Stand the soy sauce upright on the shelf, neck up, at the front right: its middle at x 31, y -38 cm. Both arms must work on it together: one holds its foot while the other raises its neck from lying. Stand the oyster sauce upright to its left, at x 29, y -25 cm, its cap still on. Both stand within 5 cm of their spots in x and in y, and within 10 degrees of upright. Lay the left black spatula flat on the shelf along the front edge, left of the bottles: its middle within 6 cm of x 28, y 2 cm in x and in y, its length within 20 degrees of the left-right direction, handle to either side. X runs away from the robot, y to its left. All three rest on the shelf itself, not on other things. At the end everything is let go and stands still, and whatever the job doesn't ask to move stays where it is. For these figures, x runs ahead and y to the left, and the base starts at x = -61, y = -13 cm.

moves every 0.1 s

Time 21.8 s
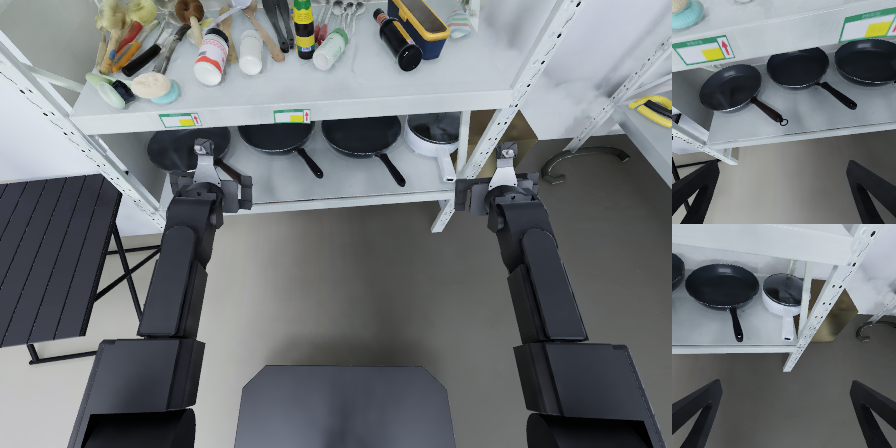C560 R578626350512551585598482497099e581605231 L438626351491552585599514502099e433606233

R491498496501498501485 L506496502499499499460 B500500502
R482495492502496501485 L512492504498498497460
R463489482503494503491 L527480512498497494460
R446486476504491504500 L538468519498496492478
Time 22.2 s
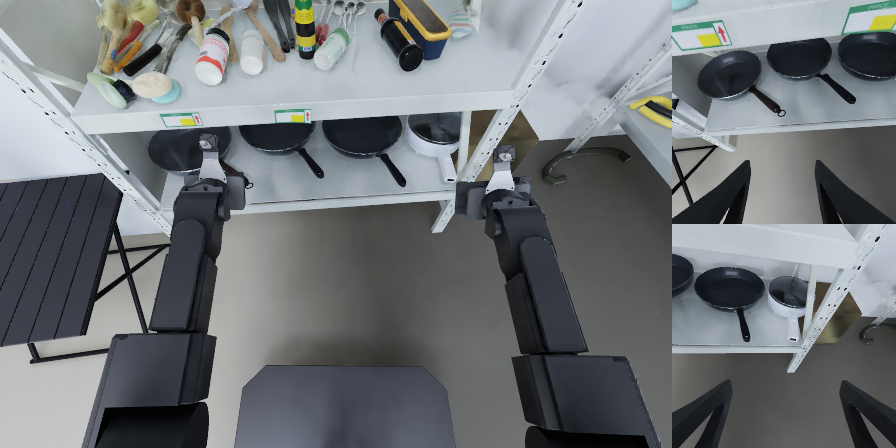C560 R572624345508549587599484500083e579606227 L443625352489559580599510507047e439607237

R434482473506489506500 L547459525499496489494
R436479472507489505500 L549458524499496489500
R437478472506489505500 L548460523498495489500
R435478471506489506500 L549461522497495488500e529489540
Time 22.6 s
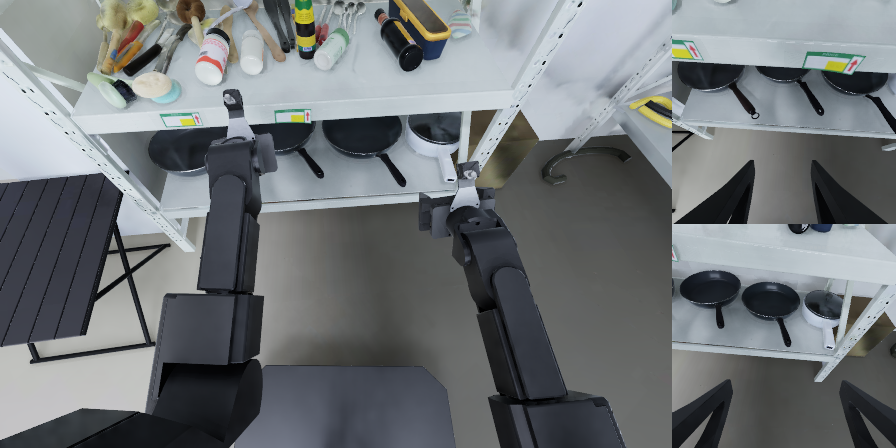C560 R549618335493543590599490512083e571608217 L460611359491565575599496516043e453605250

R436477472506489506500 L548461523497496488500e524486542
R436478470505489506500 L548462524498498490500
R439479472505490506500 L545470520497497490500
R440479472505491506500 L544474518497498490500e518481535
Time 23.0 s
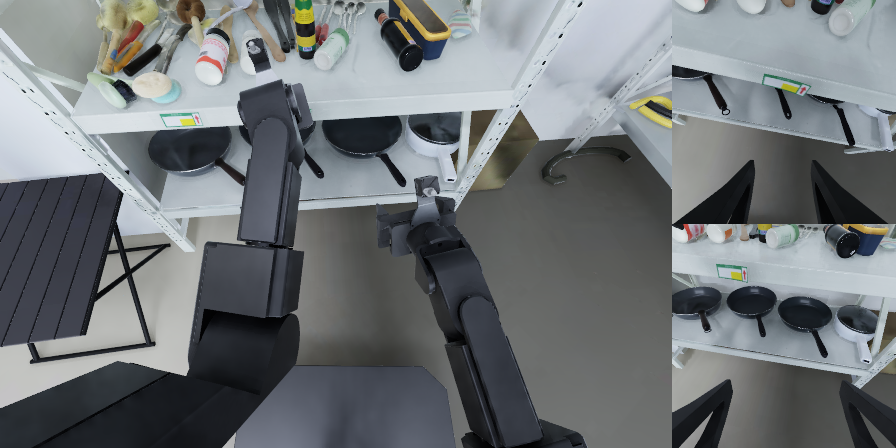C560 R526611325479537591597496524083e563608210 L477597366496570572595481524043e464599264

R449483476504492505500e492500492 L534480515497498492500e504483531
R457485480504493505500e499500496 L525482514498500497500
R471489486503493503500 L513490509499499498500
R483494489502496501500 L512494506499500497500
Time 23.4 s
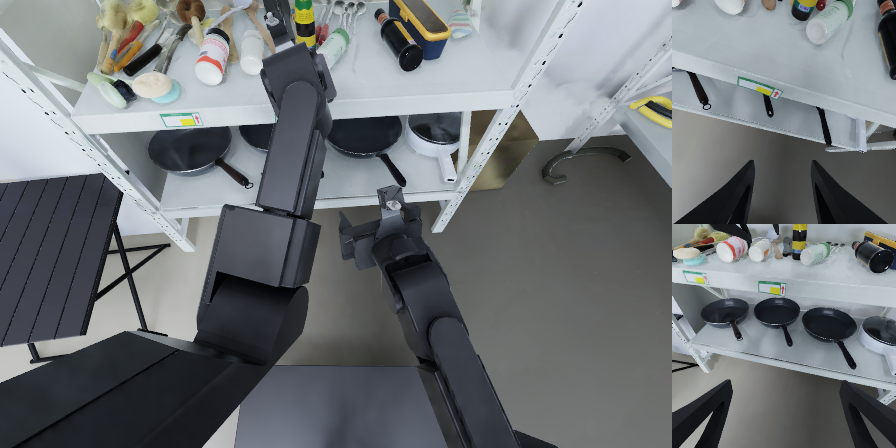C560 R511607319470532590595501531083e560608208 L485591370499571570593476526043e466594273

R492497494 L508498503e491495510
R494498496e504500502 L502498503e487496509
R497498498e505501503 L496498503501501504500
R496498499 L494501502
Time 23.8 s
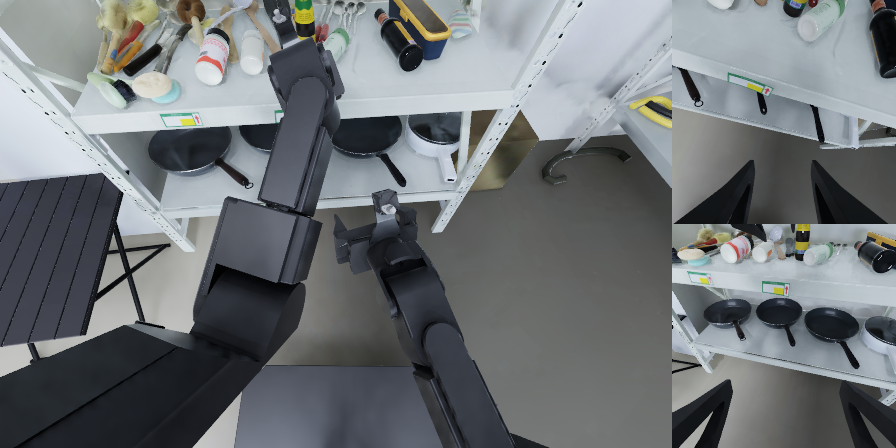C560 R509606317470532590595501531083e560608208 L489590370502572570593473525043e465593275

L495501502
L495501502
L495501502
L497500502
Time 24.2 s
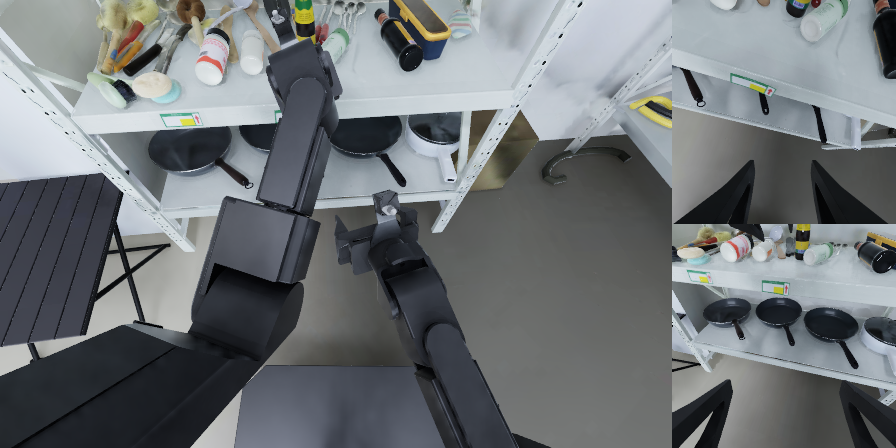C560 R510607317470532590595501532083e561608208 L488591371501572569593474526043e465593275

hold
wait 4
B504498500
B509496500
B513494500
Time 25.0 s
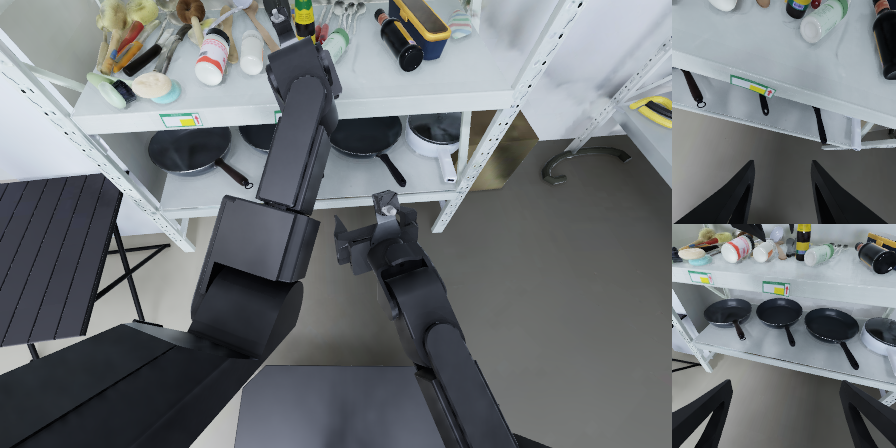C560 R510607318469532590595501532083e561608208 L488590371501572569593474526043e465592276

B517493500
B518492500
B519492500
B519491500
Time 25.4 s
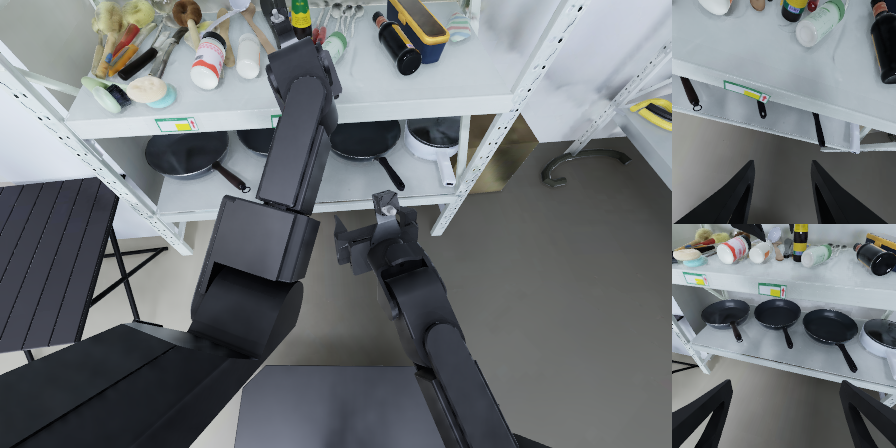C560 R509606318469532590595501532083e561607209 L487589372501572569593474526043e464592276

B519491500
B519491500
B519491500
B519491500
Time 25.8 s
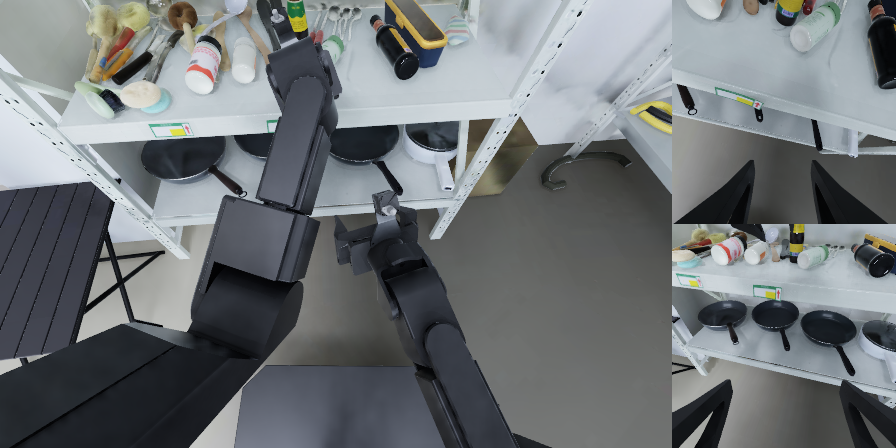C560 R511607319470532590595501532083e562609210 L489591373501572569593474525043e466593277

B519491500
B519491500
B519492500
B519492500
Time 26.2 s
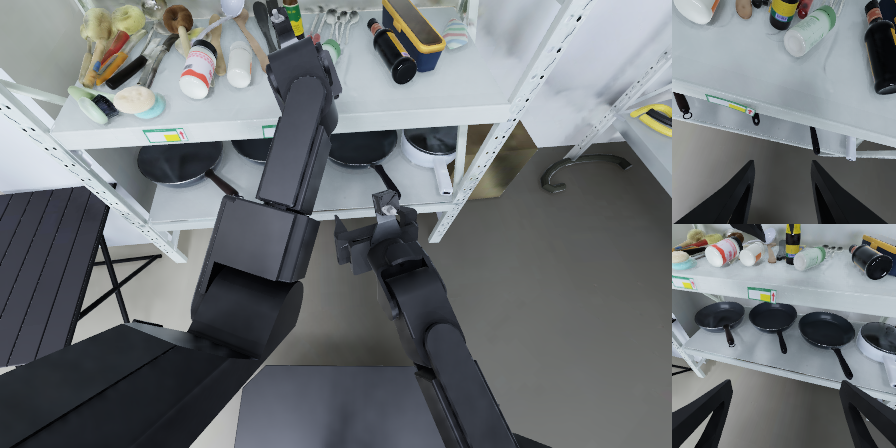C560 R507609318469531590594501533083e559611209 L484593372500572569593474527043e462595276

B519492500
B519491500
B519491500
B519491500
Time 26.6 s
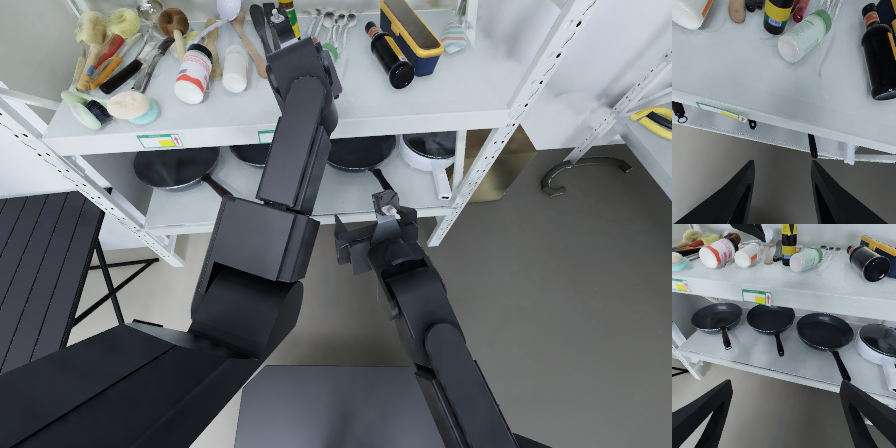C560 R511606320469531590595501532083e563608210 L489590373501572569593474526043e466592278

B519491500
B519491500
B518491500
B518491500
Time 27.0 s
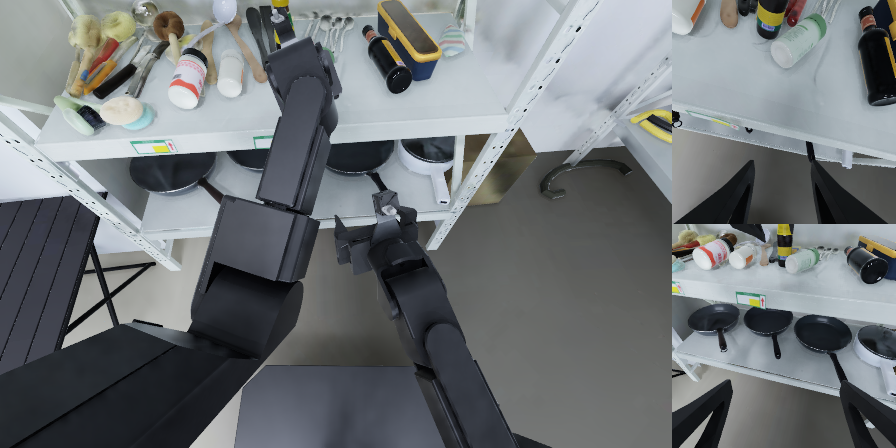C560 R512604318470531590595501532083e564606208 L490588371501572569593474526043e467590276

B518492500
B519492500
B519492500
B519491500
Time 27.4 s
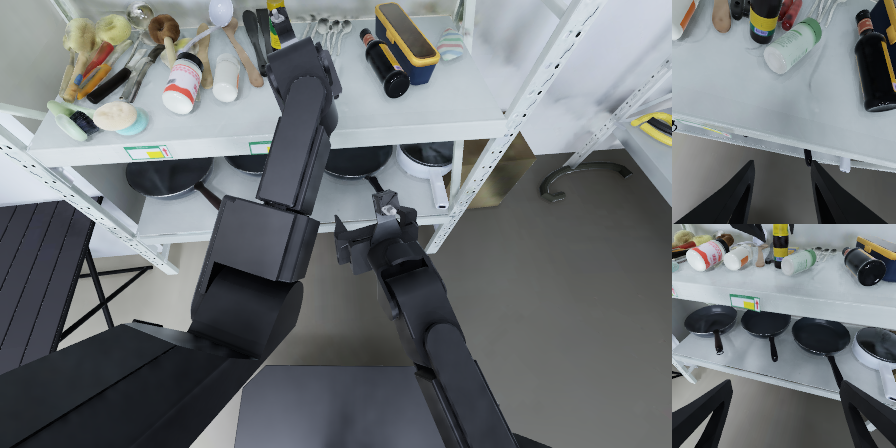C560 R511607319470531590595501531083e561609209 L489591373501572569593474525043e465593277

B519491500
B519491500
B519491500
B519491500
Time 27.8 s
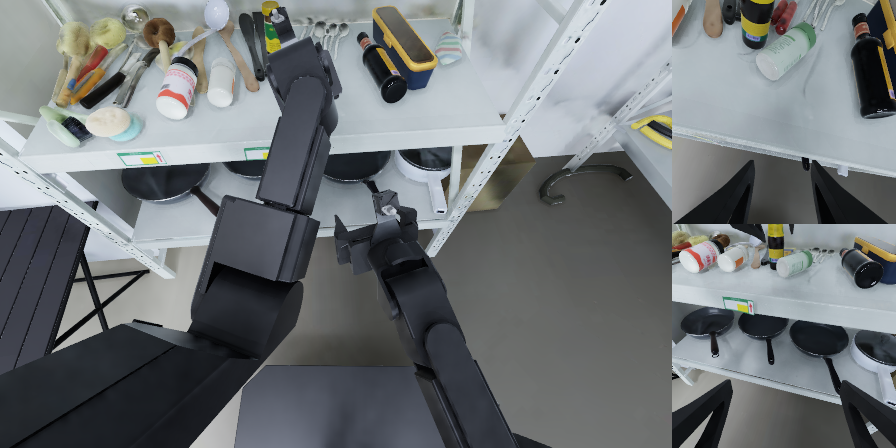C560 R507608314468531590594501533083e559610205 L484592367500572569593474527043e462594271

B519491500
B519492500
B519492500
B519492500
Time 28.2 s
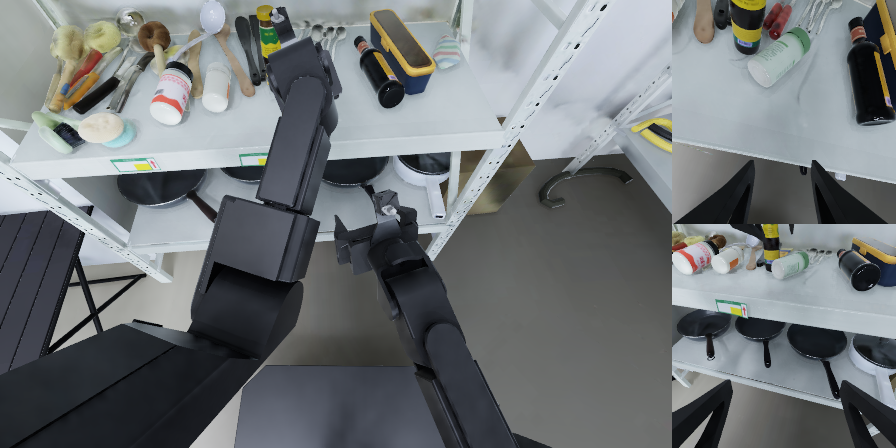C559 R509602323469531590595501533083e561604214 L487586377500572569593474526043e464588281

B519491500
B519491500
B519491500
B519491500
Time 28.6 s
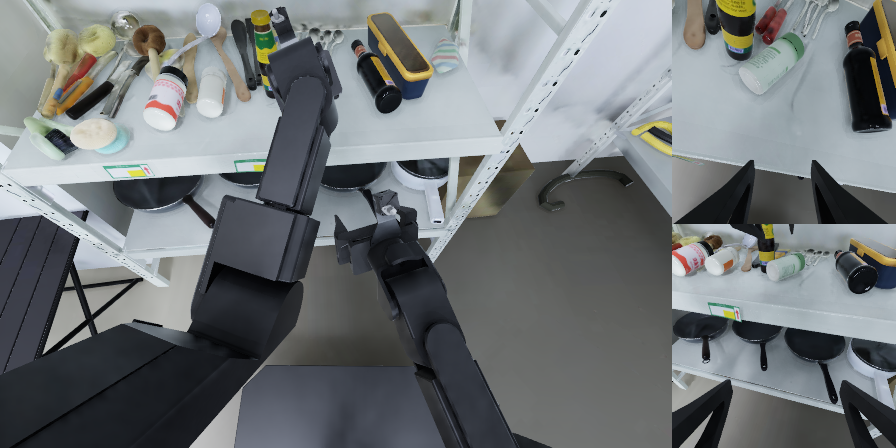C560 R512608318470531590595501531083e563610208 L491592372501572569593474525043e467594276

B519491500
B519491500
B518491500
B518492500
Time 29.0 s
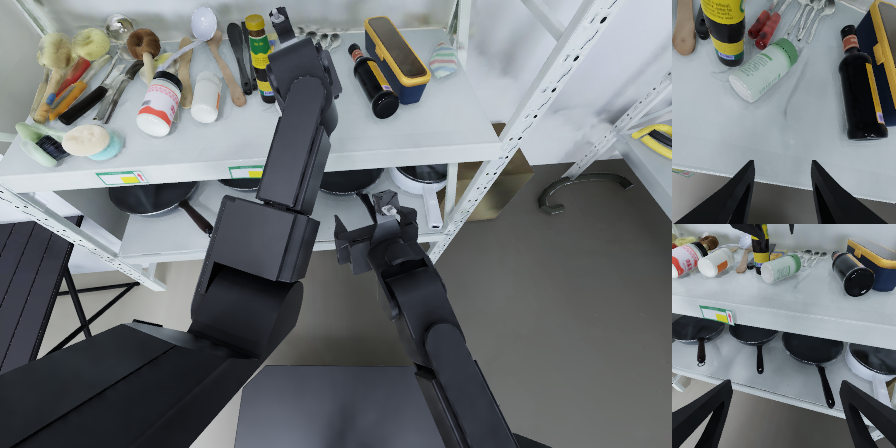C560 R510608315468531590594501533083e562610207 L487592369500572569593474527043e465594273

B518492500
B519492500
B519491500
B519491500
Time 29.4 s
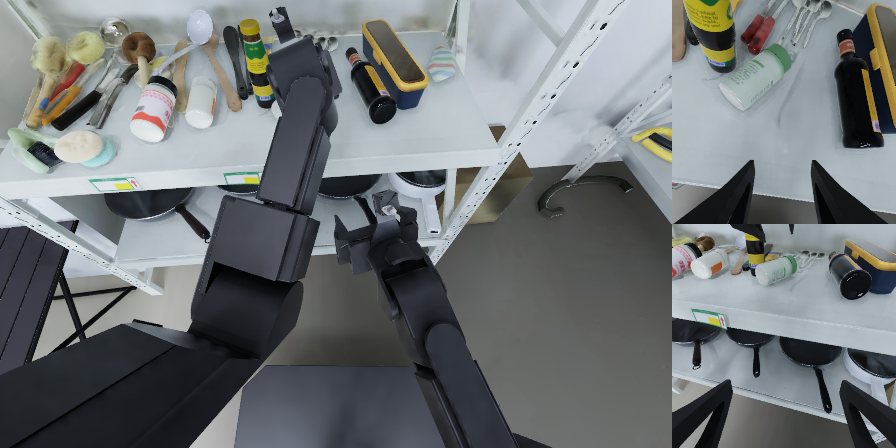C560 R510604320468531589594501533083e563606212 L487588374500572569593474527043e465590278

B519491500
B519491500
B519491500
B519491500
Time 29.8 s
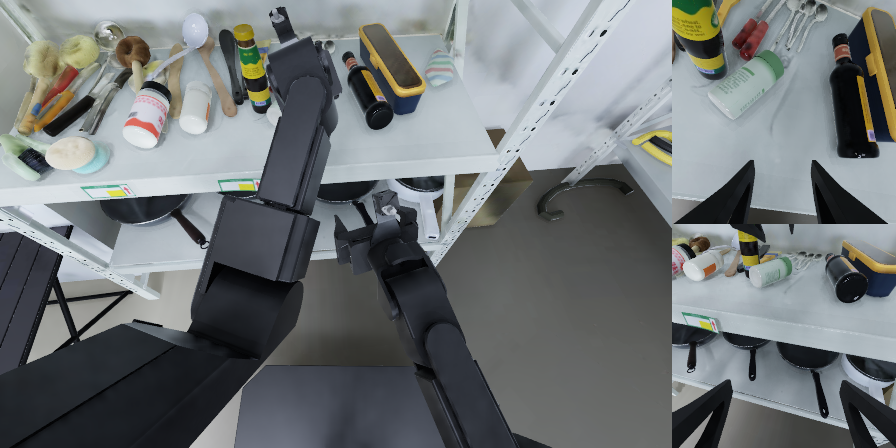C560 R512608318469531590595501532083e564609209 L490591372500572569593474526043e468594276

B519492500
B519492500
B519492500
B519491500
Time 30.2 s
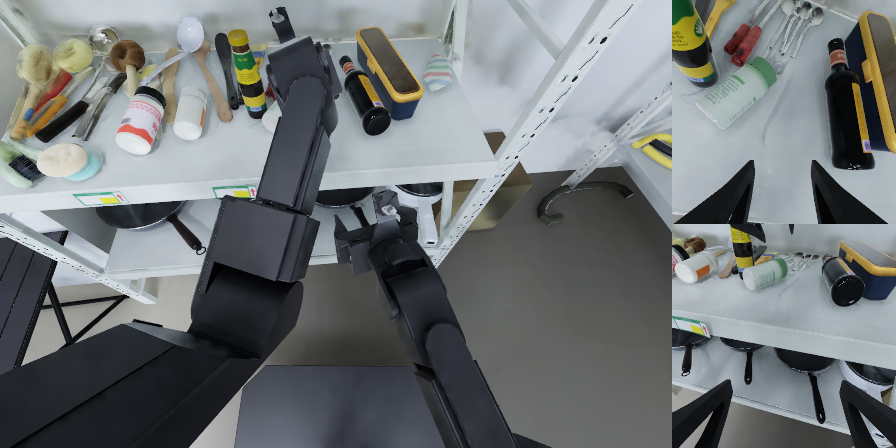C559 R513601318469531590595501532083e565603209 L491585372501572569593474526043e468587276

B519491500
B519491500
B519491500
B519491500
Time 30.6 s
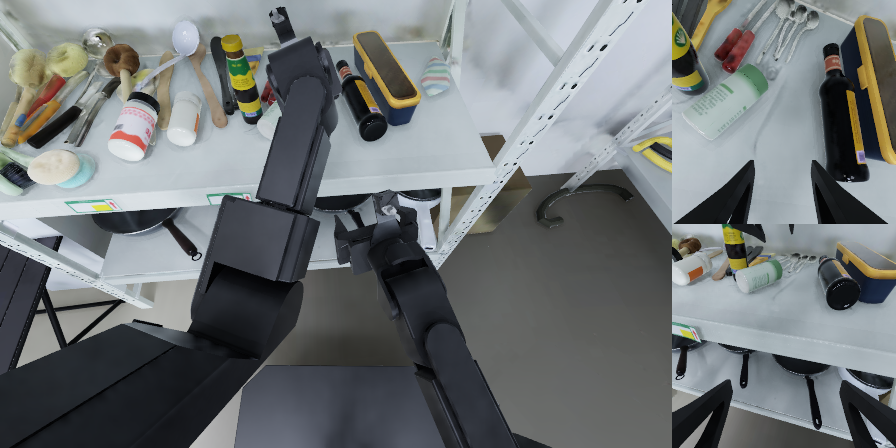C559 R516606320469531590595501532083e568608211 L494590374501572569593474526043e471592278

B519491500
B519491500
B519492500
B518492500
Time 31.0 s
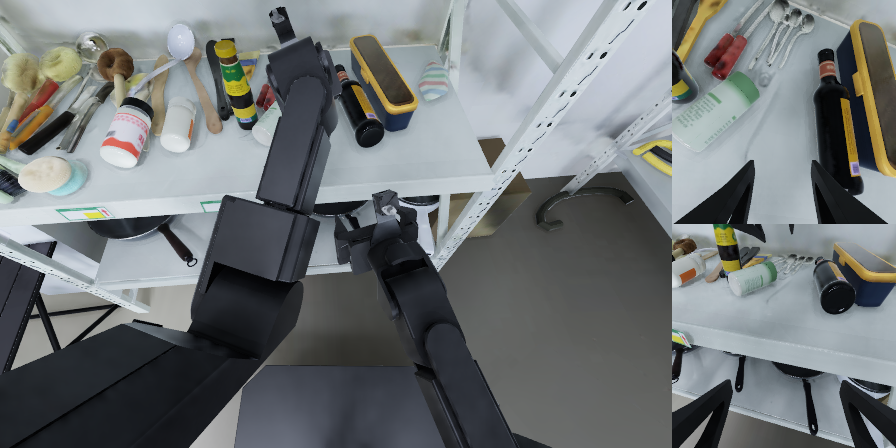C560 R511607319470531590595501531083e562609209 L490591373501572569593474525043e466593277

B518492500
B518491500
B519491500
B519491500
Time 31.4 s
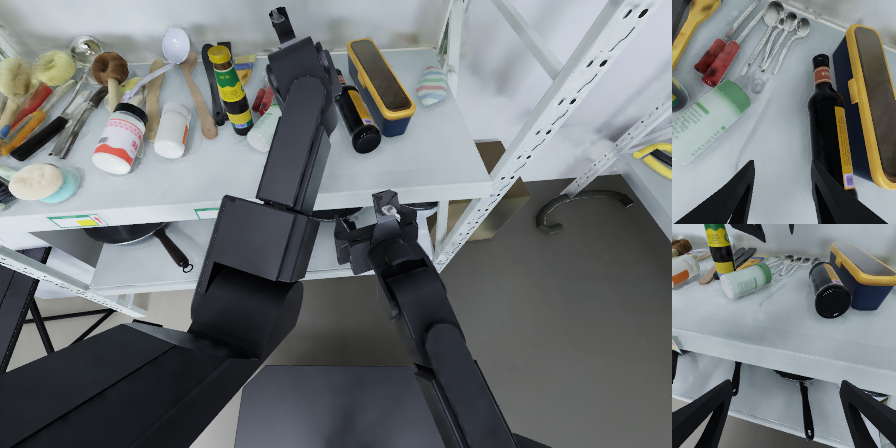C560 R512608318469531590595501532083e564609209 L490591372501572569593474526043e467594276

B519491500
B519491500
B519491500
B519492500
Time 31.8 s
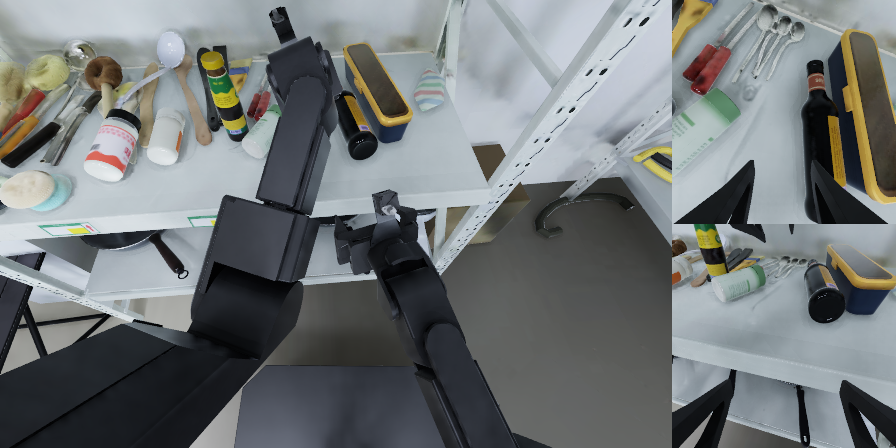C560 R509606319470531590595501532083e560608209 L488590373501572569593474525043e464592277

B519492500
B519492500
B519491500
B519491500
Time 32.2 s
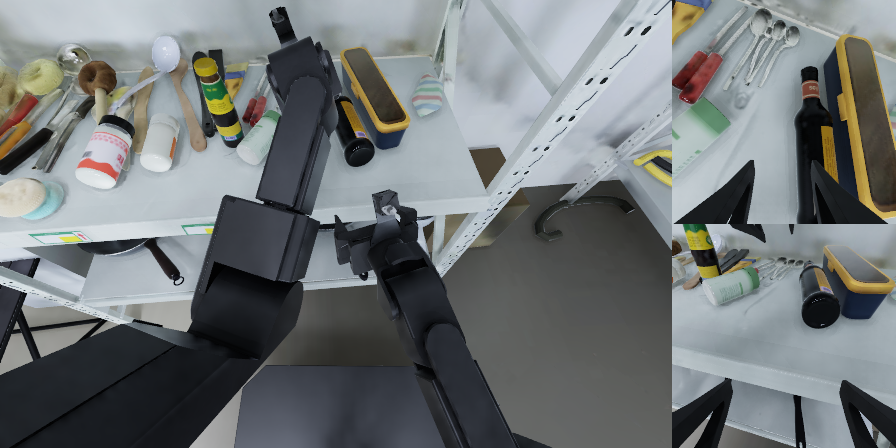C560 R513608316469531590594501533083e565610207 L491592369500572569593474527043e468594274

B519491500
B519491500
B519491500
B519491500
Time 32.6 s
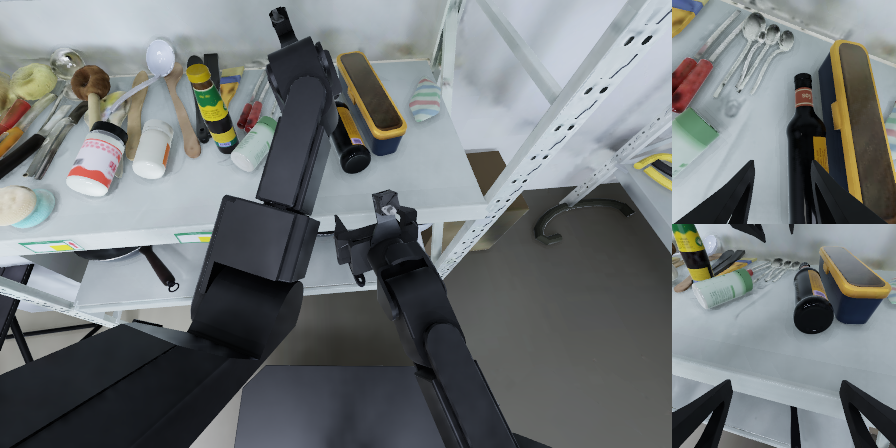C560 R508610319469531590594501533083e560612210 L486594372500572569593474527043e463596276

B519491500
B518492500
B518492500
B518492500
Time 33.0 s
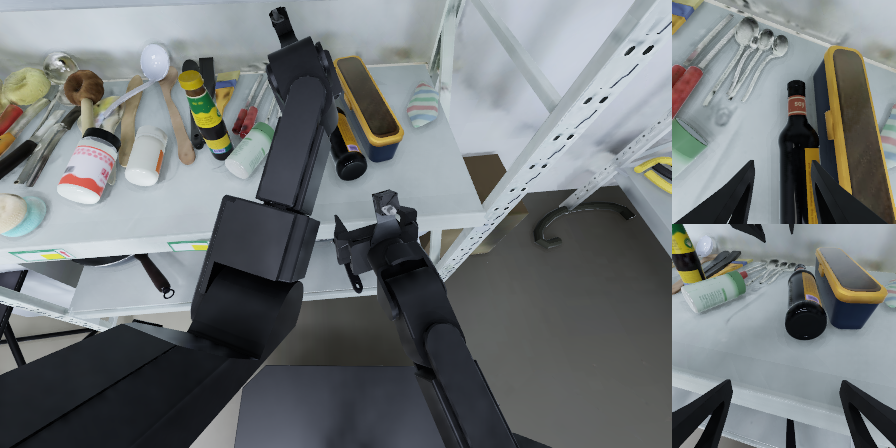C560 R506607321470531590595501531083e557609212 L484591375501572569593474525043e461593280

B519491500
B519491500
B519491500
B519491500
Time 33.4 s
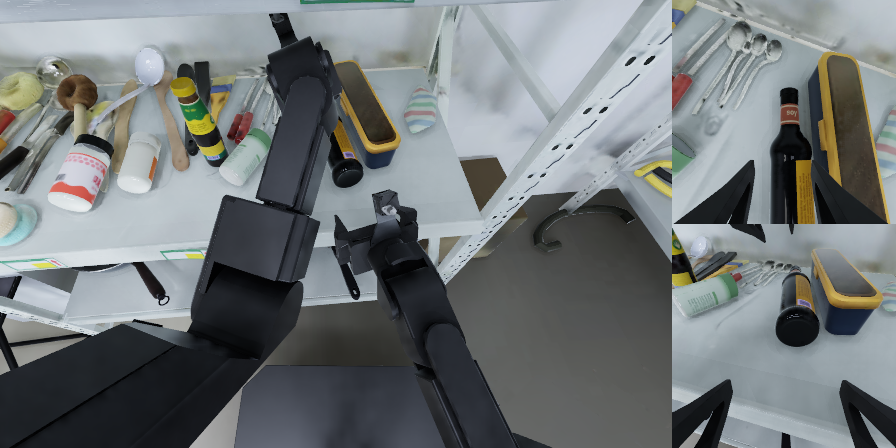C560 R513606319469531590595501532083e564608209 L491590372501572569593474526043e468592277

B519491500
B519491500
B519491500
B519492500
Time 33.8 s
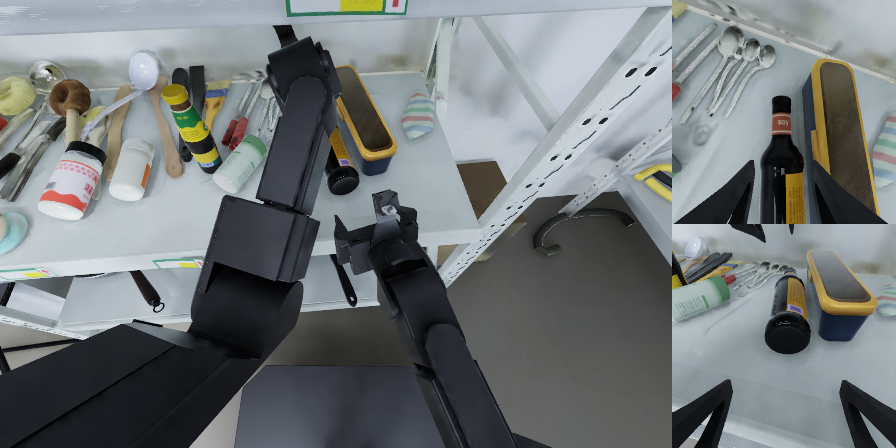C560 R510603318469531590595501533083e562605208 L488587371500572569593474526043e465589275

B514494500
B510496500
B505497500
hold
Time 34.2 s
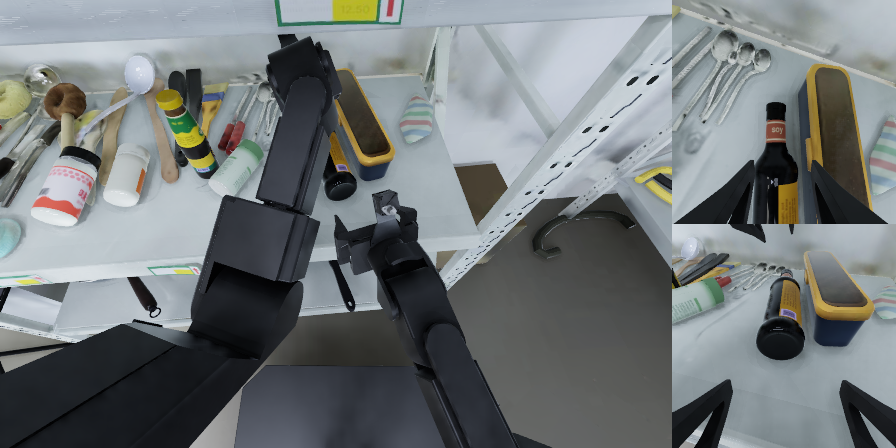C559 R508608319469531590595501532083e560610210 L486592373501572569593474526043e463594277

hold
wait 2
L498507503497501497500
L497513507493502495500
L492523514488502491500e480488519
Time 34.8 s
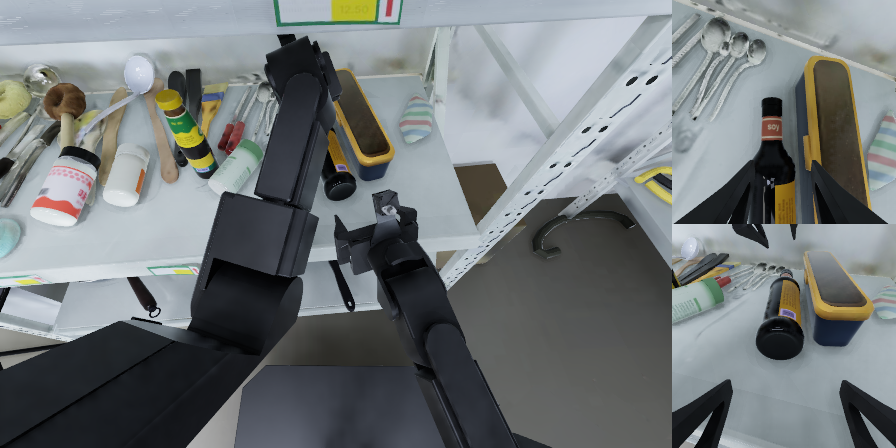C559 R508608319469531590595501532083e560610210 L487594373505575567593472525043e463594278

L489528520485503489500e474483525
L480530521486503494500
L489530517486504492500
L495531512488502494500
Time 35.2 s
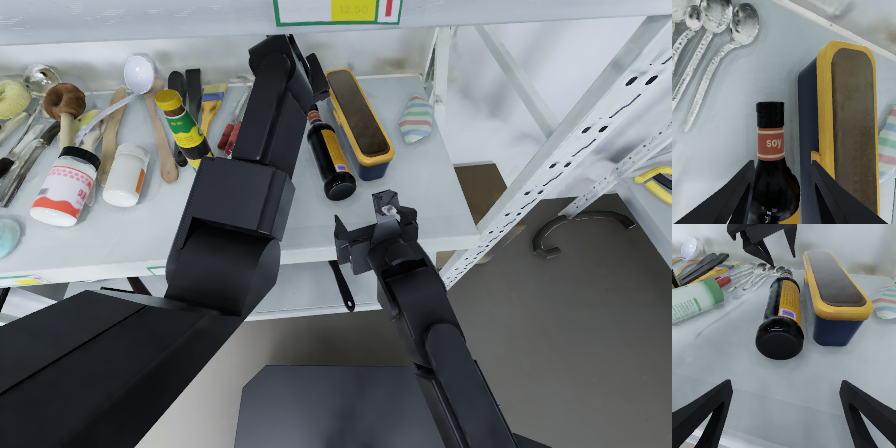C559 R508608319469531590595501532083e560610210 L486605381521584550589463525043e456587287

L495529511491501497500
L499528509493501498500e490487513
L500527508493501499500e490486514
L495522507495501503500
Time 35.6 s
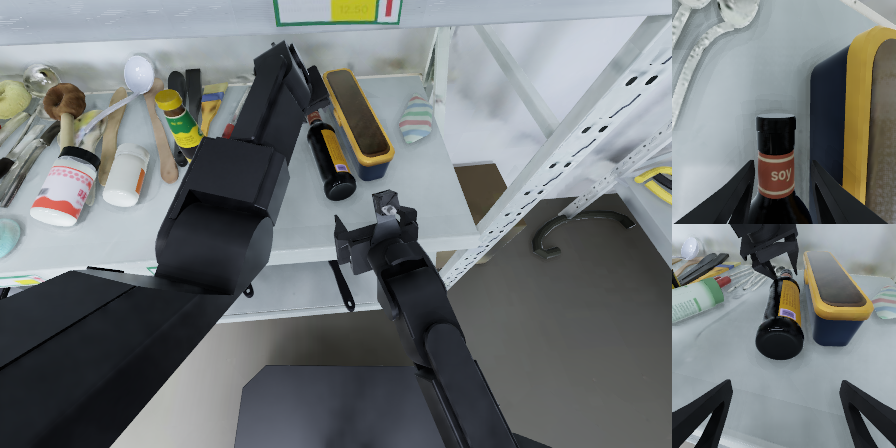C559 R508608319469531590595501532083e560610210 L486614385525587542589462526043e454582291

L499516505496500500500
L500509501498500499494
L500505500499500499494
L500501500500500499488
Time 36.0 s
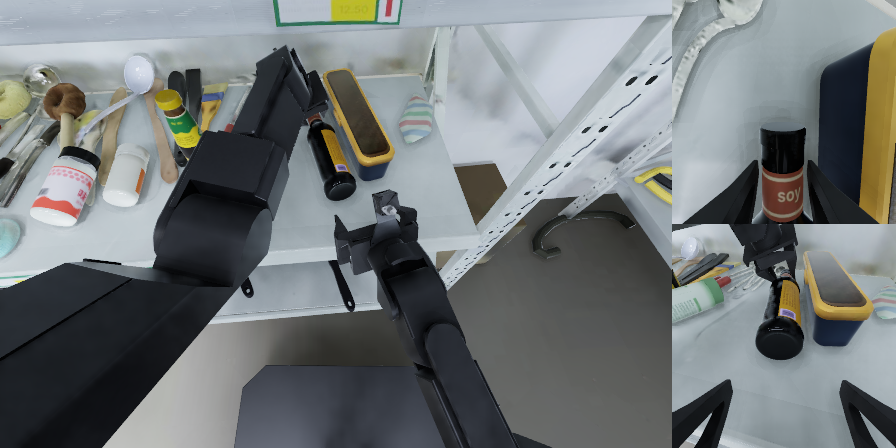C559 R508608319469531590595501532083e560610210 L486617386525588540589463527036e454581293

L500501500500500499488
L500501500500500499488
L500501500499500499488
L500501500499500500494
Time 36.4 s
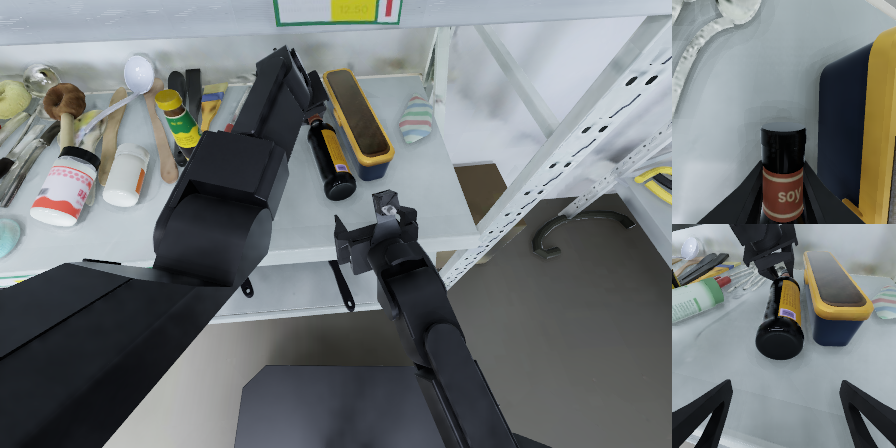C559 R508608319469531590595501532083e560610210 L486617386525588540589463526027e454581293

L500501500500500500488
L500501500500500500494
L500501499500500500494
L500501499500500500494
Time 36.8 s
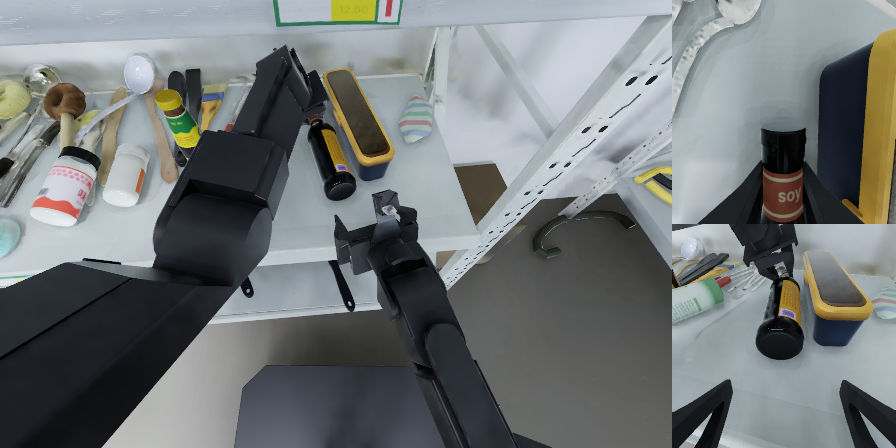C559 R508608319469531590595501532083e560610210 L486617386525588540589463526027e454580293

L500501500500500500504
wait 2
L500494498502501502500
L499488497504502504500
L498485499505503506500
L496488501503503508500
L494493501501503509500
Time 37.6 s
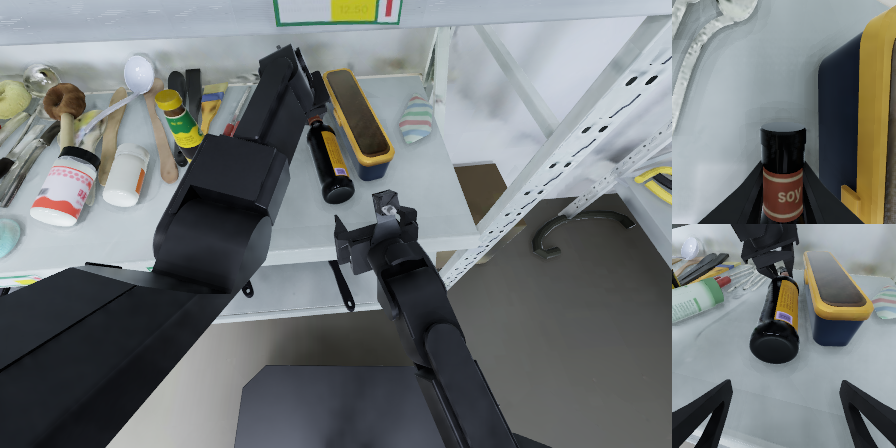C559 R508608319469531590595501532083e560610210 L486616384521589540592468524027e454582292

L493493503501504510500e488490509
L492492504500504510500e488488511
L490491506500504510500
L492497508499502506500
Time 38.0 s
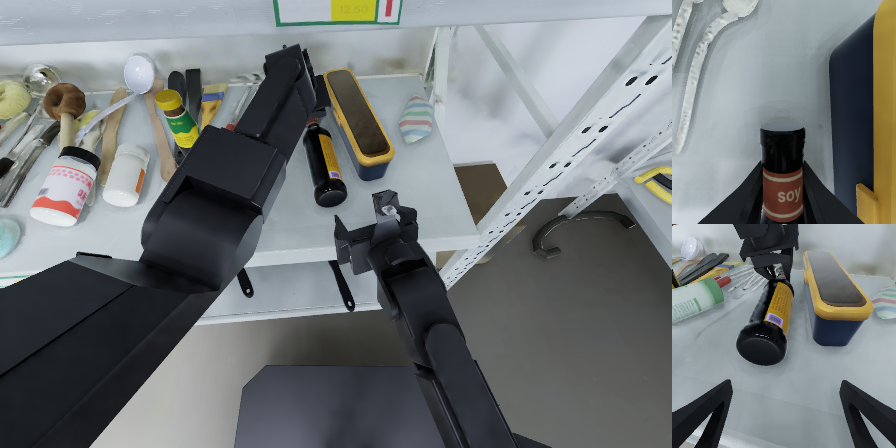C559 R508608319469531590595501532083e560610210 L485617383513593535596479519027e451579295

L493503509497501504500
L494502508497500503500
L497502504
hold
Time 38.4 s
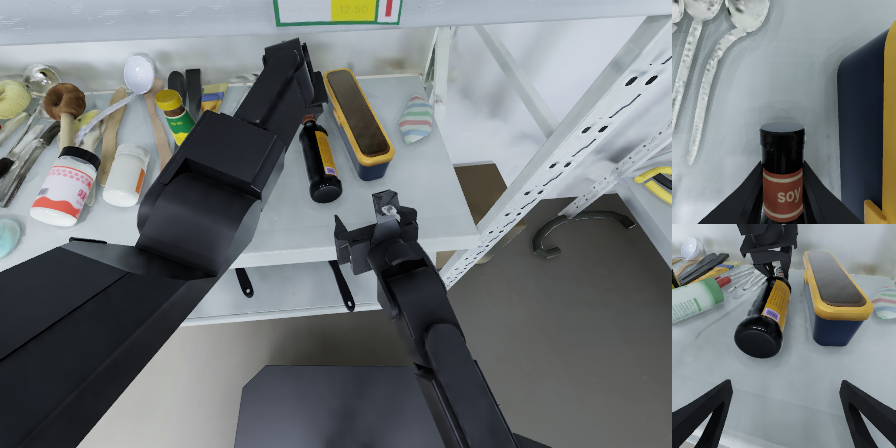C559 R508608319469531590595501532083e560610210 L483617385511594533596482520027e451575297

hold
hold
hold
hold
R492501505499502500500
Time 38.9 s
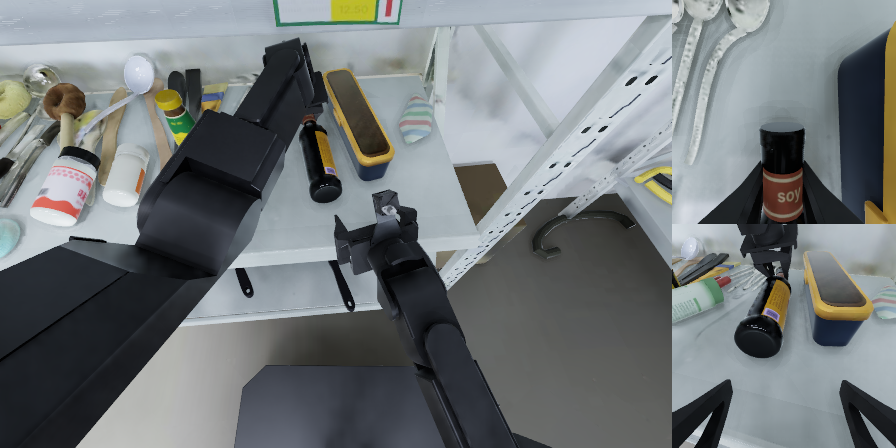C559 R508608319470532590595500532083e559610211 L483617385510594533596483520027e451575297

R483502510498505500500
R467503517498507501500
R455506520497508502500e459503531
R460511522496506501500e473501538
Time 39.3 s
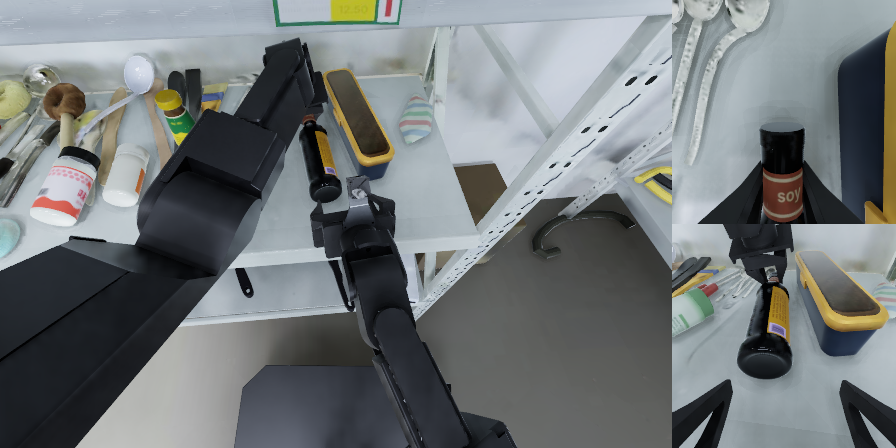C560 R499610326480533592598501521083e548613217 L482619385510594533596483520027e451577297

R466512524497502499500
R480515526497502499500 Le494498502
R484516526e499498537 Le493497502
R492516528e510498541 L499501499
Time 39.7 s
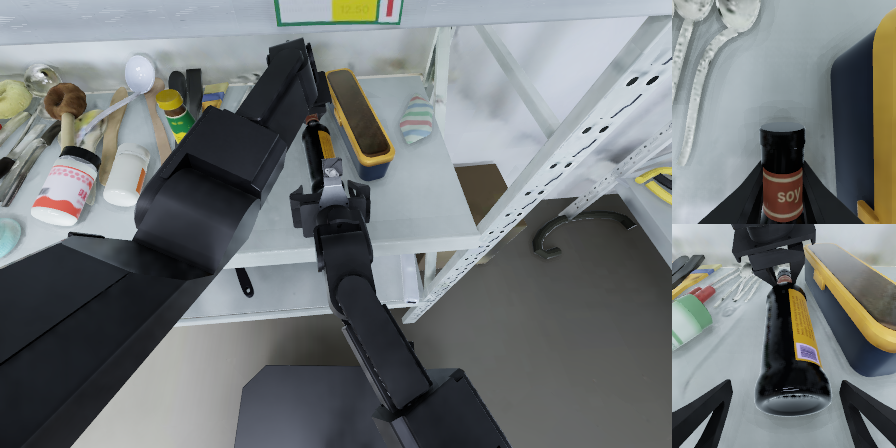C559 R493611337483535592599503517083e544611230 L485617385511594533597482518027e451574298

R490515527501497497500 L496501499
R493516518 L496501499
R495516512497500499500 L496500500
R496510506498500500494e506498515 L496499501
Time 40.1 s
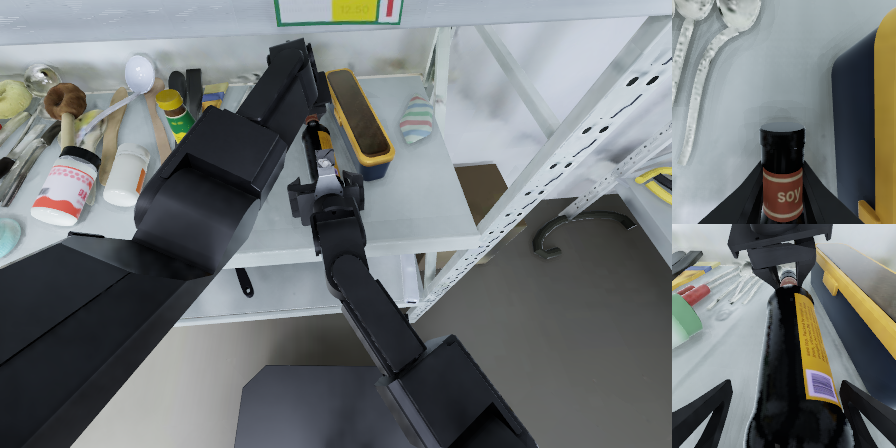C559 R491615343483535592598502518082e546610240 L484617385510594533597483519027e451574298

R497505504499500500494e507499513 L496500500
R496501500501498498488 L497501500
R499506498499499499488 L498500501
R499507498499499499488
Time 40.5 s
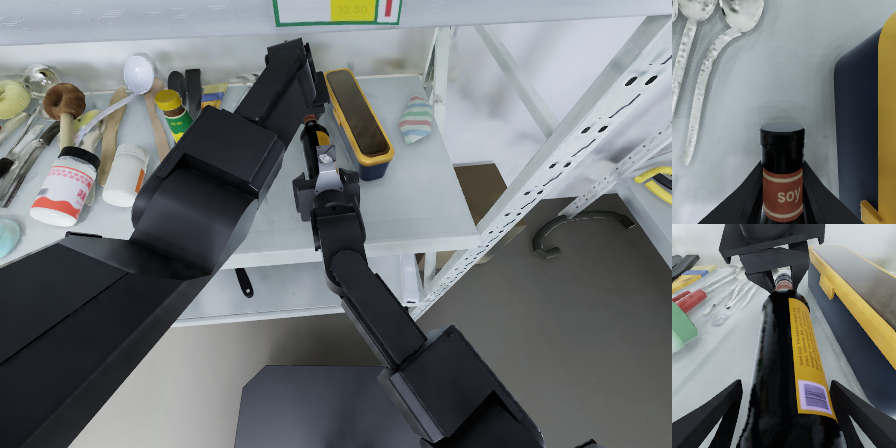C560 R491617344482534592598502518066e548611243 L483619385510594533597483520027e450576298

R498506498499499499488
R497505498499499499488
R497505498499499499488
R497505498499499500488
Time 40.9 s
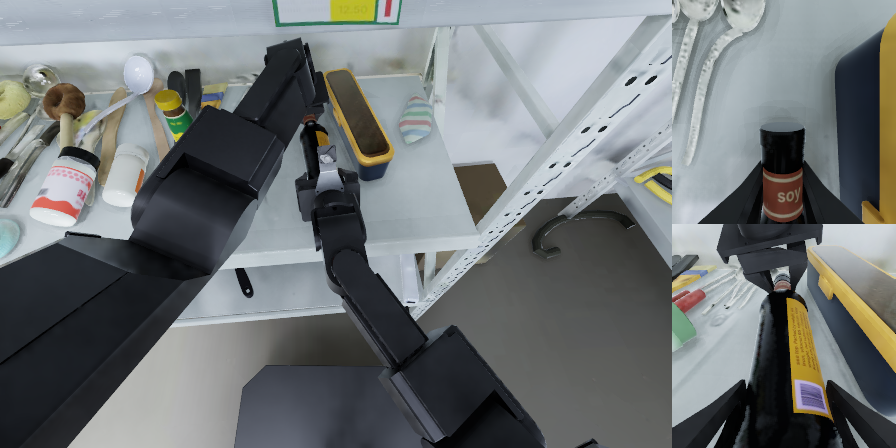C560 R491617344482534593598501518061e548611243 L483619385510594533597483520027e450576298

R497504498499500500494
R497503499499500499494
R497503499499500499494
R499504499499499500504
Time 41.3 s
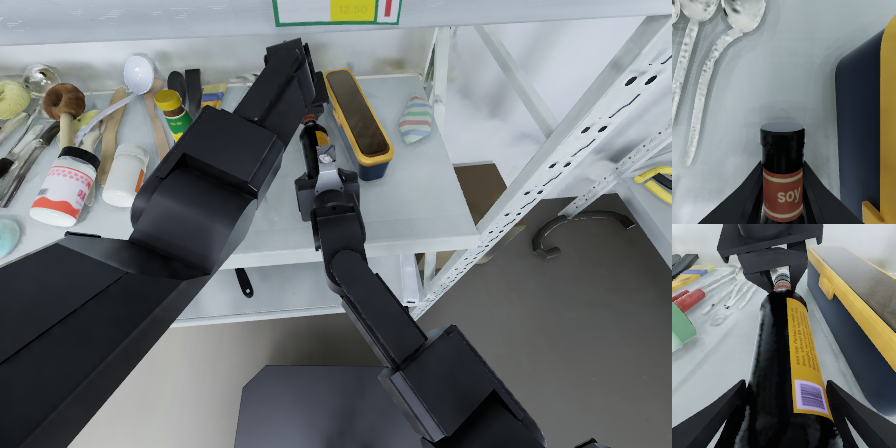C560 R491617344483534593598501518061e548611243 L483619385510594533597483520027e450576297

R499504499
R499503499
R498503499
R498503499
R498503499
R498503499
R498502498 L501493499503501500500
R498500497501500500500 L502486497506501501500
R499498495502500501500 L503472496512502502500
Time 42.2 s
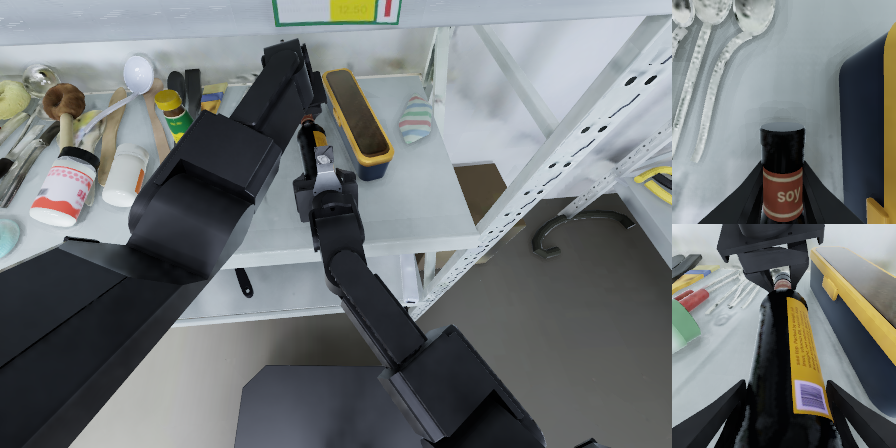C560 R490616344481533593598501519061e548611243 L481618384508593537597484521027e448578296

R502496494503501501500e512500504 L509461494515503502500
R505495493504502501500e514500504 L514450489519505502500
R507494493506501500500 L516443486522506502500
R508494493506503501500 L519440480523507502500e485513486
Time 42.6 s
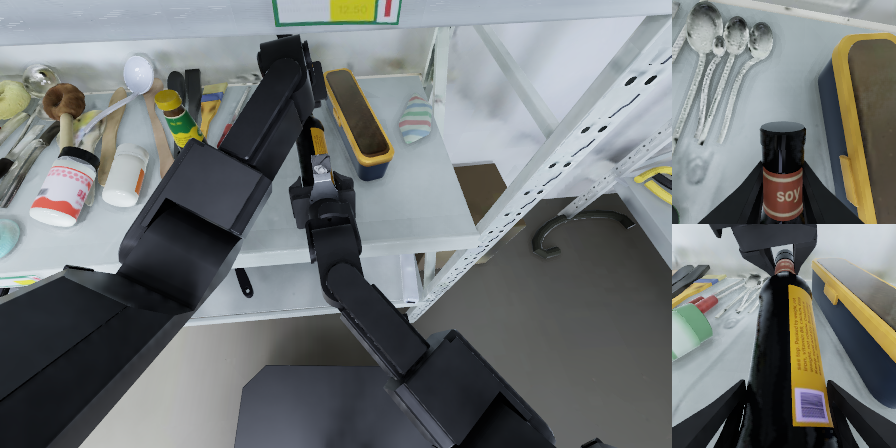C560 R489615341481527595598501519062e551612243 L481605379504583555598486515027e444585289

R509493492505504501500 L520443475522507502500e485511486
R509495491505504501500e509501497 L521446470523507502500
R509495490506504502500e510501498 L519449466523507502500
R507496490505502501500 L517453462522506501500
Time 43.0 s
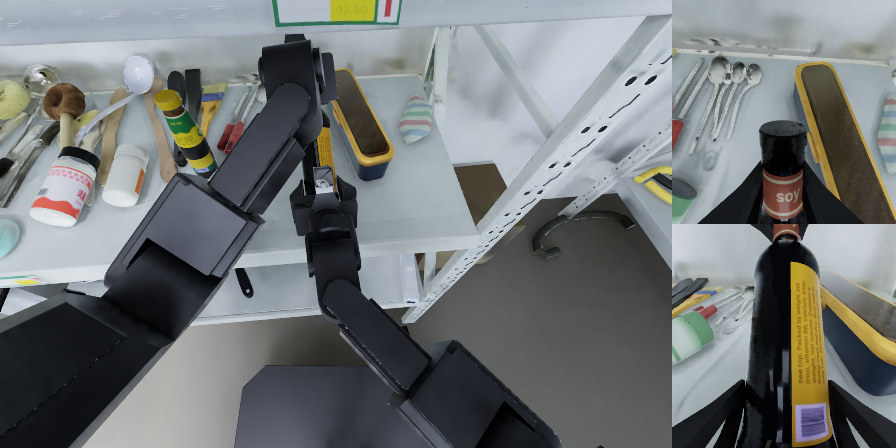C560 R490613337485520597599501515062e553612241 L485591371503568573599488507027e440589284

R507497491503503501500 L516457459520506501500
R508498490502504501500 L517461455520507501500
R508500490501504500500 L517464452520507501500
R506501489501503501500e506501497 L516470448519507501500
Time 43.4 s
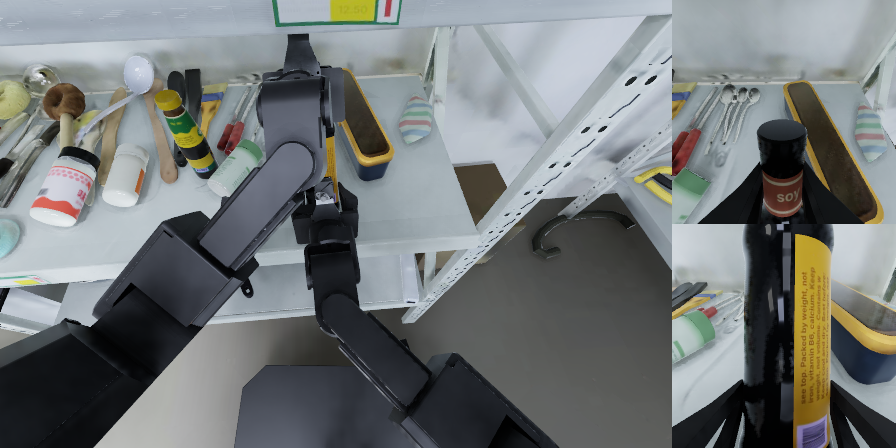C560 R491613333488516598599501512062e553613238 L489578354503546589600494500027e436596275

R505502489500503501500e506501499 L515475447518507501500
R505503491501502500500 L512481448517507500500
R507503493501503500500 L511485449515506500500
R506504493501503500500 L509489454512505500500
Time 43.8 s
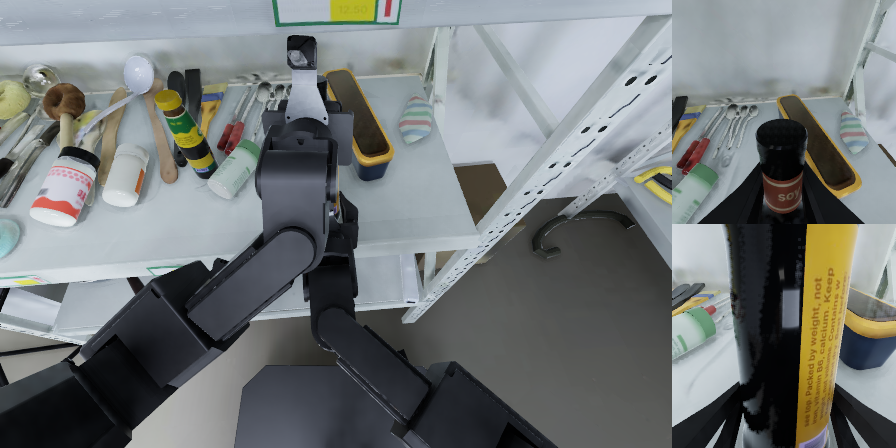C560 R491614329490515598600501510062e553613236 L491574339505527596600498495027e433601265

R506504495500503500500 L509493459510505499500
R504504496e504500504 L506494469508504499500e498511475
R504503498e505500507 L506496474505504499500e499509478
R503504499 L503496484503502499540
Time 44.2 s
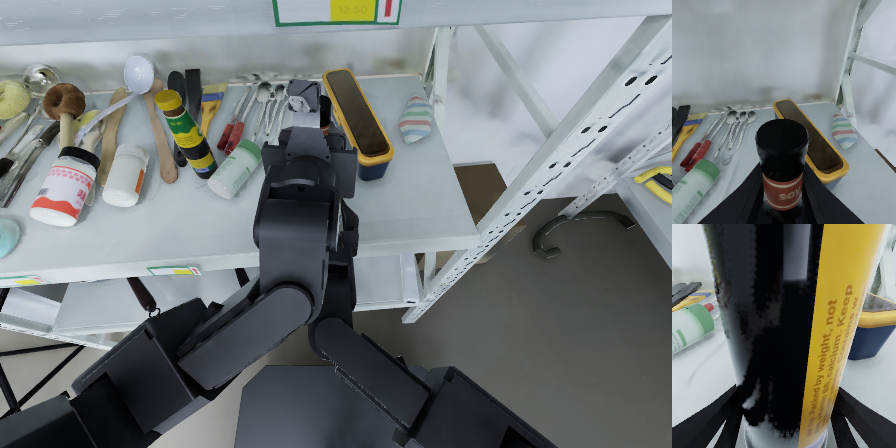C560 R492615327493515599600501507061e554613236 L493573328508517598600500492032e432605256

R504503502 L503495490501502499540
R504502502 L501496495501501499532
R504502502 L499497497501501499512
R504502502 L499498497
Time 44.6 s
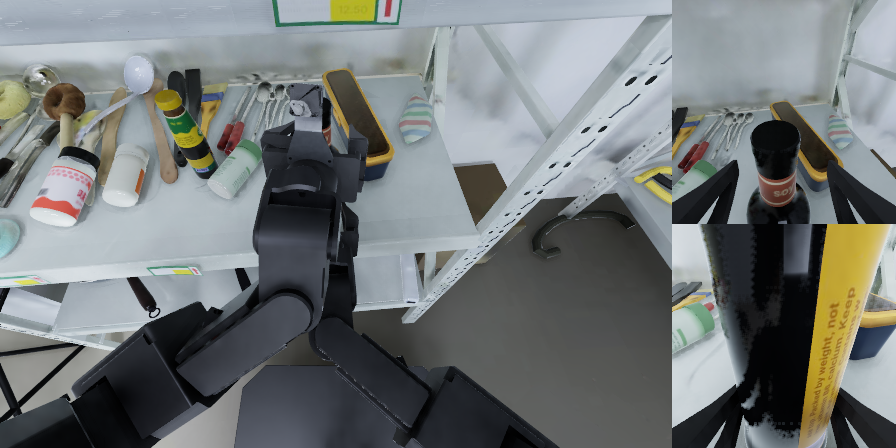C560 R492615327492515599600501508061e554613236 L493572327510516598600500490069e432605255

R504502502 L499499497
R504502502 L500500498
R504502501
R504502501 L497499487
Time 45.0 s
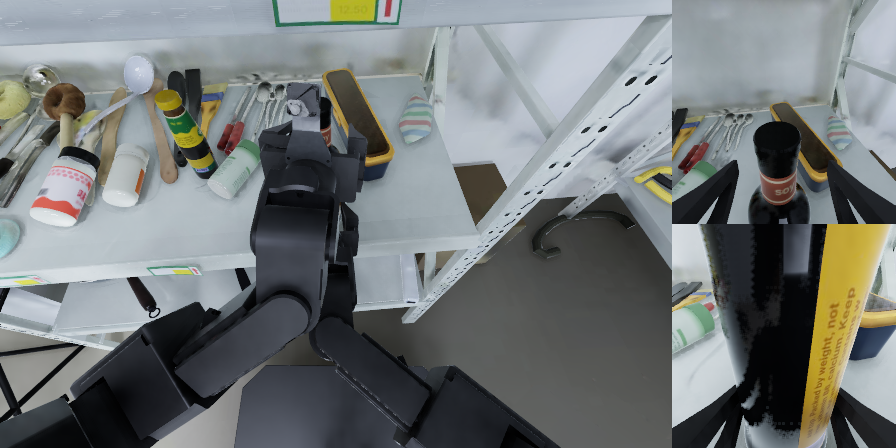C560 R492615327492515599600501508061e554613236 L493571326510515598600500490069e432605254

R504502501 L495497475
R504493501 L486497468499500499500
R503483501 L479498469
R510477500e514498511 L457500482498498500516
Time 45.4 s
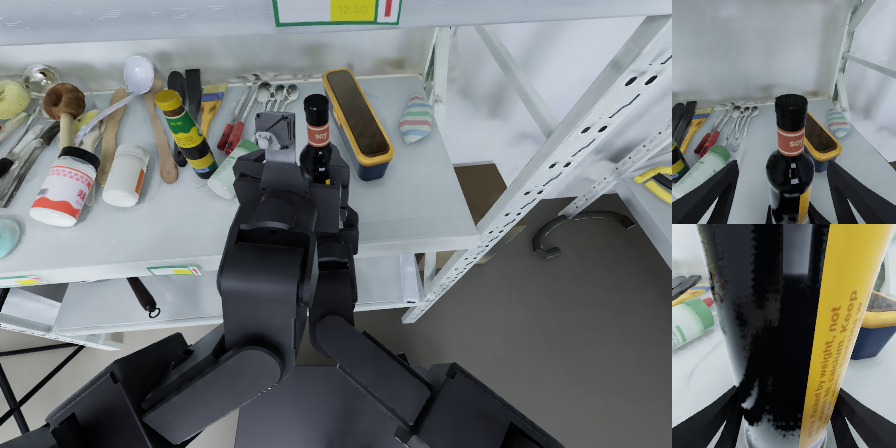C560 R492615327492520598600500508061e557612237 L487572315510518598599499490072e425605246

R517473499504499502500e523498509 L442505493497497500516
R533473499506495502500 L429507504498495502510
R545474499506494504500 L426509506498495502500
R550475499507495503500 L430518514499495502500e436458472
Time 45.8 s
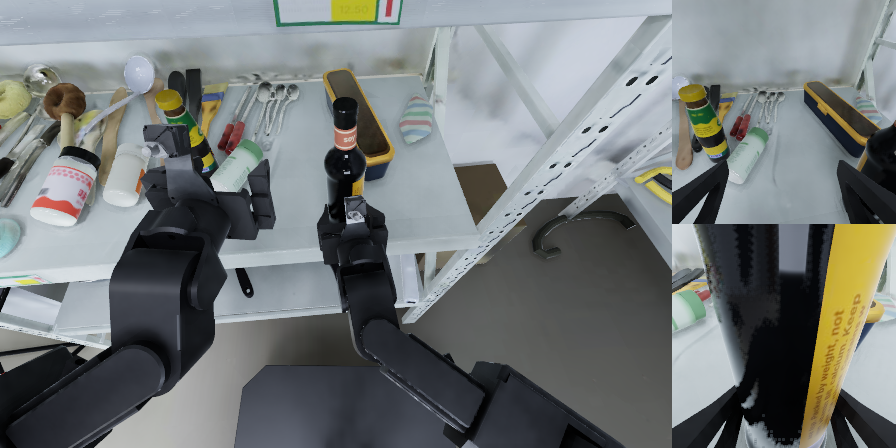C559 R505612325484521597599499516061e572608238 L462575317508523597600497492084e400591240

R546476499506497503500 L434525520500495503500e449461470
R527482499506498504500 L440536527500494503500
R515487499506499504500 L443543533501494504500
R506494500504500504500 L450542531501494503500
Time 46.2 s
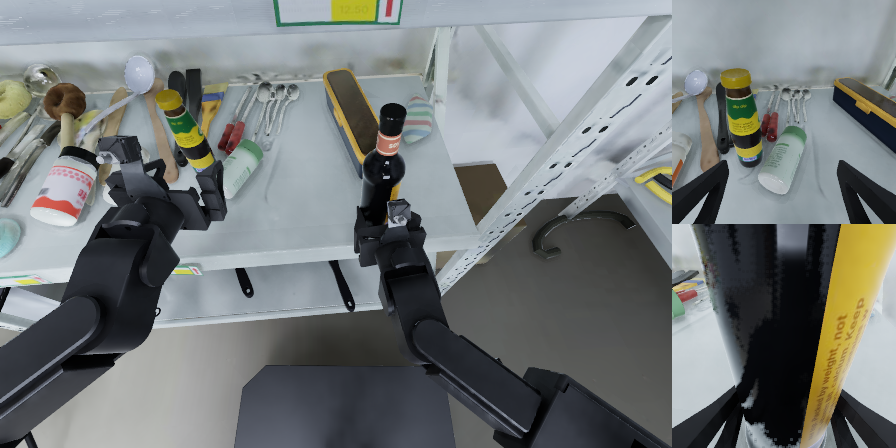C559 R515613325481518597598500519061e584606235 L443587327506521598600497495084e386580231

R502500501503500503500 L454539527500494503500
R502504501503500502500 L466529519499495502500
R502507501 L473520514500495503500
R502506501 L486510508
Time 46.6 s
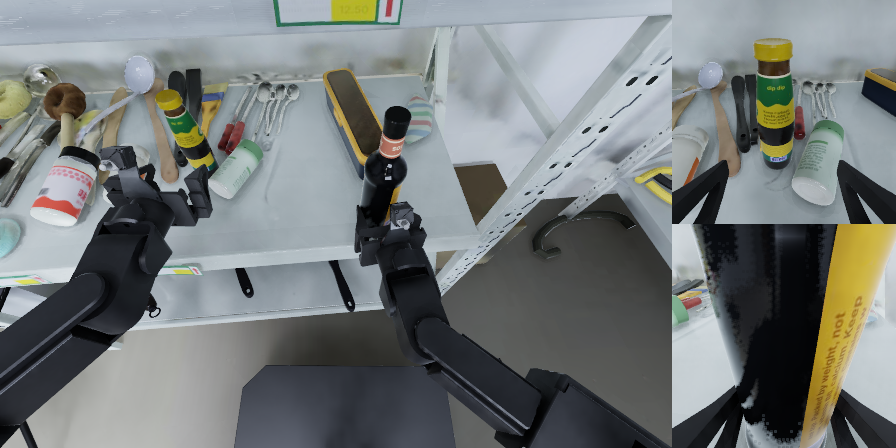C559 R515613326480514597598501520061e585605235 L434596333502520598600499498084e385579230

R502505500e496503493 L491506504
R502505499e495503493 L495502503
R502506498 L496501502
R502506497 L496501502
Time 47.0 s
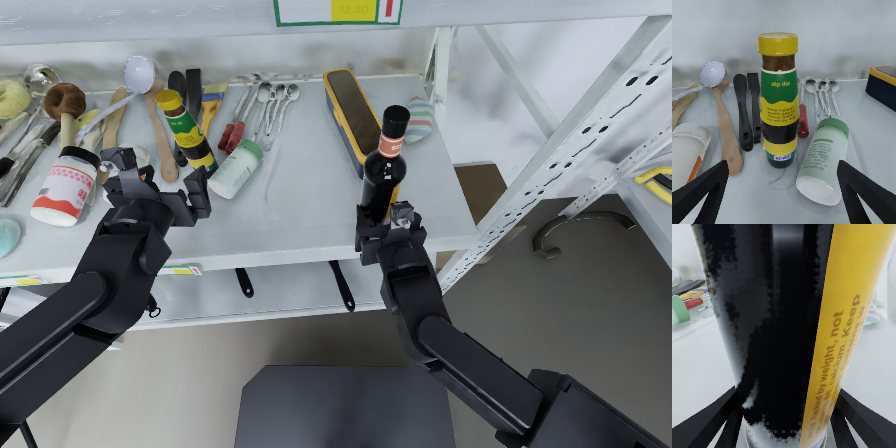C559 R515613326478513597598501522061e585605234 L432597333501521598600500499084e385579230

R502506497 L496501502
R502506497 L497501502
R502506498 L499501501
R502506497
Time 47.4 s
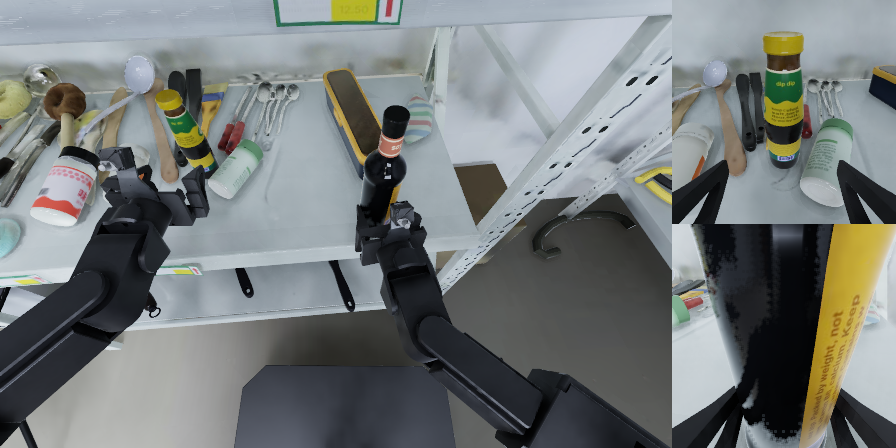C559 R515613326478513597598501522061e585606234 L431597334500521598600500500084e385579230

R502506497
R501506497
R502506497499502500534 L500502512
R501506497499502500534 L500504524
R500502498500502500524 L500505536
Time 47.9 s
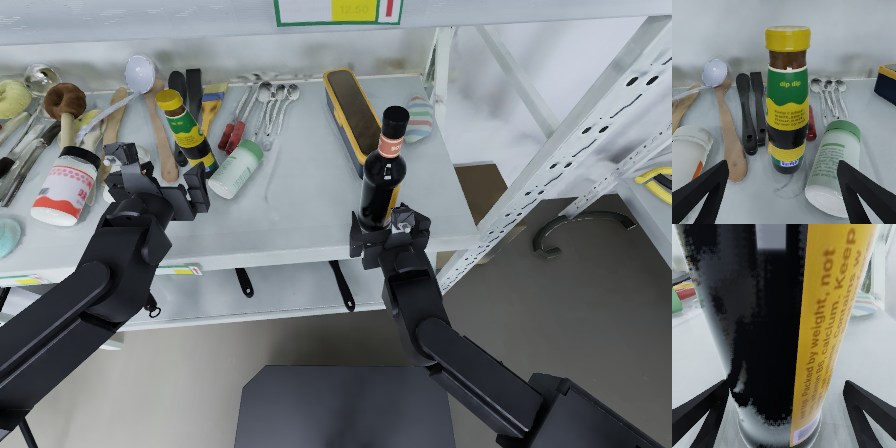C559 R517616325480516597598500520088e585606233 L430599337499521598600501500084e385579231

R496493500501500501506 L503505541500500499500
R498491492 L503509538
R503490482 L502509535
R507491466 L502508528
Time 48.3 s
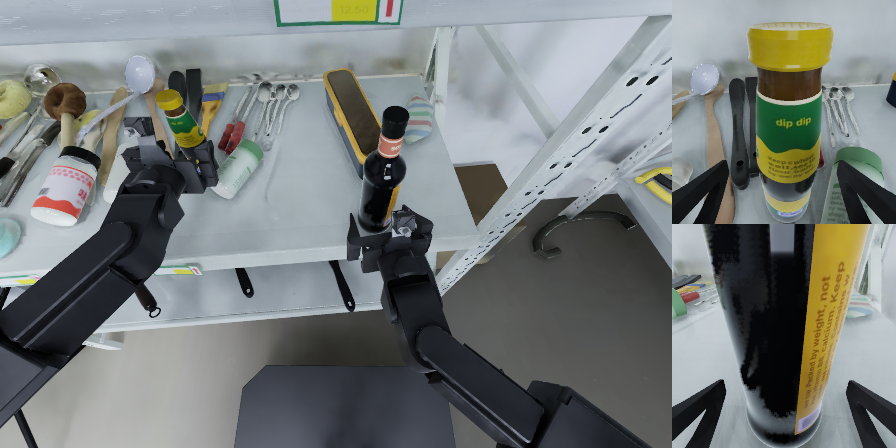C559 R516614323481515597598501519093e584606231 L431600351500521598600500500084e389582242

R512493457500501500500 L503506523
R522492457497503500500 L504503513500501499494
R528490461495505500500 L505501506500501499494
R531486470496506500500 L504499502501501500488
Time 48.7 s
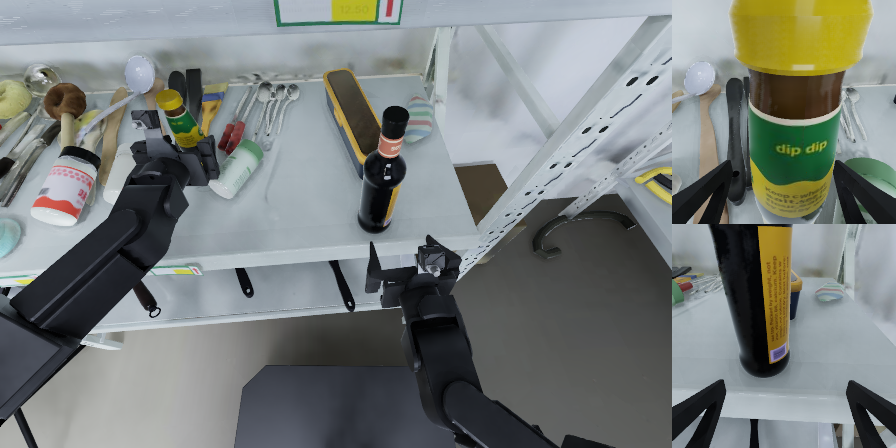C559 R525613308487520597599500513093e590604217 L430602356500522598600500500078e391583245

R529489475496506500500 L505499502501501500488
R522490484498504500500 L505500501500501500488
R516492489498502500500 L505500501500500500488
R509494495e504497491 L504498502501500500488
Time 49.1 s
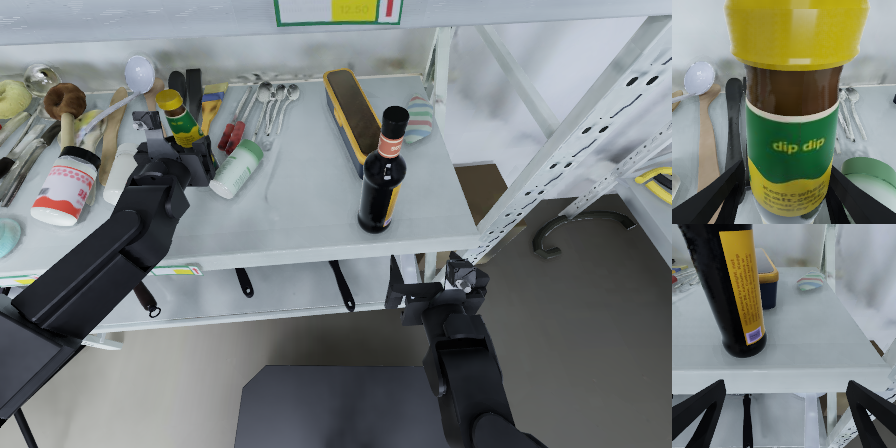C559 R532612300493526596600501507093e594601210 L431603356500522598600500500060e391583245

R505494498e501499493 L504498502501501499488
R503496499 L501498501500500500488
R501496500 L499500500500500500488
R500496500 L500499500500500500494
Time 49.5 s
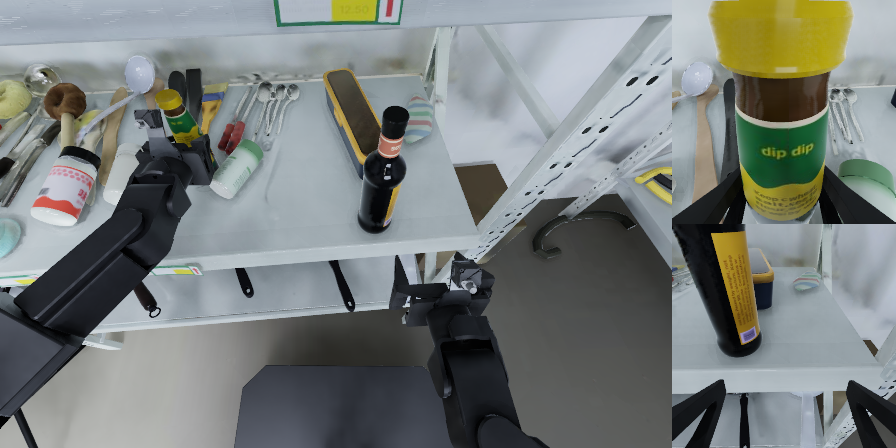C559 R534611300494526596600501506093e595600209 L431602356500521598600500500050e392583246

R501496500 L500500500500500500494
R501496500 L500499500500500500494
L500500500500500500504
hold
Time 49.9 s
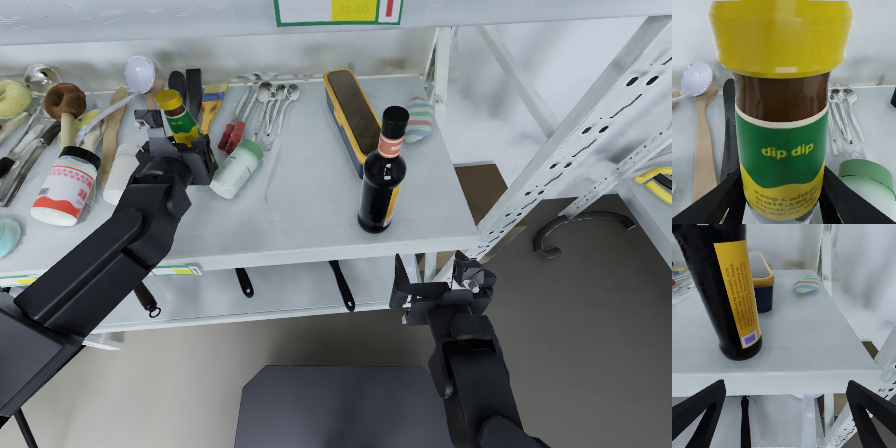C559 R534610300494525597600501506093e595600209 L431602356500521598600500500050e392583246

hold
hold
L500489497
L500479493
L502458487
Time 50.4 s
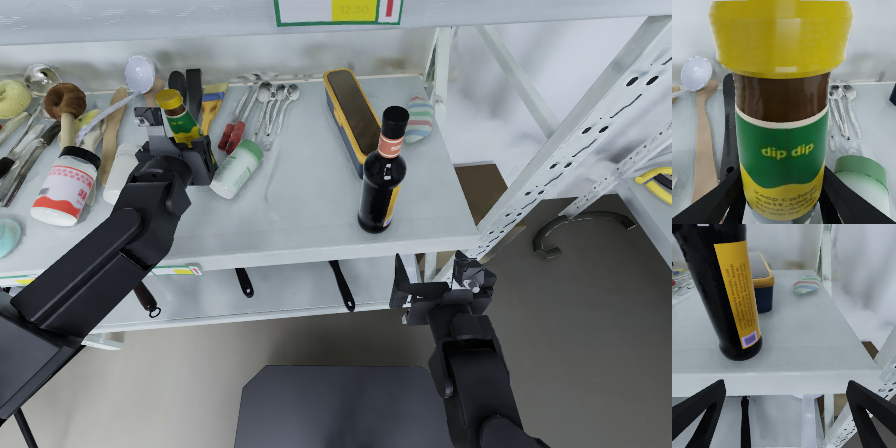C559 R534610300494525597600501506093e595600209 L432602355500525597600499501050e391583246

L500439483504501501500
L506435480506503501500
L513443478506504500500
L531466472504506500500
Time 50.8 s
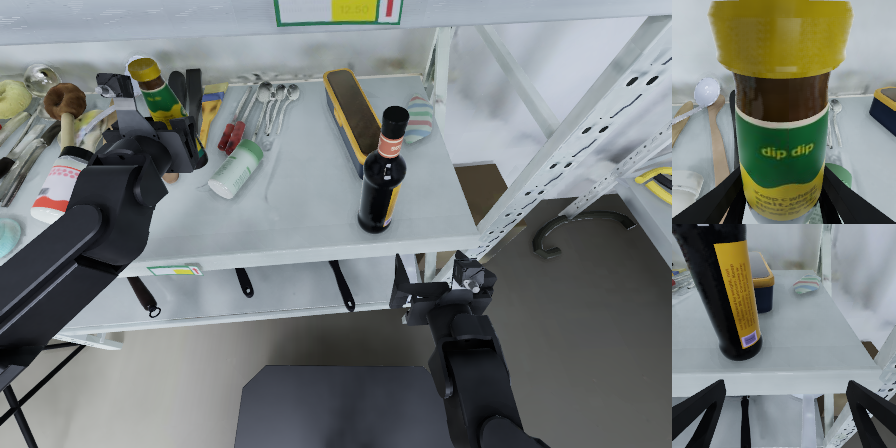C559 R534610300494525597600501506093e595600208 L434583348501524597600500499050e387578244

L543482466504508500500e507512491
L557497460502511498500e515521489
L564506456500511497500
L566509460501511497500
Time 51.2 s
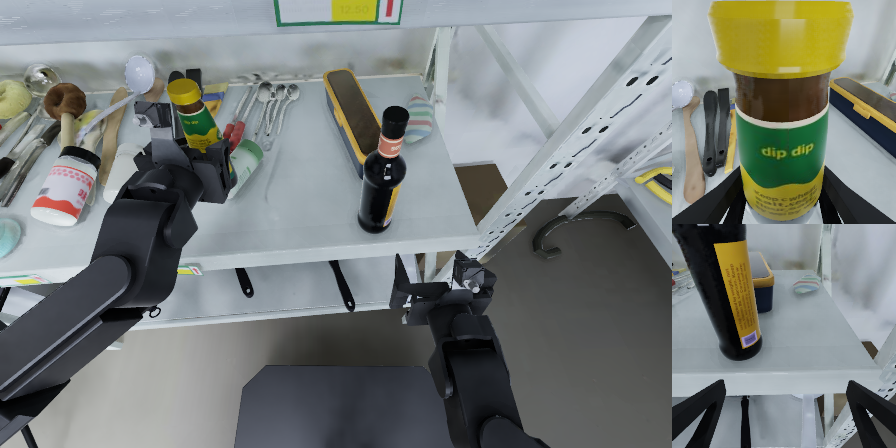C559 R534610300494525597600501506093e595600208 L451584335509524597599502490050e390583242

L565510465502511497500
L560519472501509497500
L557527477499509497500
L545529485499507498500
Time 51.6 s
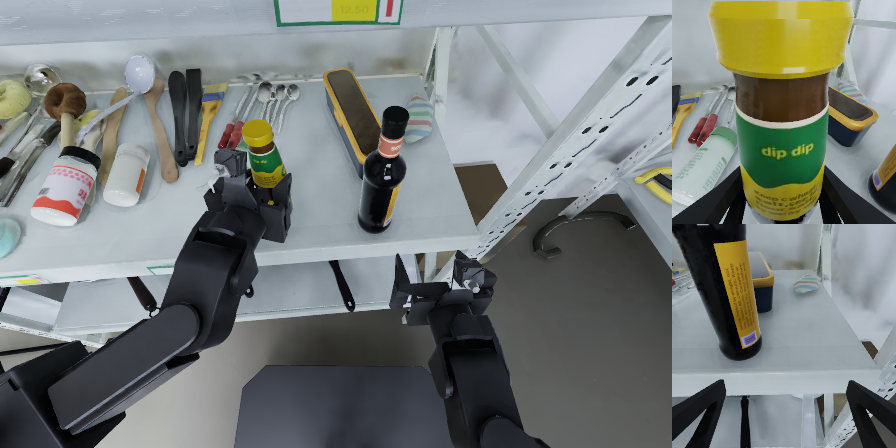C559 R534610300494525597600501506093e595600208 L477592324524522595597500475050e402593241

L535527490499505499500e524518491
L521520494e517513490
L512516496501501499500
L505514497
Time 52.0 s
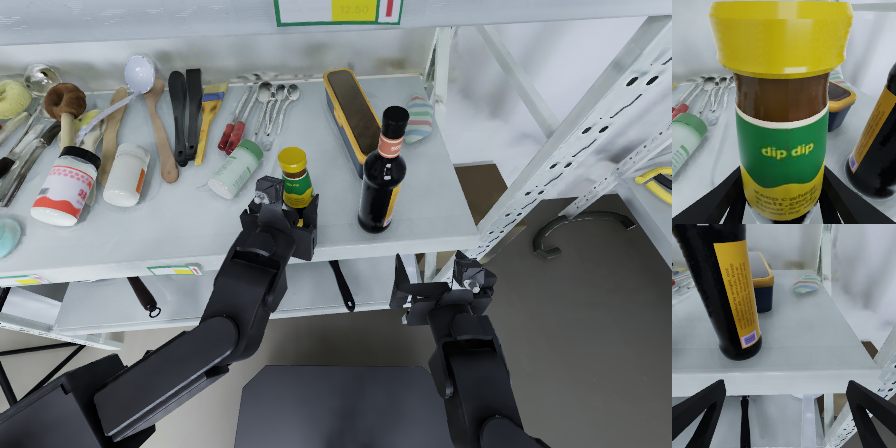C559 R534610300494525597600501506093e595600208 L484600322528521594596500471050e408598239

L501514497
L501508497
L502502497
L502501498
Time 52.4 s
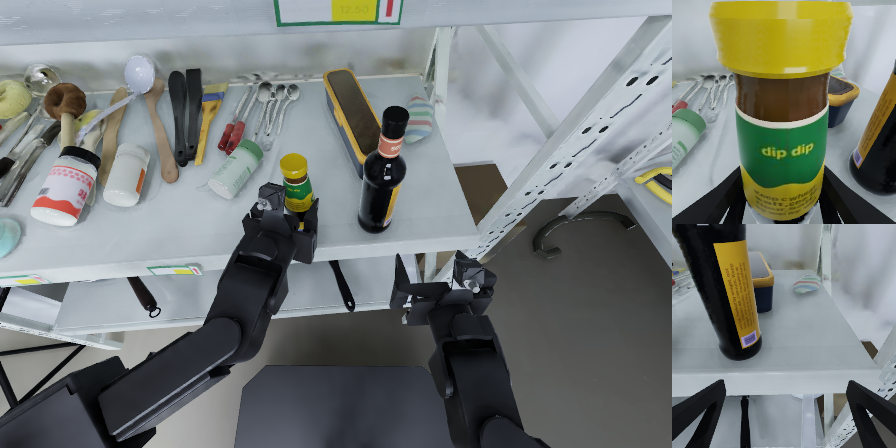C559 R534610300494525597600501506093e595600208 L484602322528521594596501471050e408598238

L502501498
L502501497
L502501498
L501501498
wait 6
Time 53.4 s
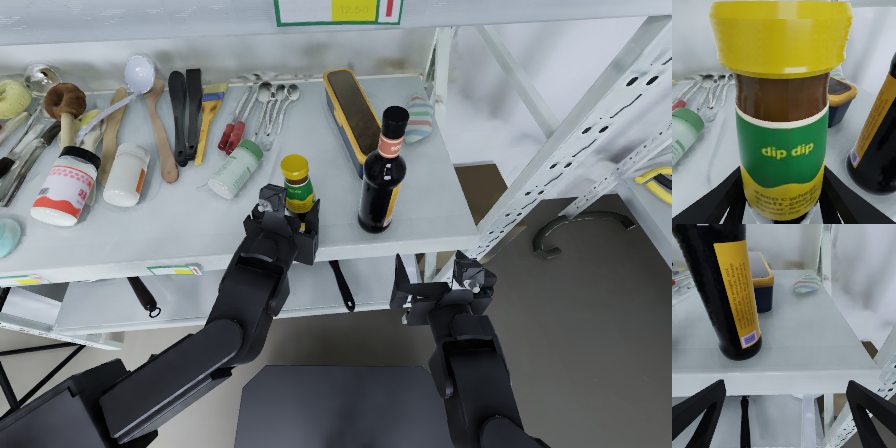C559 R534610300494525597600501506093e595600208 L485602322528521594596500471050e409598237

L500501499499500500532
L500500500500500500532
L500500500500500500523
L499502500499500500505
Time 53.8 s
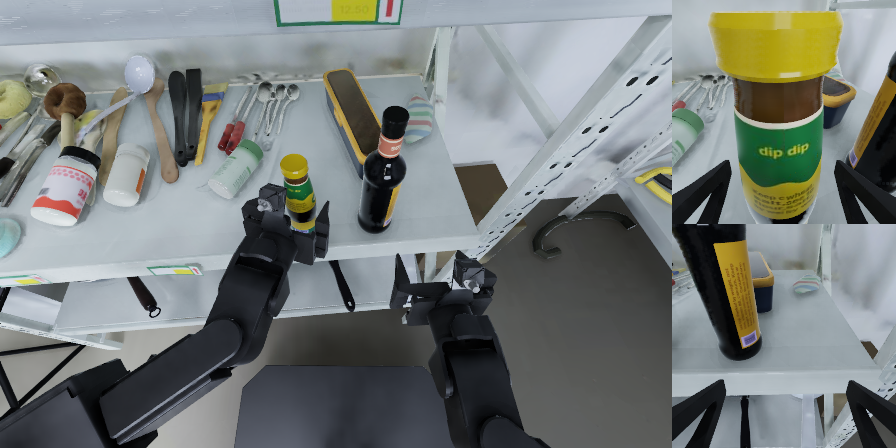C559 R534610300494525597600501506093e595600208 L485602322528520594596500471080e409598237

hold
hold
hold
L497499489
L493496479
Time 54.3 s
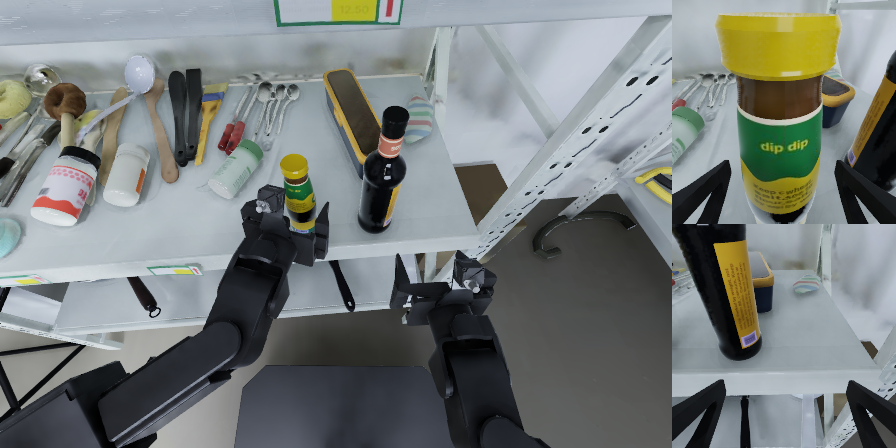C559 R534610300494525597600501506093e595600208 L485601320528520594596499472081e408598235

L488493468
L482492464499500502500
L473490478495497503500
L467489493492496502500
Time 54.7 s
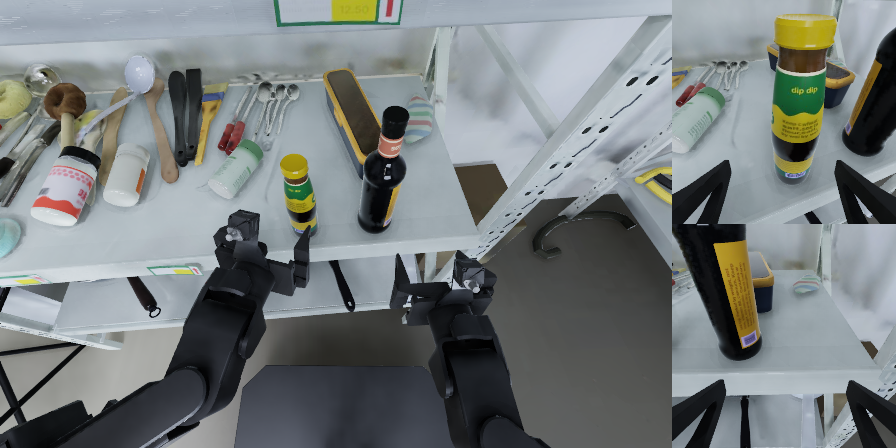C559 R534610300494525597600501506093e595600208 L476600309525528593597499475081e401594228

L451481513491493502500
L438478522489490504500
L438475536491489504494e473475519
L443479543491489503494e480478523
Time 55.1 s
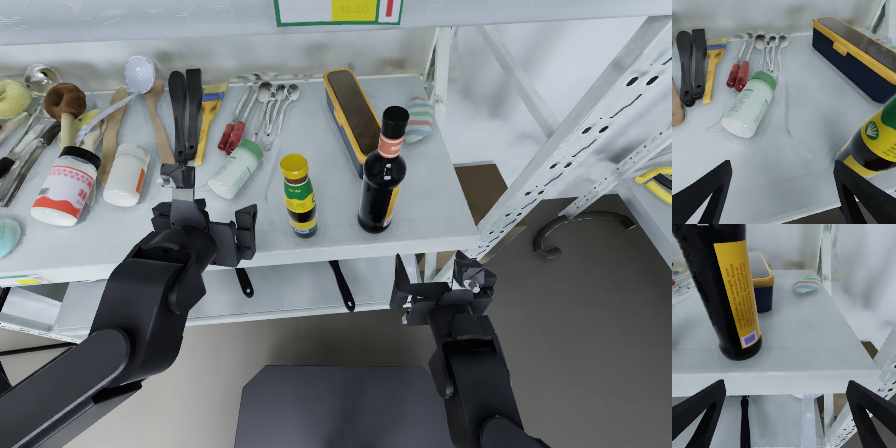C559 R534610300494525597600501506093e595600208 L455596316512548587599497488077e391585232

L447488552491489503488
L448496558491489504488
L448501562491488504488
L449505561489489503488
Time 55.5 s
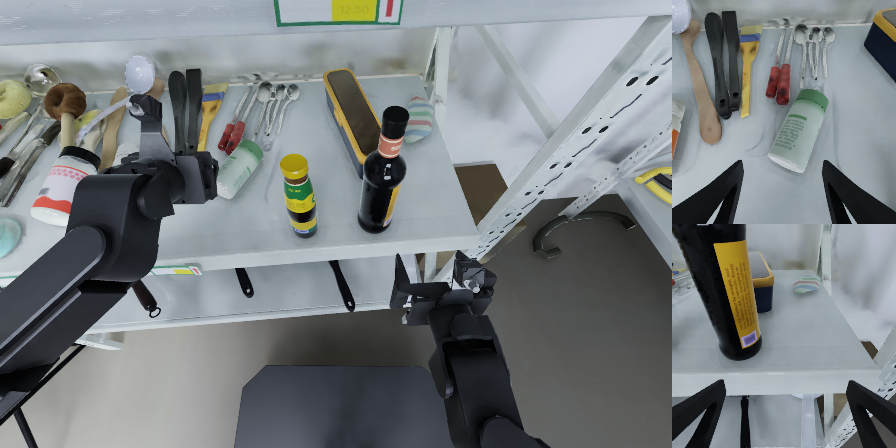C559 R534610300494525597600501506093e595600208 L439596336502562579600497500058e389580245

L447505562489488502488
L446503562489487502488
L448505561488487500488
L452507561488488499488e514488546
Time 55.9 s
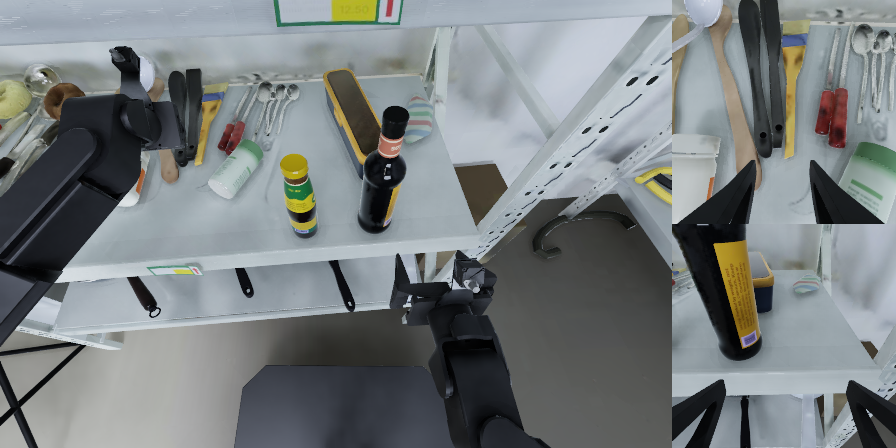C559 R534610300494525597600501506093e595600208 L422598358491574567599500513039e390574261

L460515558487489498492e521489548
L465522556486489497500
L474524546487492497500
L481525537488493498500
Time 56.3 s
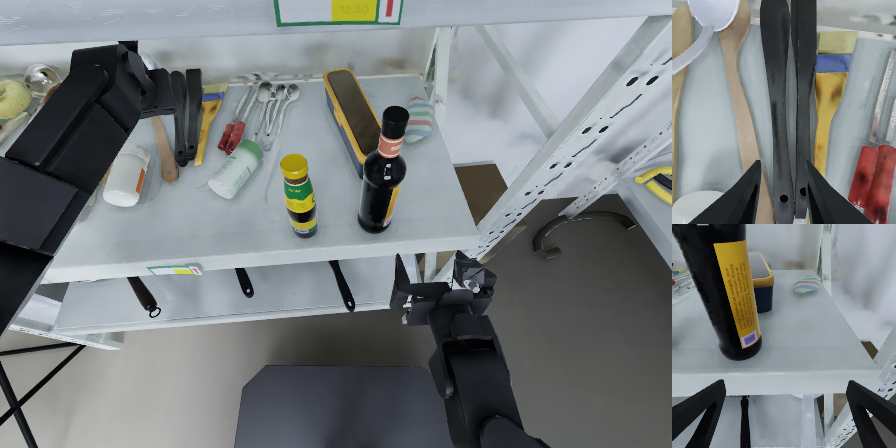C559 R534610300494525597600501506093e595600208 L412604376488583555597499523033e397569276

L488522523491495499500
L492515517494497499500
L495506509497498499500
L497500506
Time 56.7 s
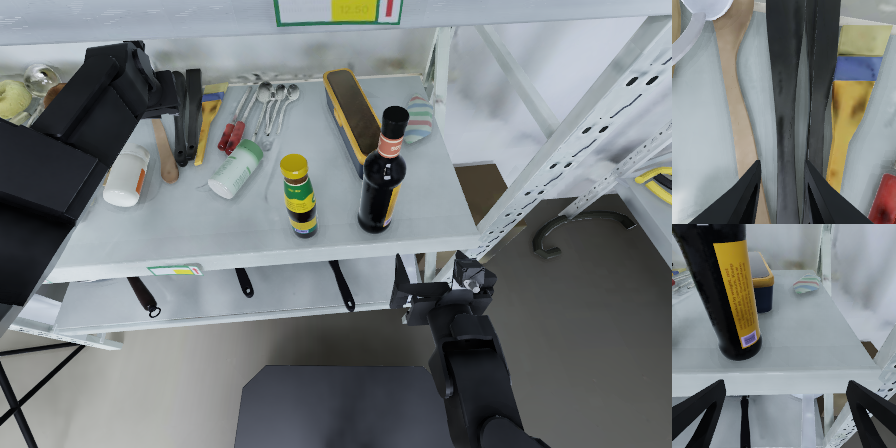C559 R534610300494525597600501506093e595600208 L408611382487588546596500527033e402566284

L501497504
L502496504
L502495504
L502495504
L502496504
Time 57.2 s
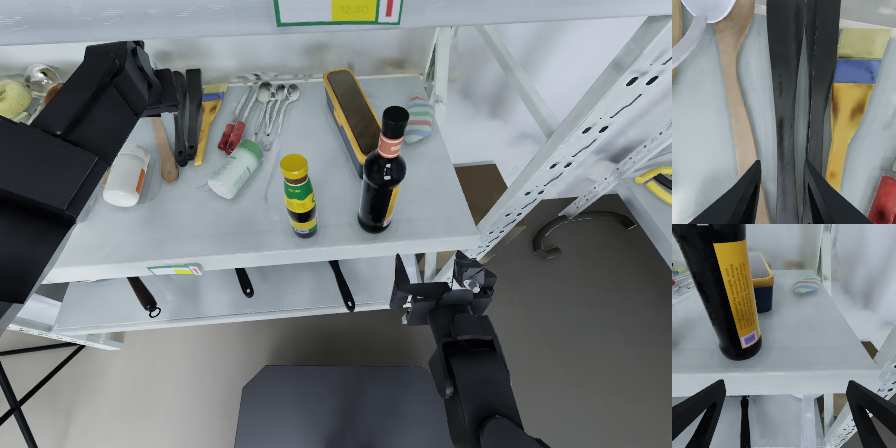C559 R534610300494525597600501506093e595600208 L408610383487588546596500527033e403566284

L502499502
L500501500
L499501500
hold
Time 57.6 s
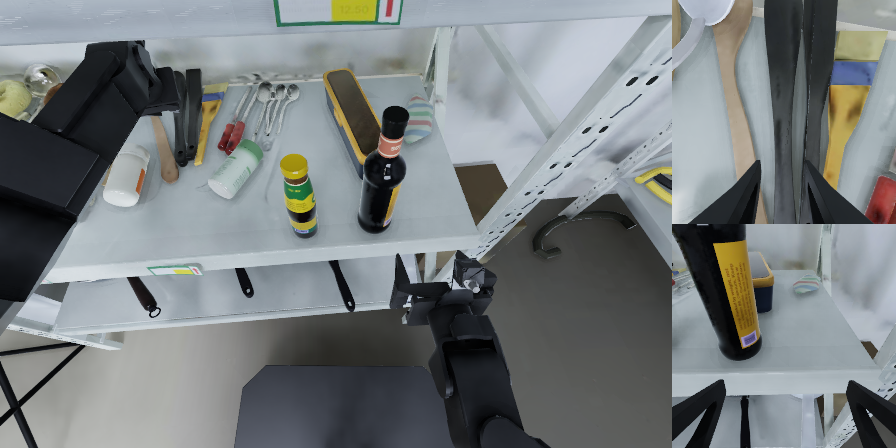C559 R534610300494525597600501506093e595600208 L409610383487588546596500527033e403565285

hold
hold
hold
L498506504500501501500
L496513508500502501500
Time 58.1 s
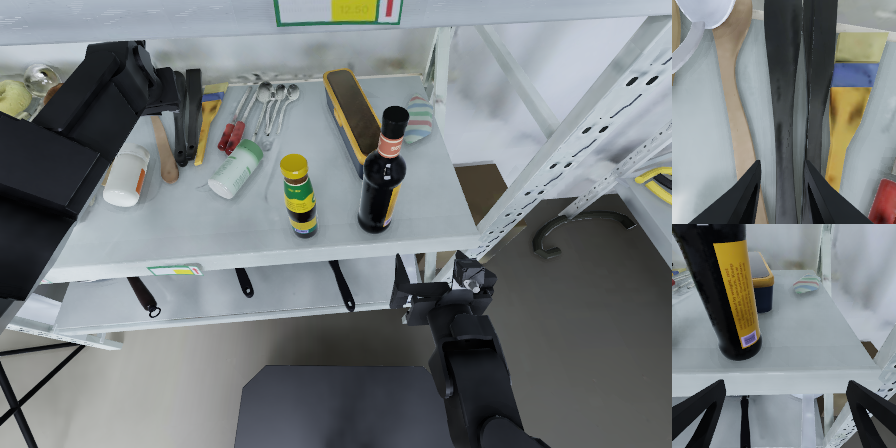C559 R534610300494525597600501506093e595600208 L408610384487587547597500526033e403565285

L495518508
L495519507
L496517506
L497516506
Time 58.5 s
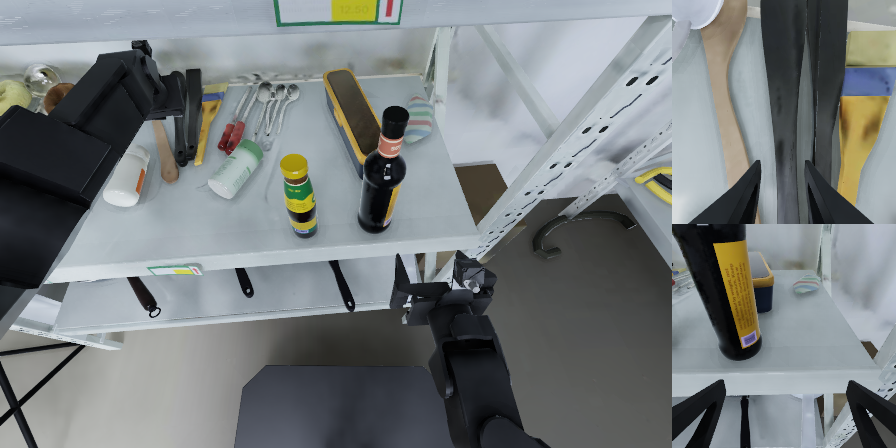C559 R534610300494525597600501506093e595600208 L407616388487587547597501525033e406564288

L498516506
L498516505
L498514504
L498512503
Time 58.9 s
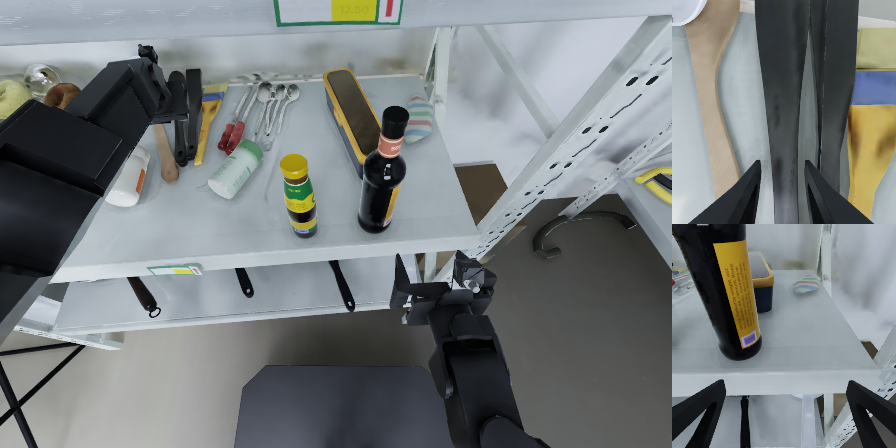C559 R534610300494525597600501506093e595600208 L406621390487587547597501525033e410563292

L498507501
L499504500
L500502500500501500494
L501501500500501500494
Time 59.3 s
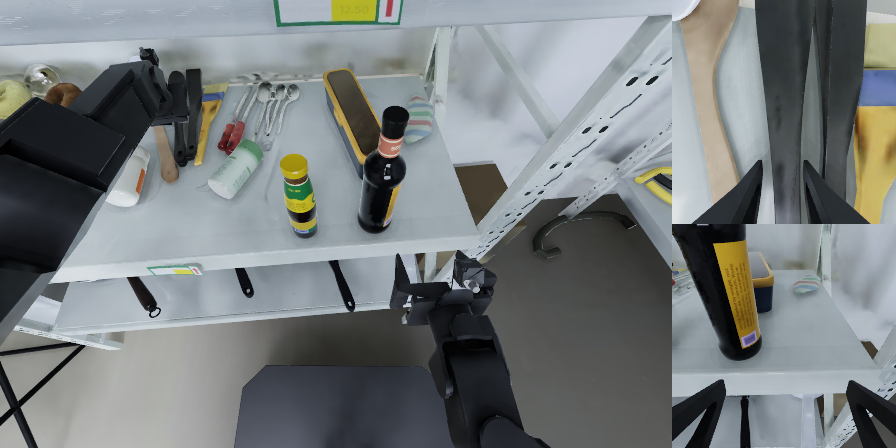C559 R534610300494525597600501506093e595600208 L406622391487588546597501525029e411562293

L500501500500500500488
L500500500500500500488
L500501500500500500488
L500500500500500500488
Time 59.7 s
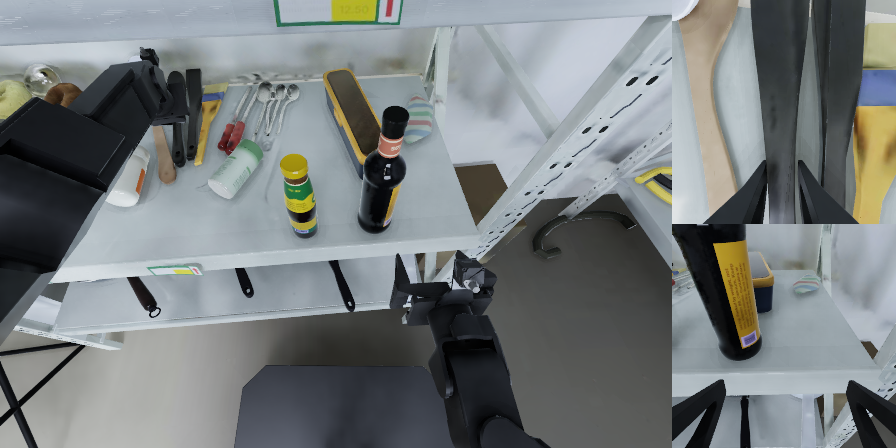C559 R534610300494525597600501506093e595600208 L406622391488588546597501525023e411562293

L500500500500500500494
L500500500500500500494
L500500500500500500494
L500500500501500500504
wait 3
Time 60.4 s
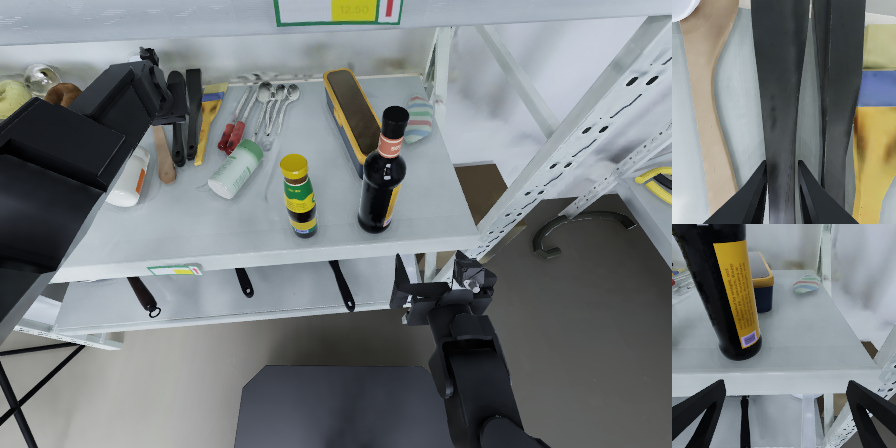C559 R534610300494525597600501506093e595600208 L406622391487588546597501525023e410562293

hold
L499489499
L499478498
L499460499
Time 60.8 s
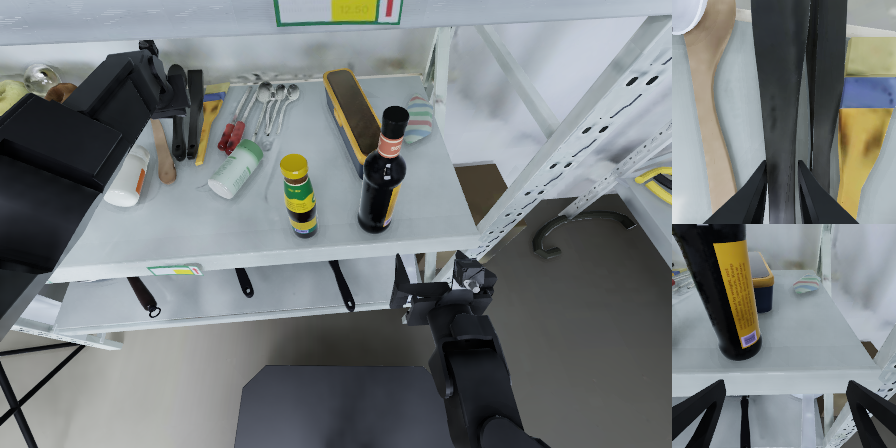C559 R534610300494525597600501506093e595600208 L408616391488588546597500525023e409562292

L495450497
L495452491502505501500
L499459486502510501500
L499475471502517501500
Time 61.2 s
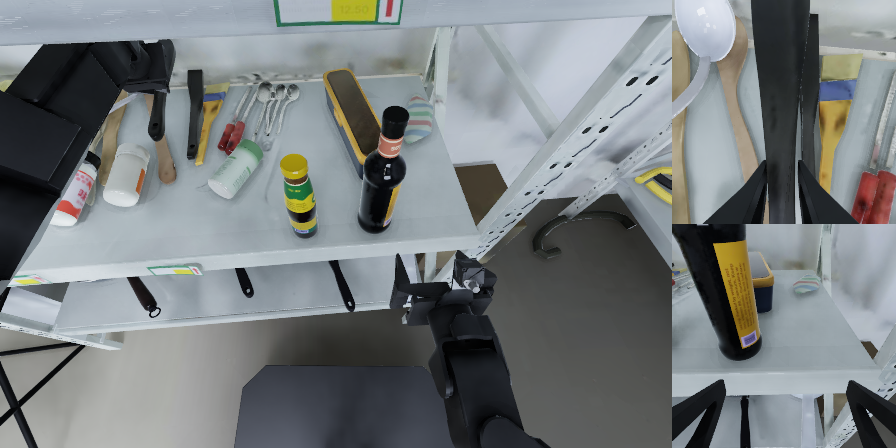C559 R534610300494525597600501506093e595600208 L409599387493588548599499515023e400559286

L500493458501523501500
L498504447500526502500
L498501446500527502500
L499494448501528501500
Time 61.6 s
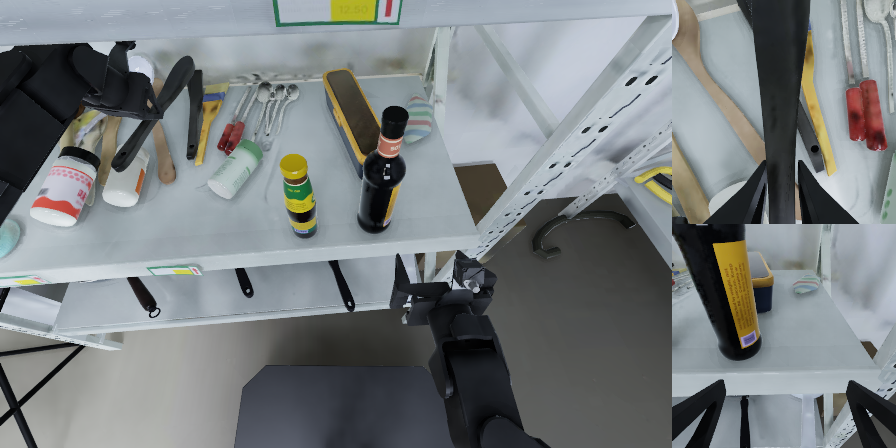C560 R534612300493525596600501507093e595603209 L411602366512588546597499476023e386562268

L499494448501528501500
L498497448501527502500e474488460
L498500447500527502500e478486463
L500500448500527501500
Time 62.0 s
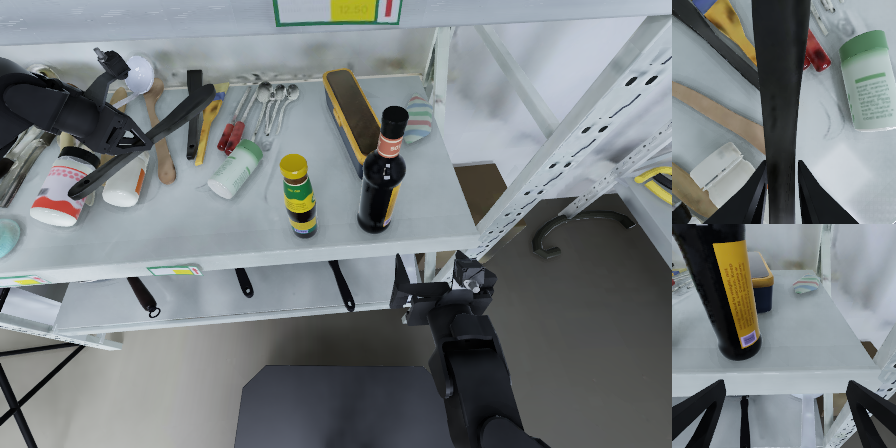C560 R534612300493525596600501507093e595603209 L413602348529587539582499442023e377558255

L497499448500527502500
L497500448500527502500
L499502447499527502500
L499506450499526502500
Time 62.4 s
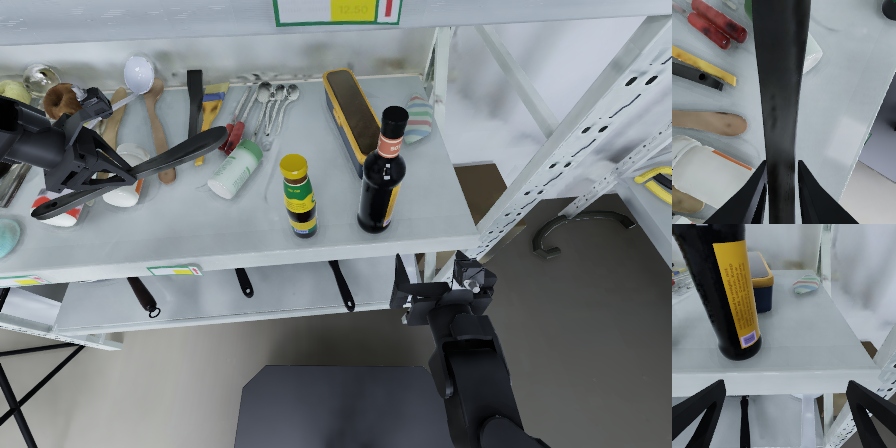C560 R534612300493525596600501507093e595603209 L414600328542587526552500414023e370550245

L499509454499524502500
L497525467498519502500
L497537478499516501500
L499541492499509499500
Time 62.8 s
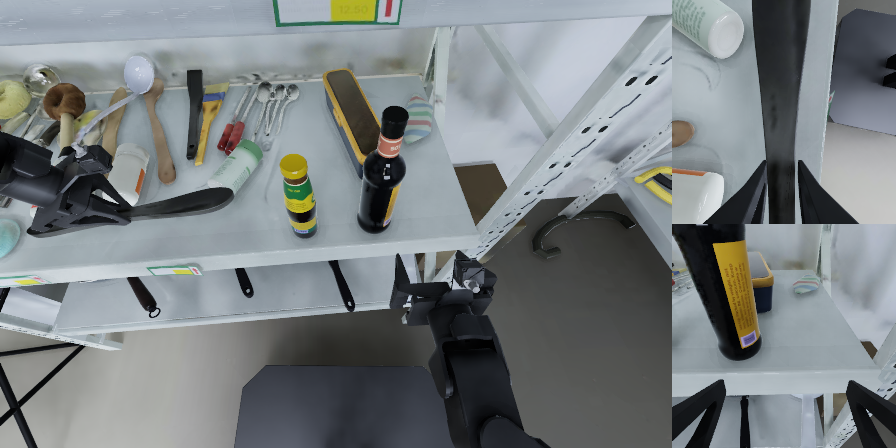C560 R534612300493525596600501507093e595603209 L414610313545588510519502402023e370551242

L502542497498505498500
L500532499499503498500
L499523501
L497519500e502502503
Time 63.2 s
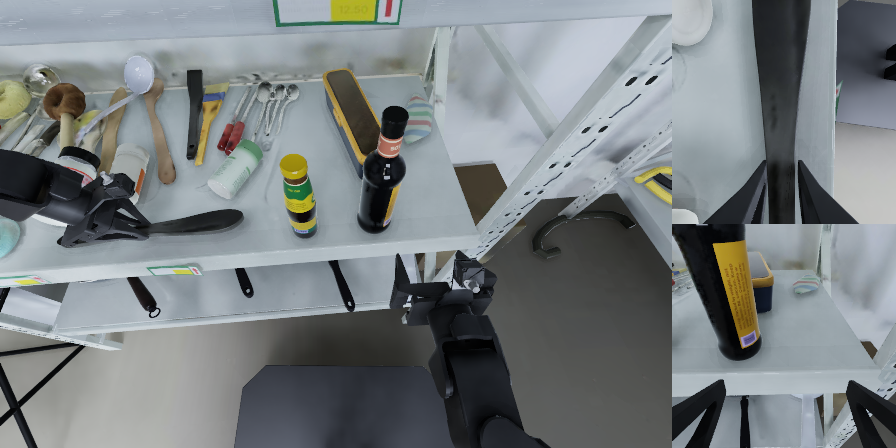C560 R534612300493525596600501507093e595603209 L415620313547588507513501401023e375562243

L499518499e498495504
L495513494497501503500
L493501501
L493501501
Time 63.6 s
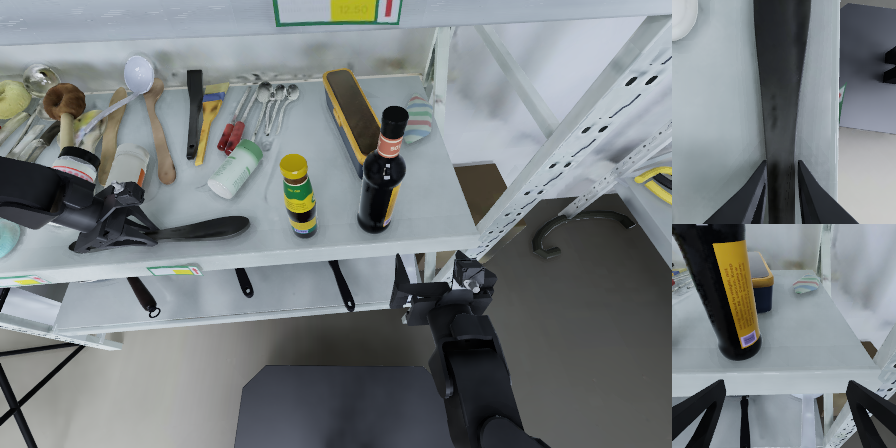C560 R534612300493525596600501507093e595603209 L416625312549587507514500401023e375561244

L493501501
L493501500
L493501501
L494501500
L496501501
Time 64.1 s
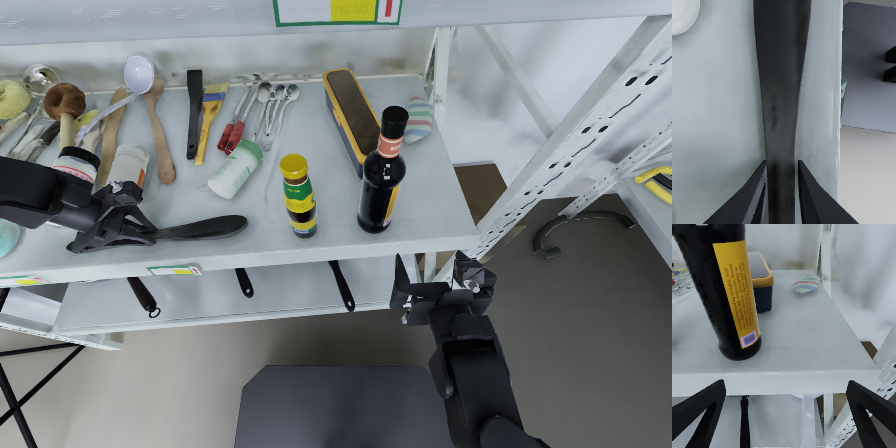C560 R534612300493525596600501507093e595603209 L415625313548587507514500401023e374561244

L497501500
hold
hold
hold
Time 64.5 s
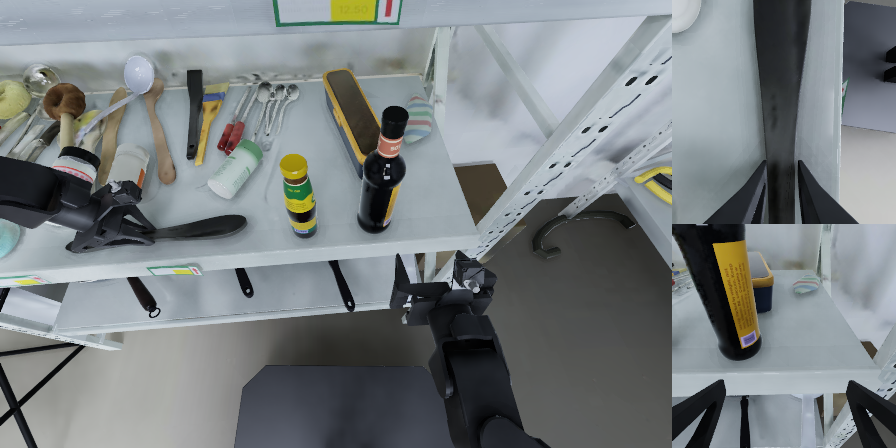C560 R534612300493525596600501507093e595603209 L415625313548587507515500401023e374561244

L500501500500500500527
L500500500500500500527
L500500500500500500519
hold
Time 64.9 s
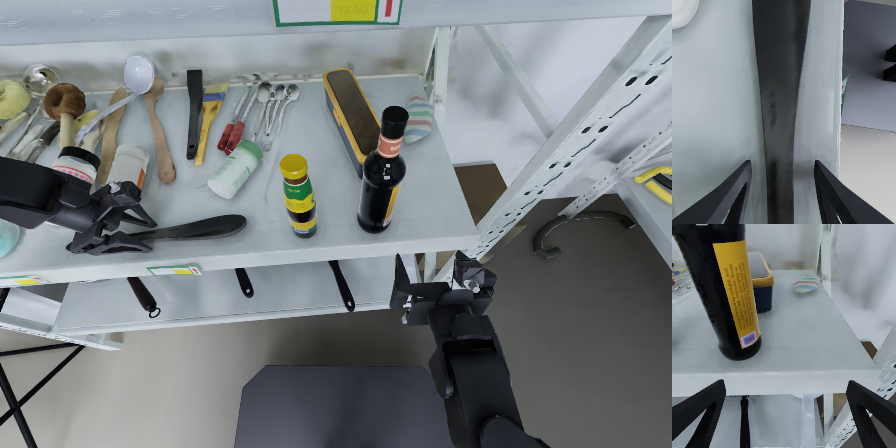C560 R534612300493525596600501507093e595603209 L414625313548588506515499401048e374560244

hold
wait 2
L495489499
L489478498
L481463495502493499500
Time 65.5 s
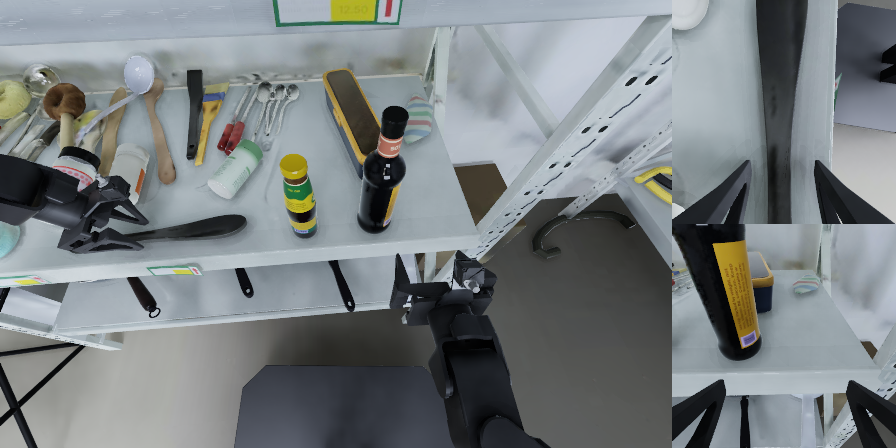C560 R534612300493525596600501507093e595603209 L413622312548587506516498401048e373558244

L483455492502487496500e477448476
L485465481501485498500e479445470
L492478476499485497500
L504487477499491496500
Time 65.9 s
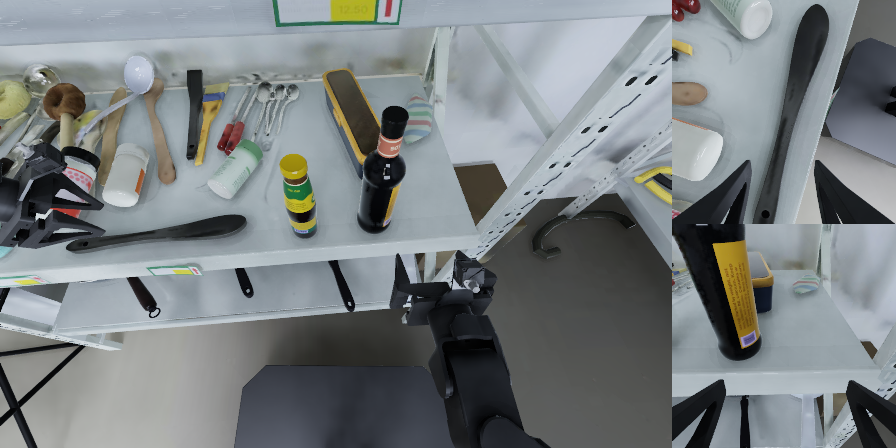C560 R534612300493525596600501507093e595603209 L406605310550584523540501408048e365538233

L505489486500494497500
L505493493500498498500
L503500493
L504502497
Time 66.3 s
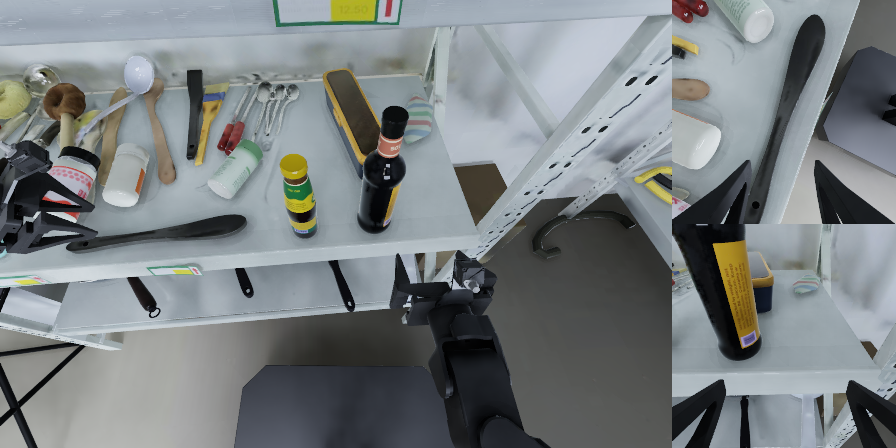C560 R534612300493525596600501507093e595603209 L406602308550582526545500411048e364531230

L504502497
L504501498
L504502497
L503502498
L503502498
hold
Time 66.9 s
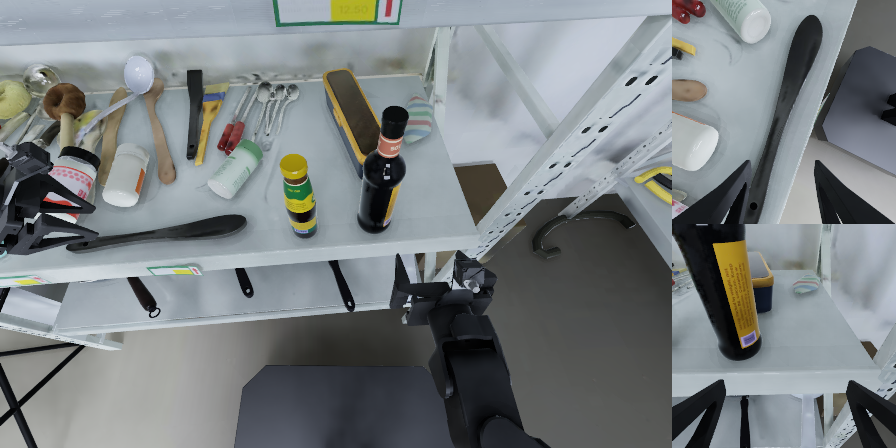C560 R534612300493525596600501507093e595603209 L406602307551582525545500411048e364531230

hold
hold
hold
hold
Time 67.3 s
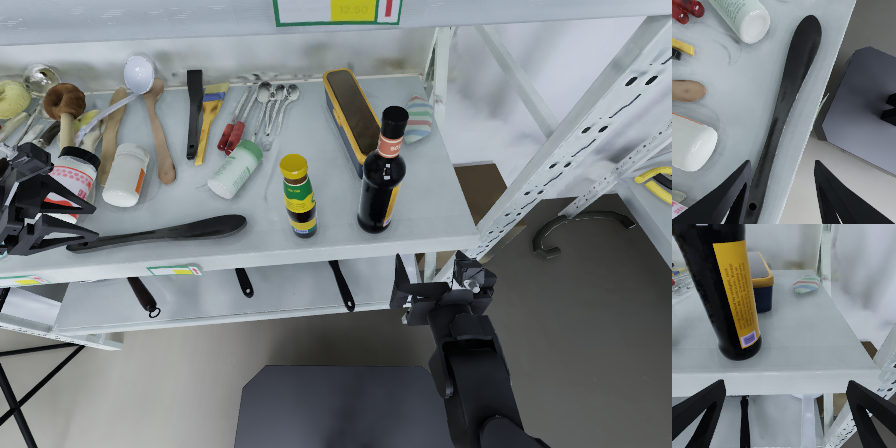C560 R534612300493525596600501507093e595603209 L407602307551582525544500410048e364531230

hold
hold
hold
hold
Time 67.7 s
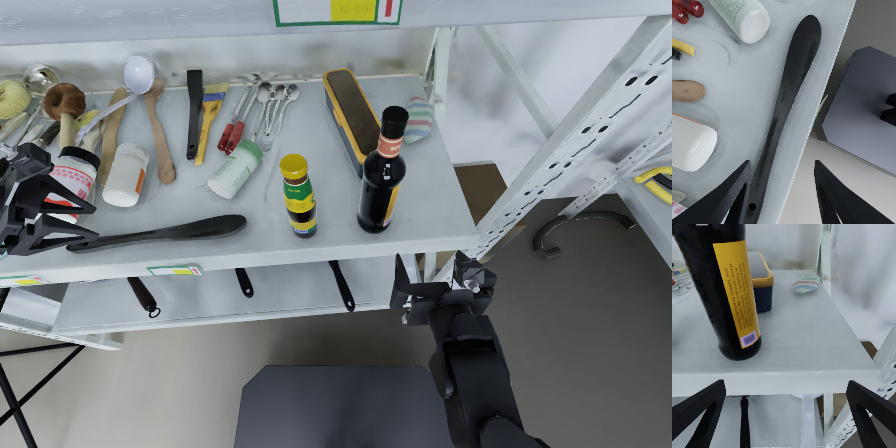C560 R534612300493525596600501507093e595603209 L407602307551582525544500410048e364531230

hold
hold
hold
hold
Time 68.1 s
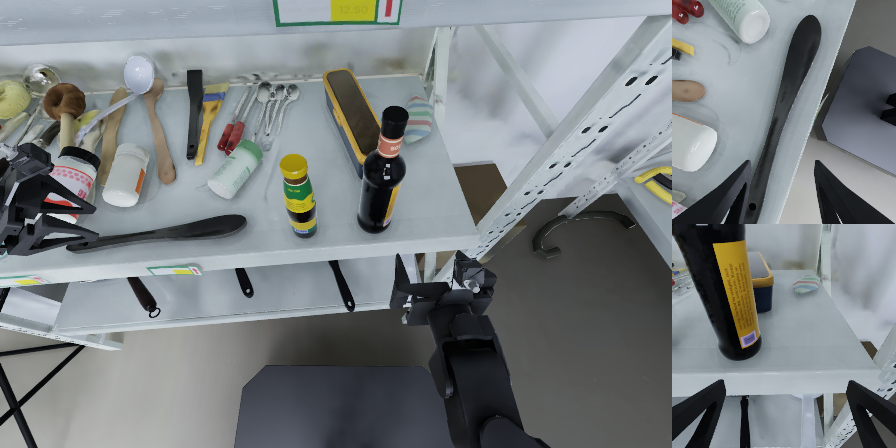C560 R534612300493525596600501507093e595603209 L407602307551582525544500410048e364531230

done
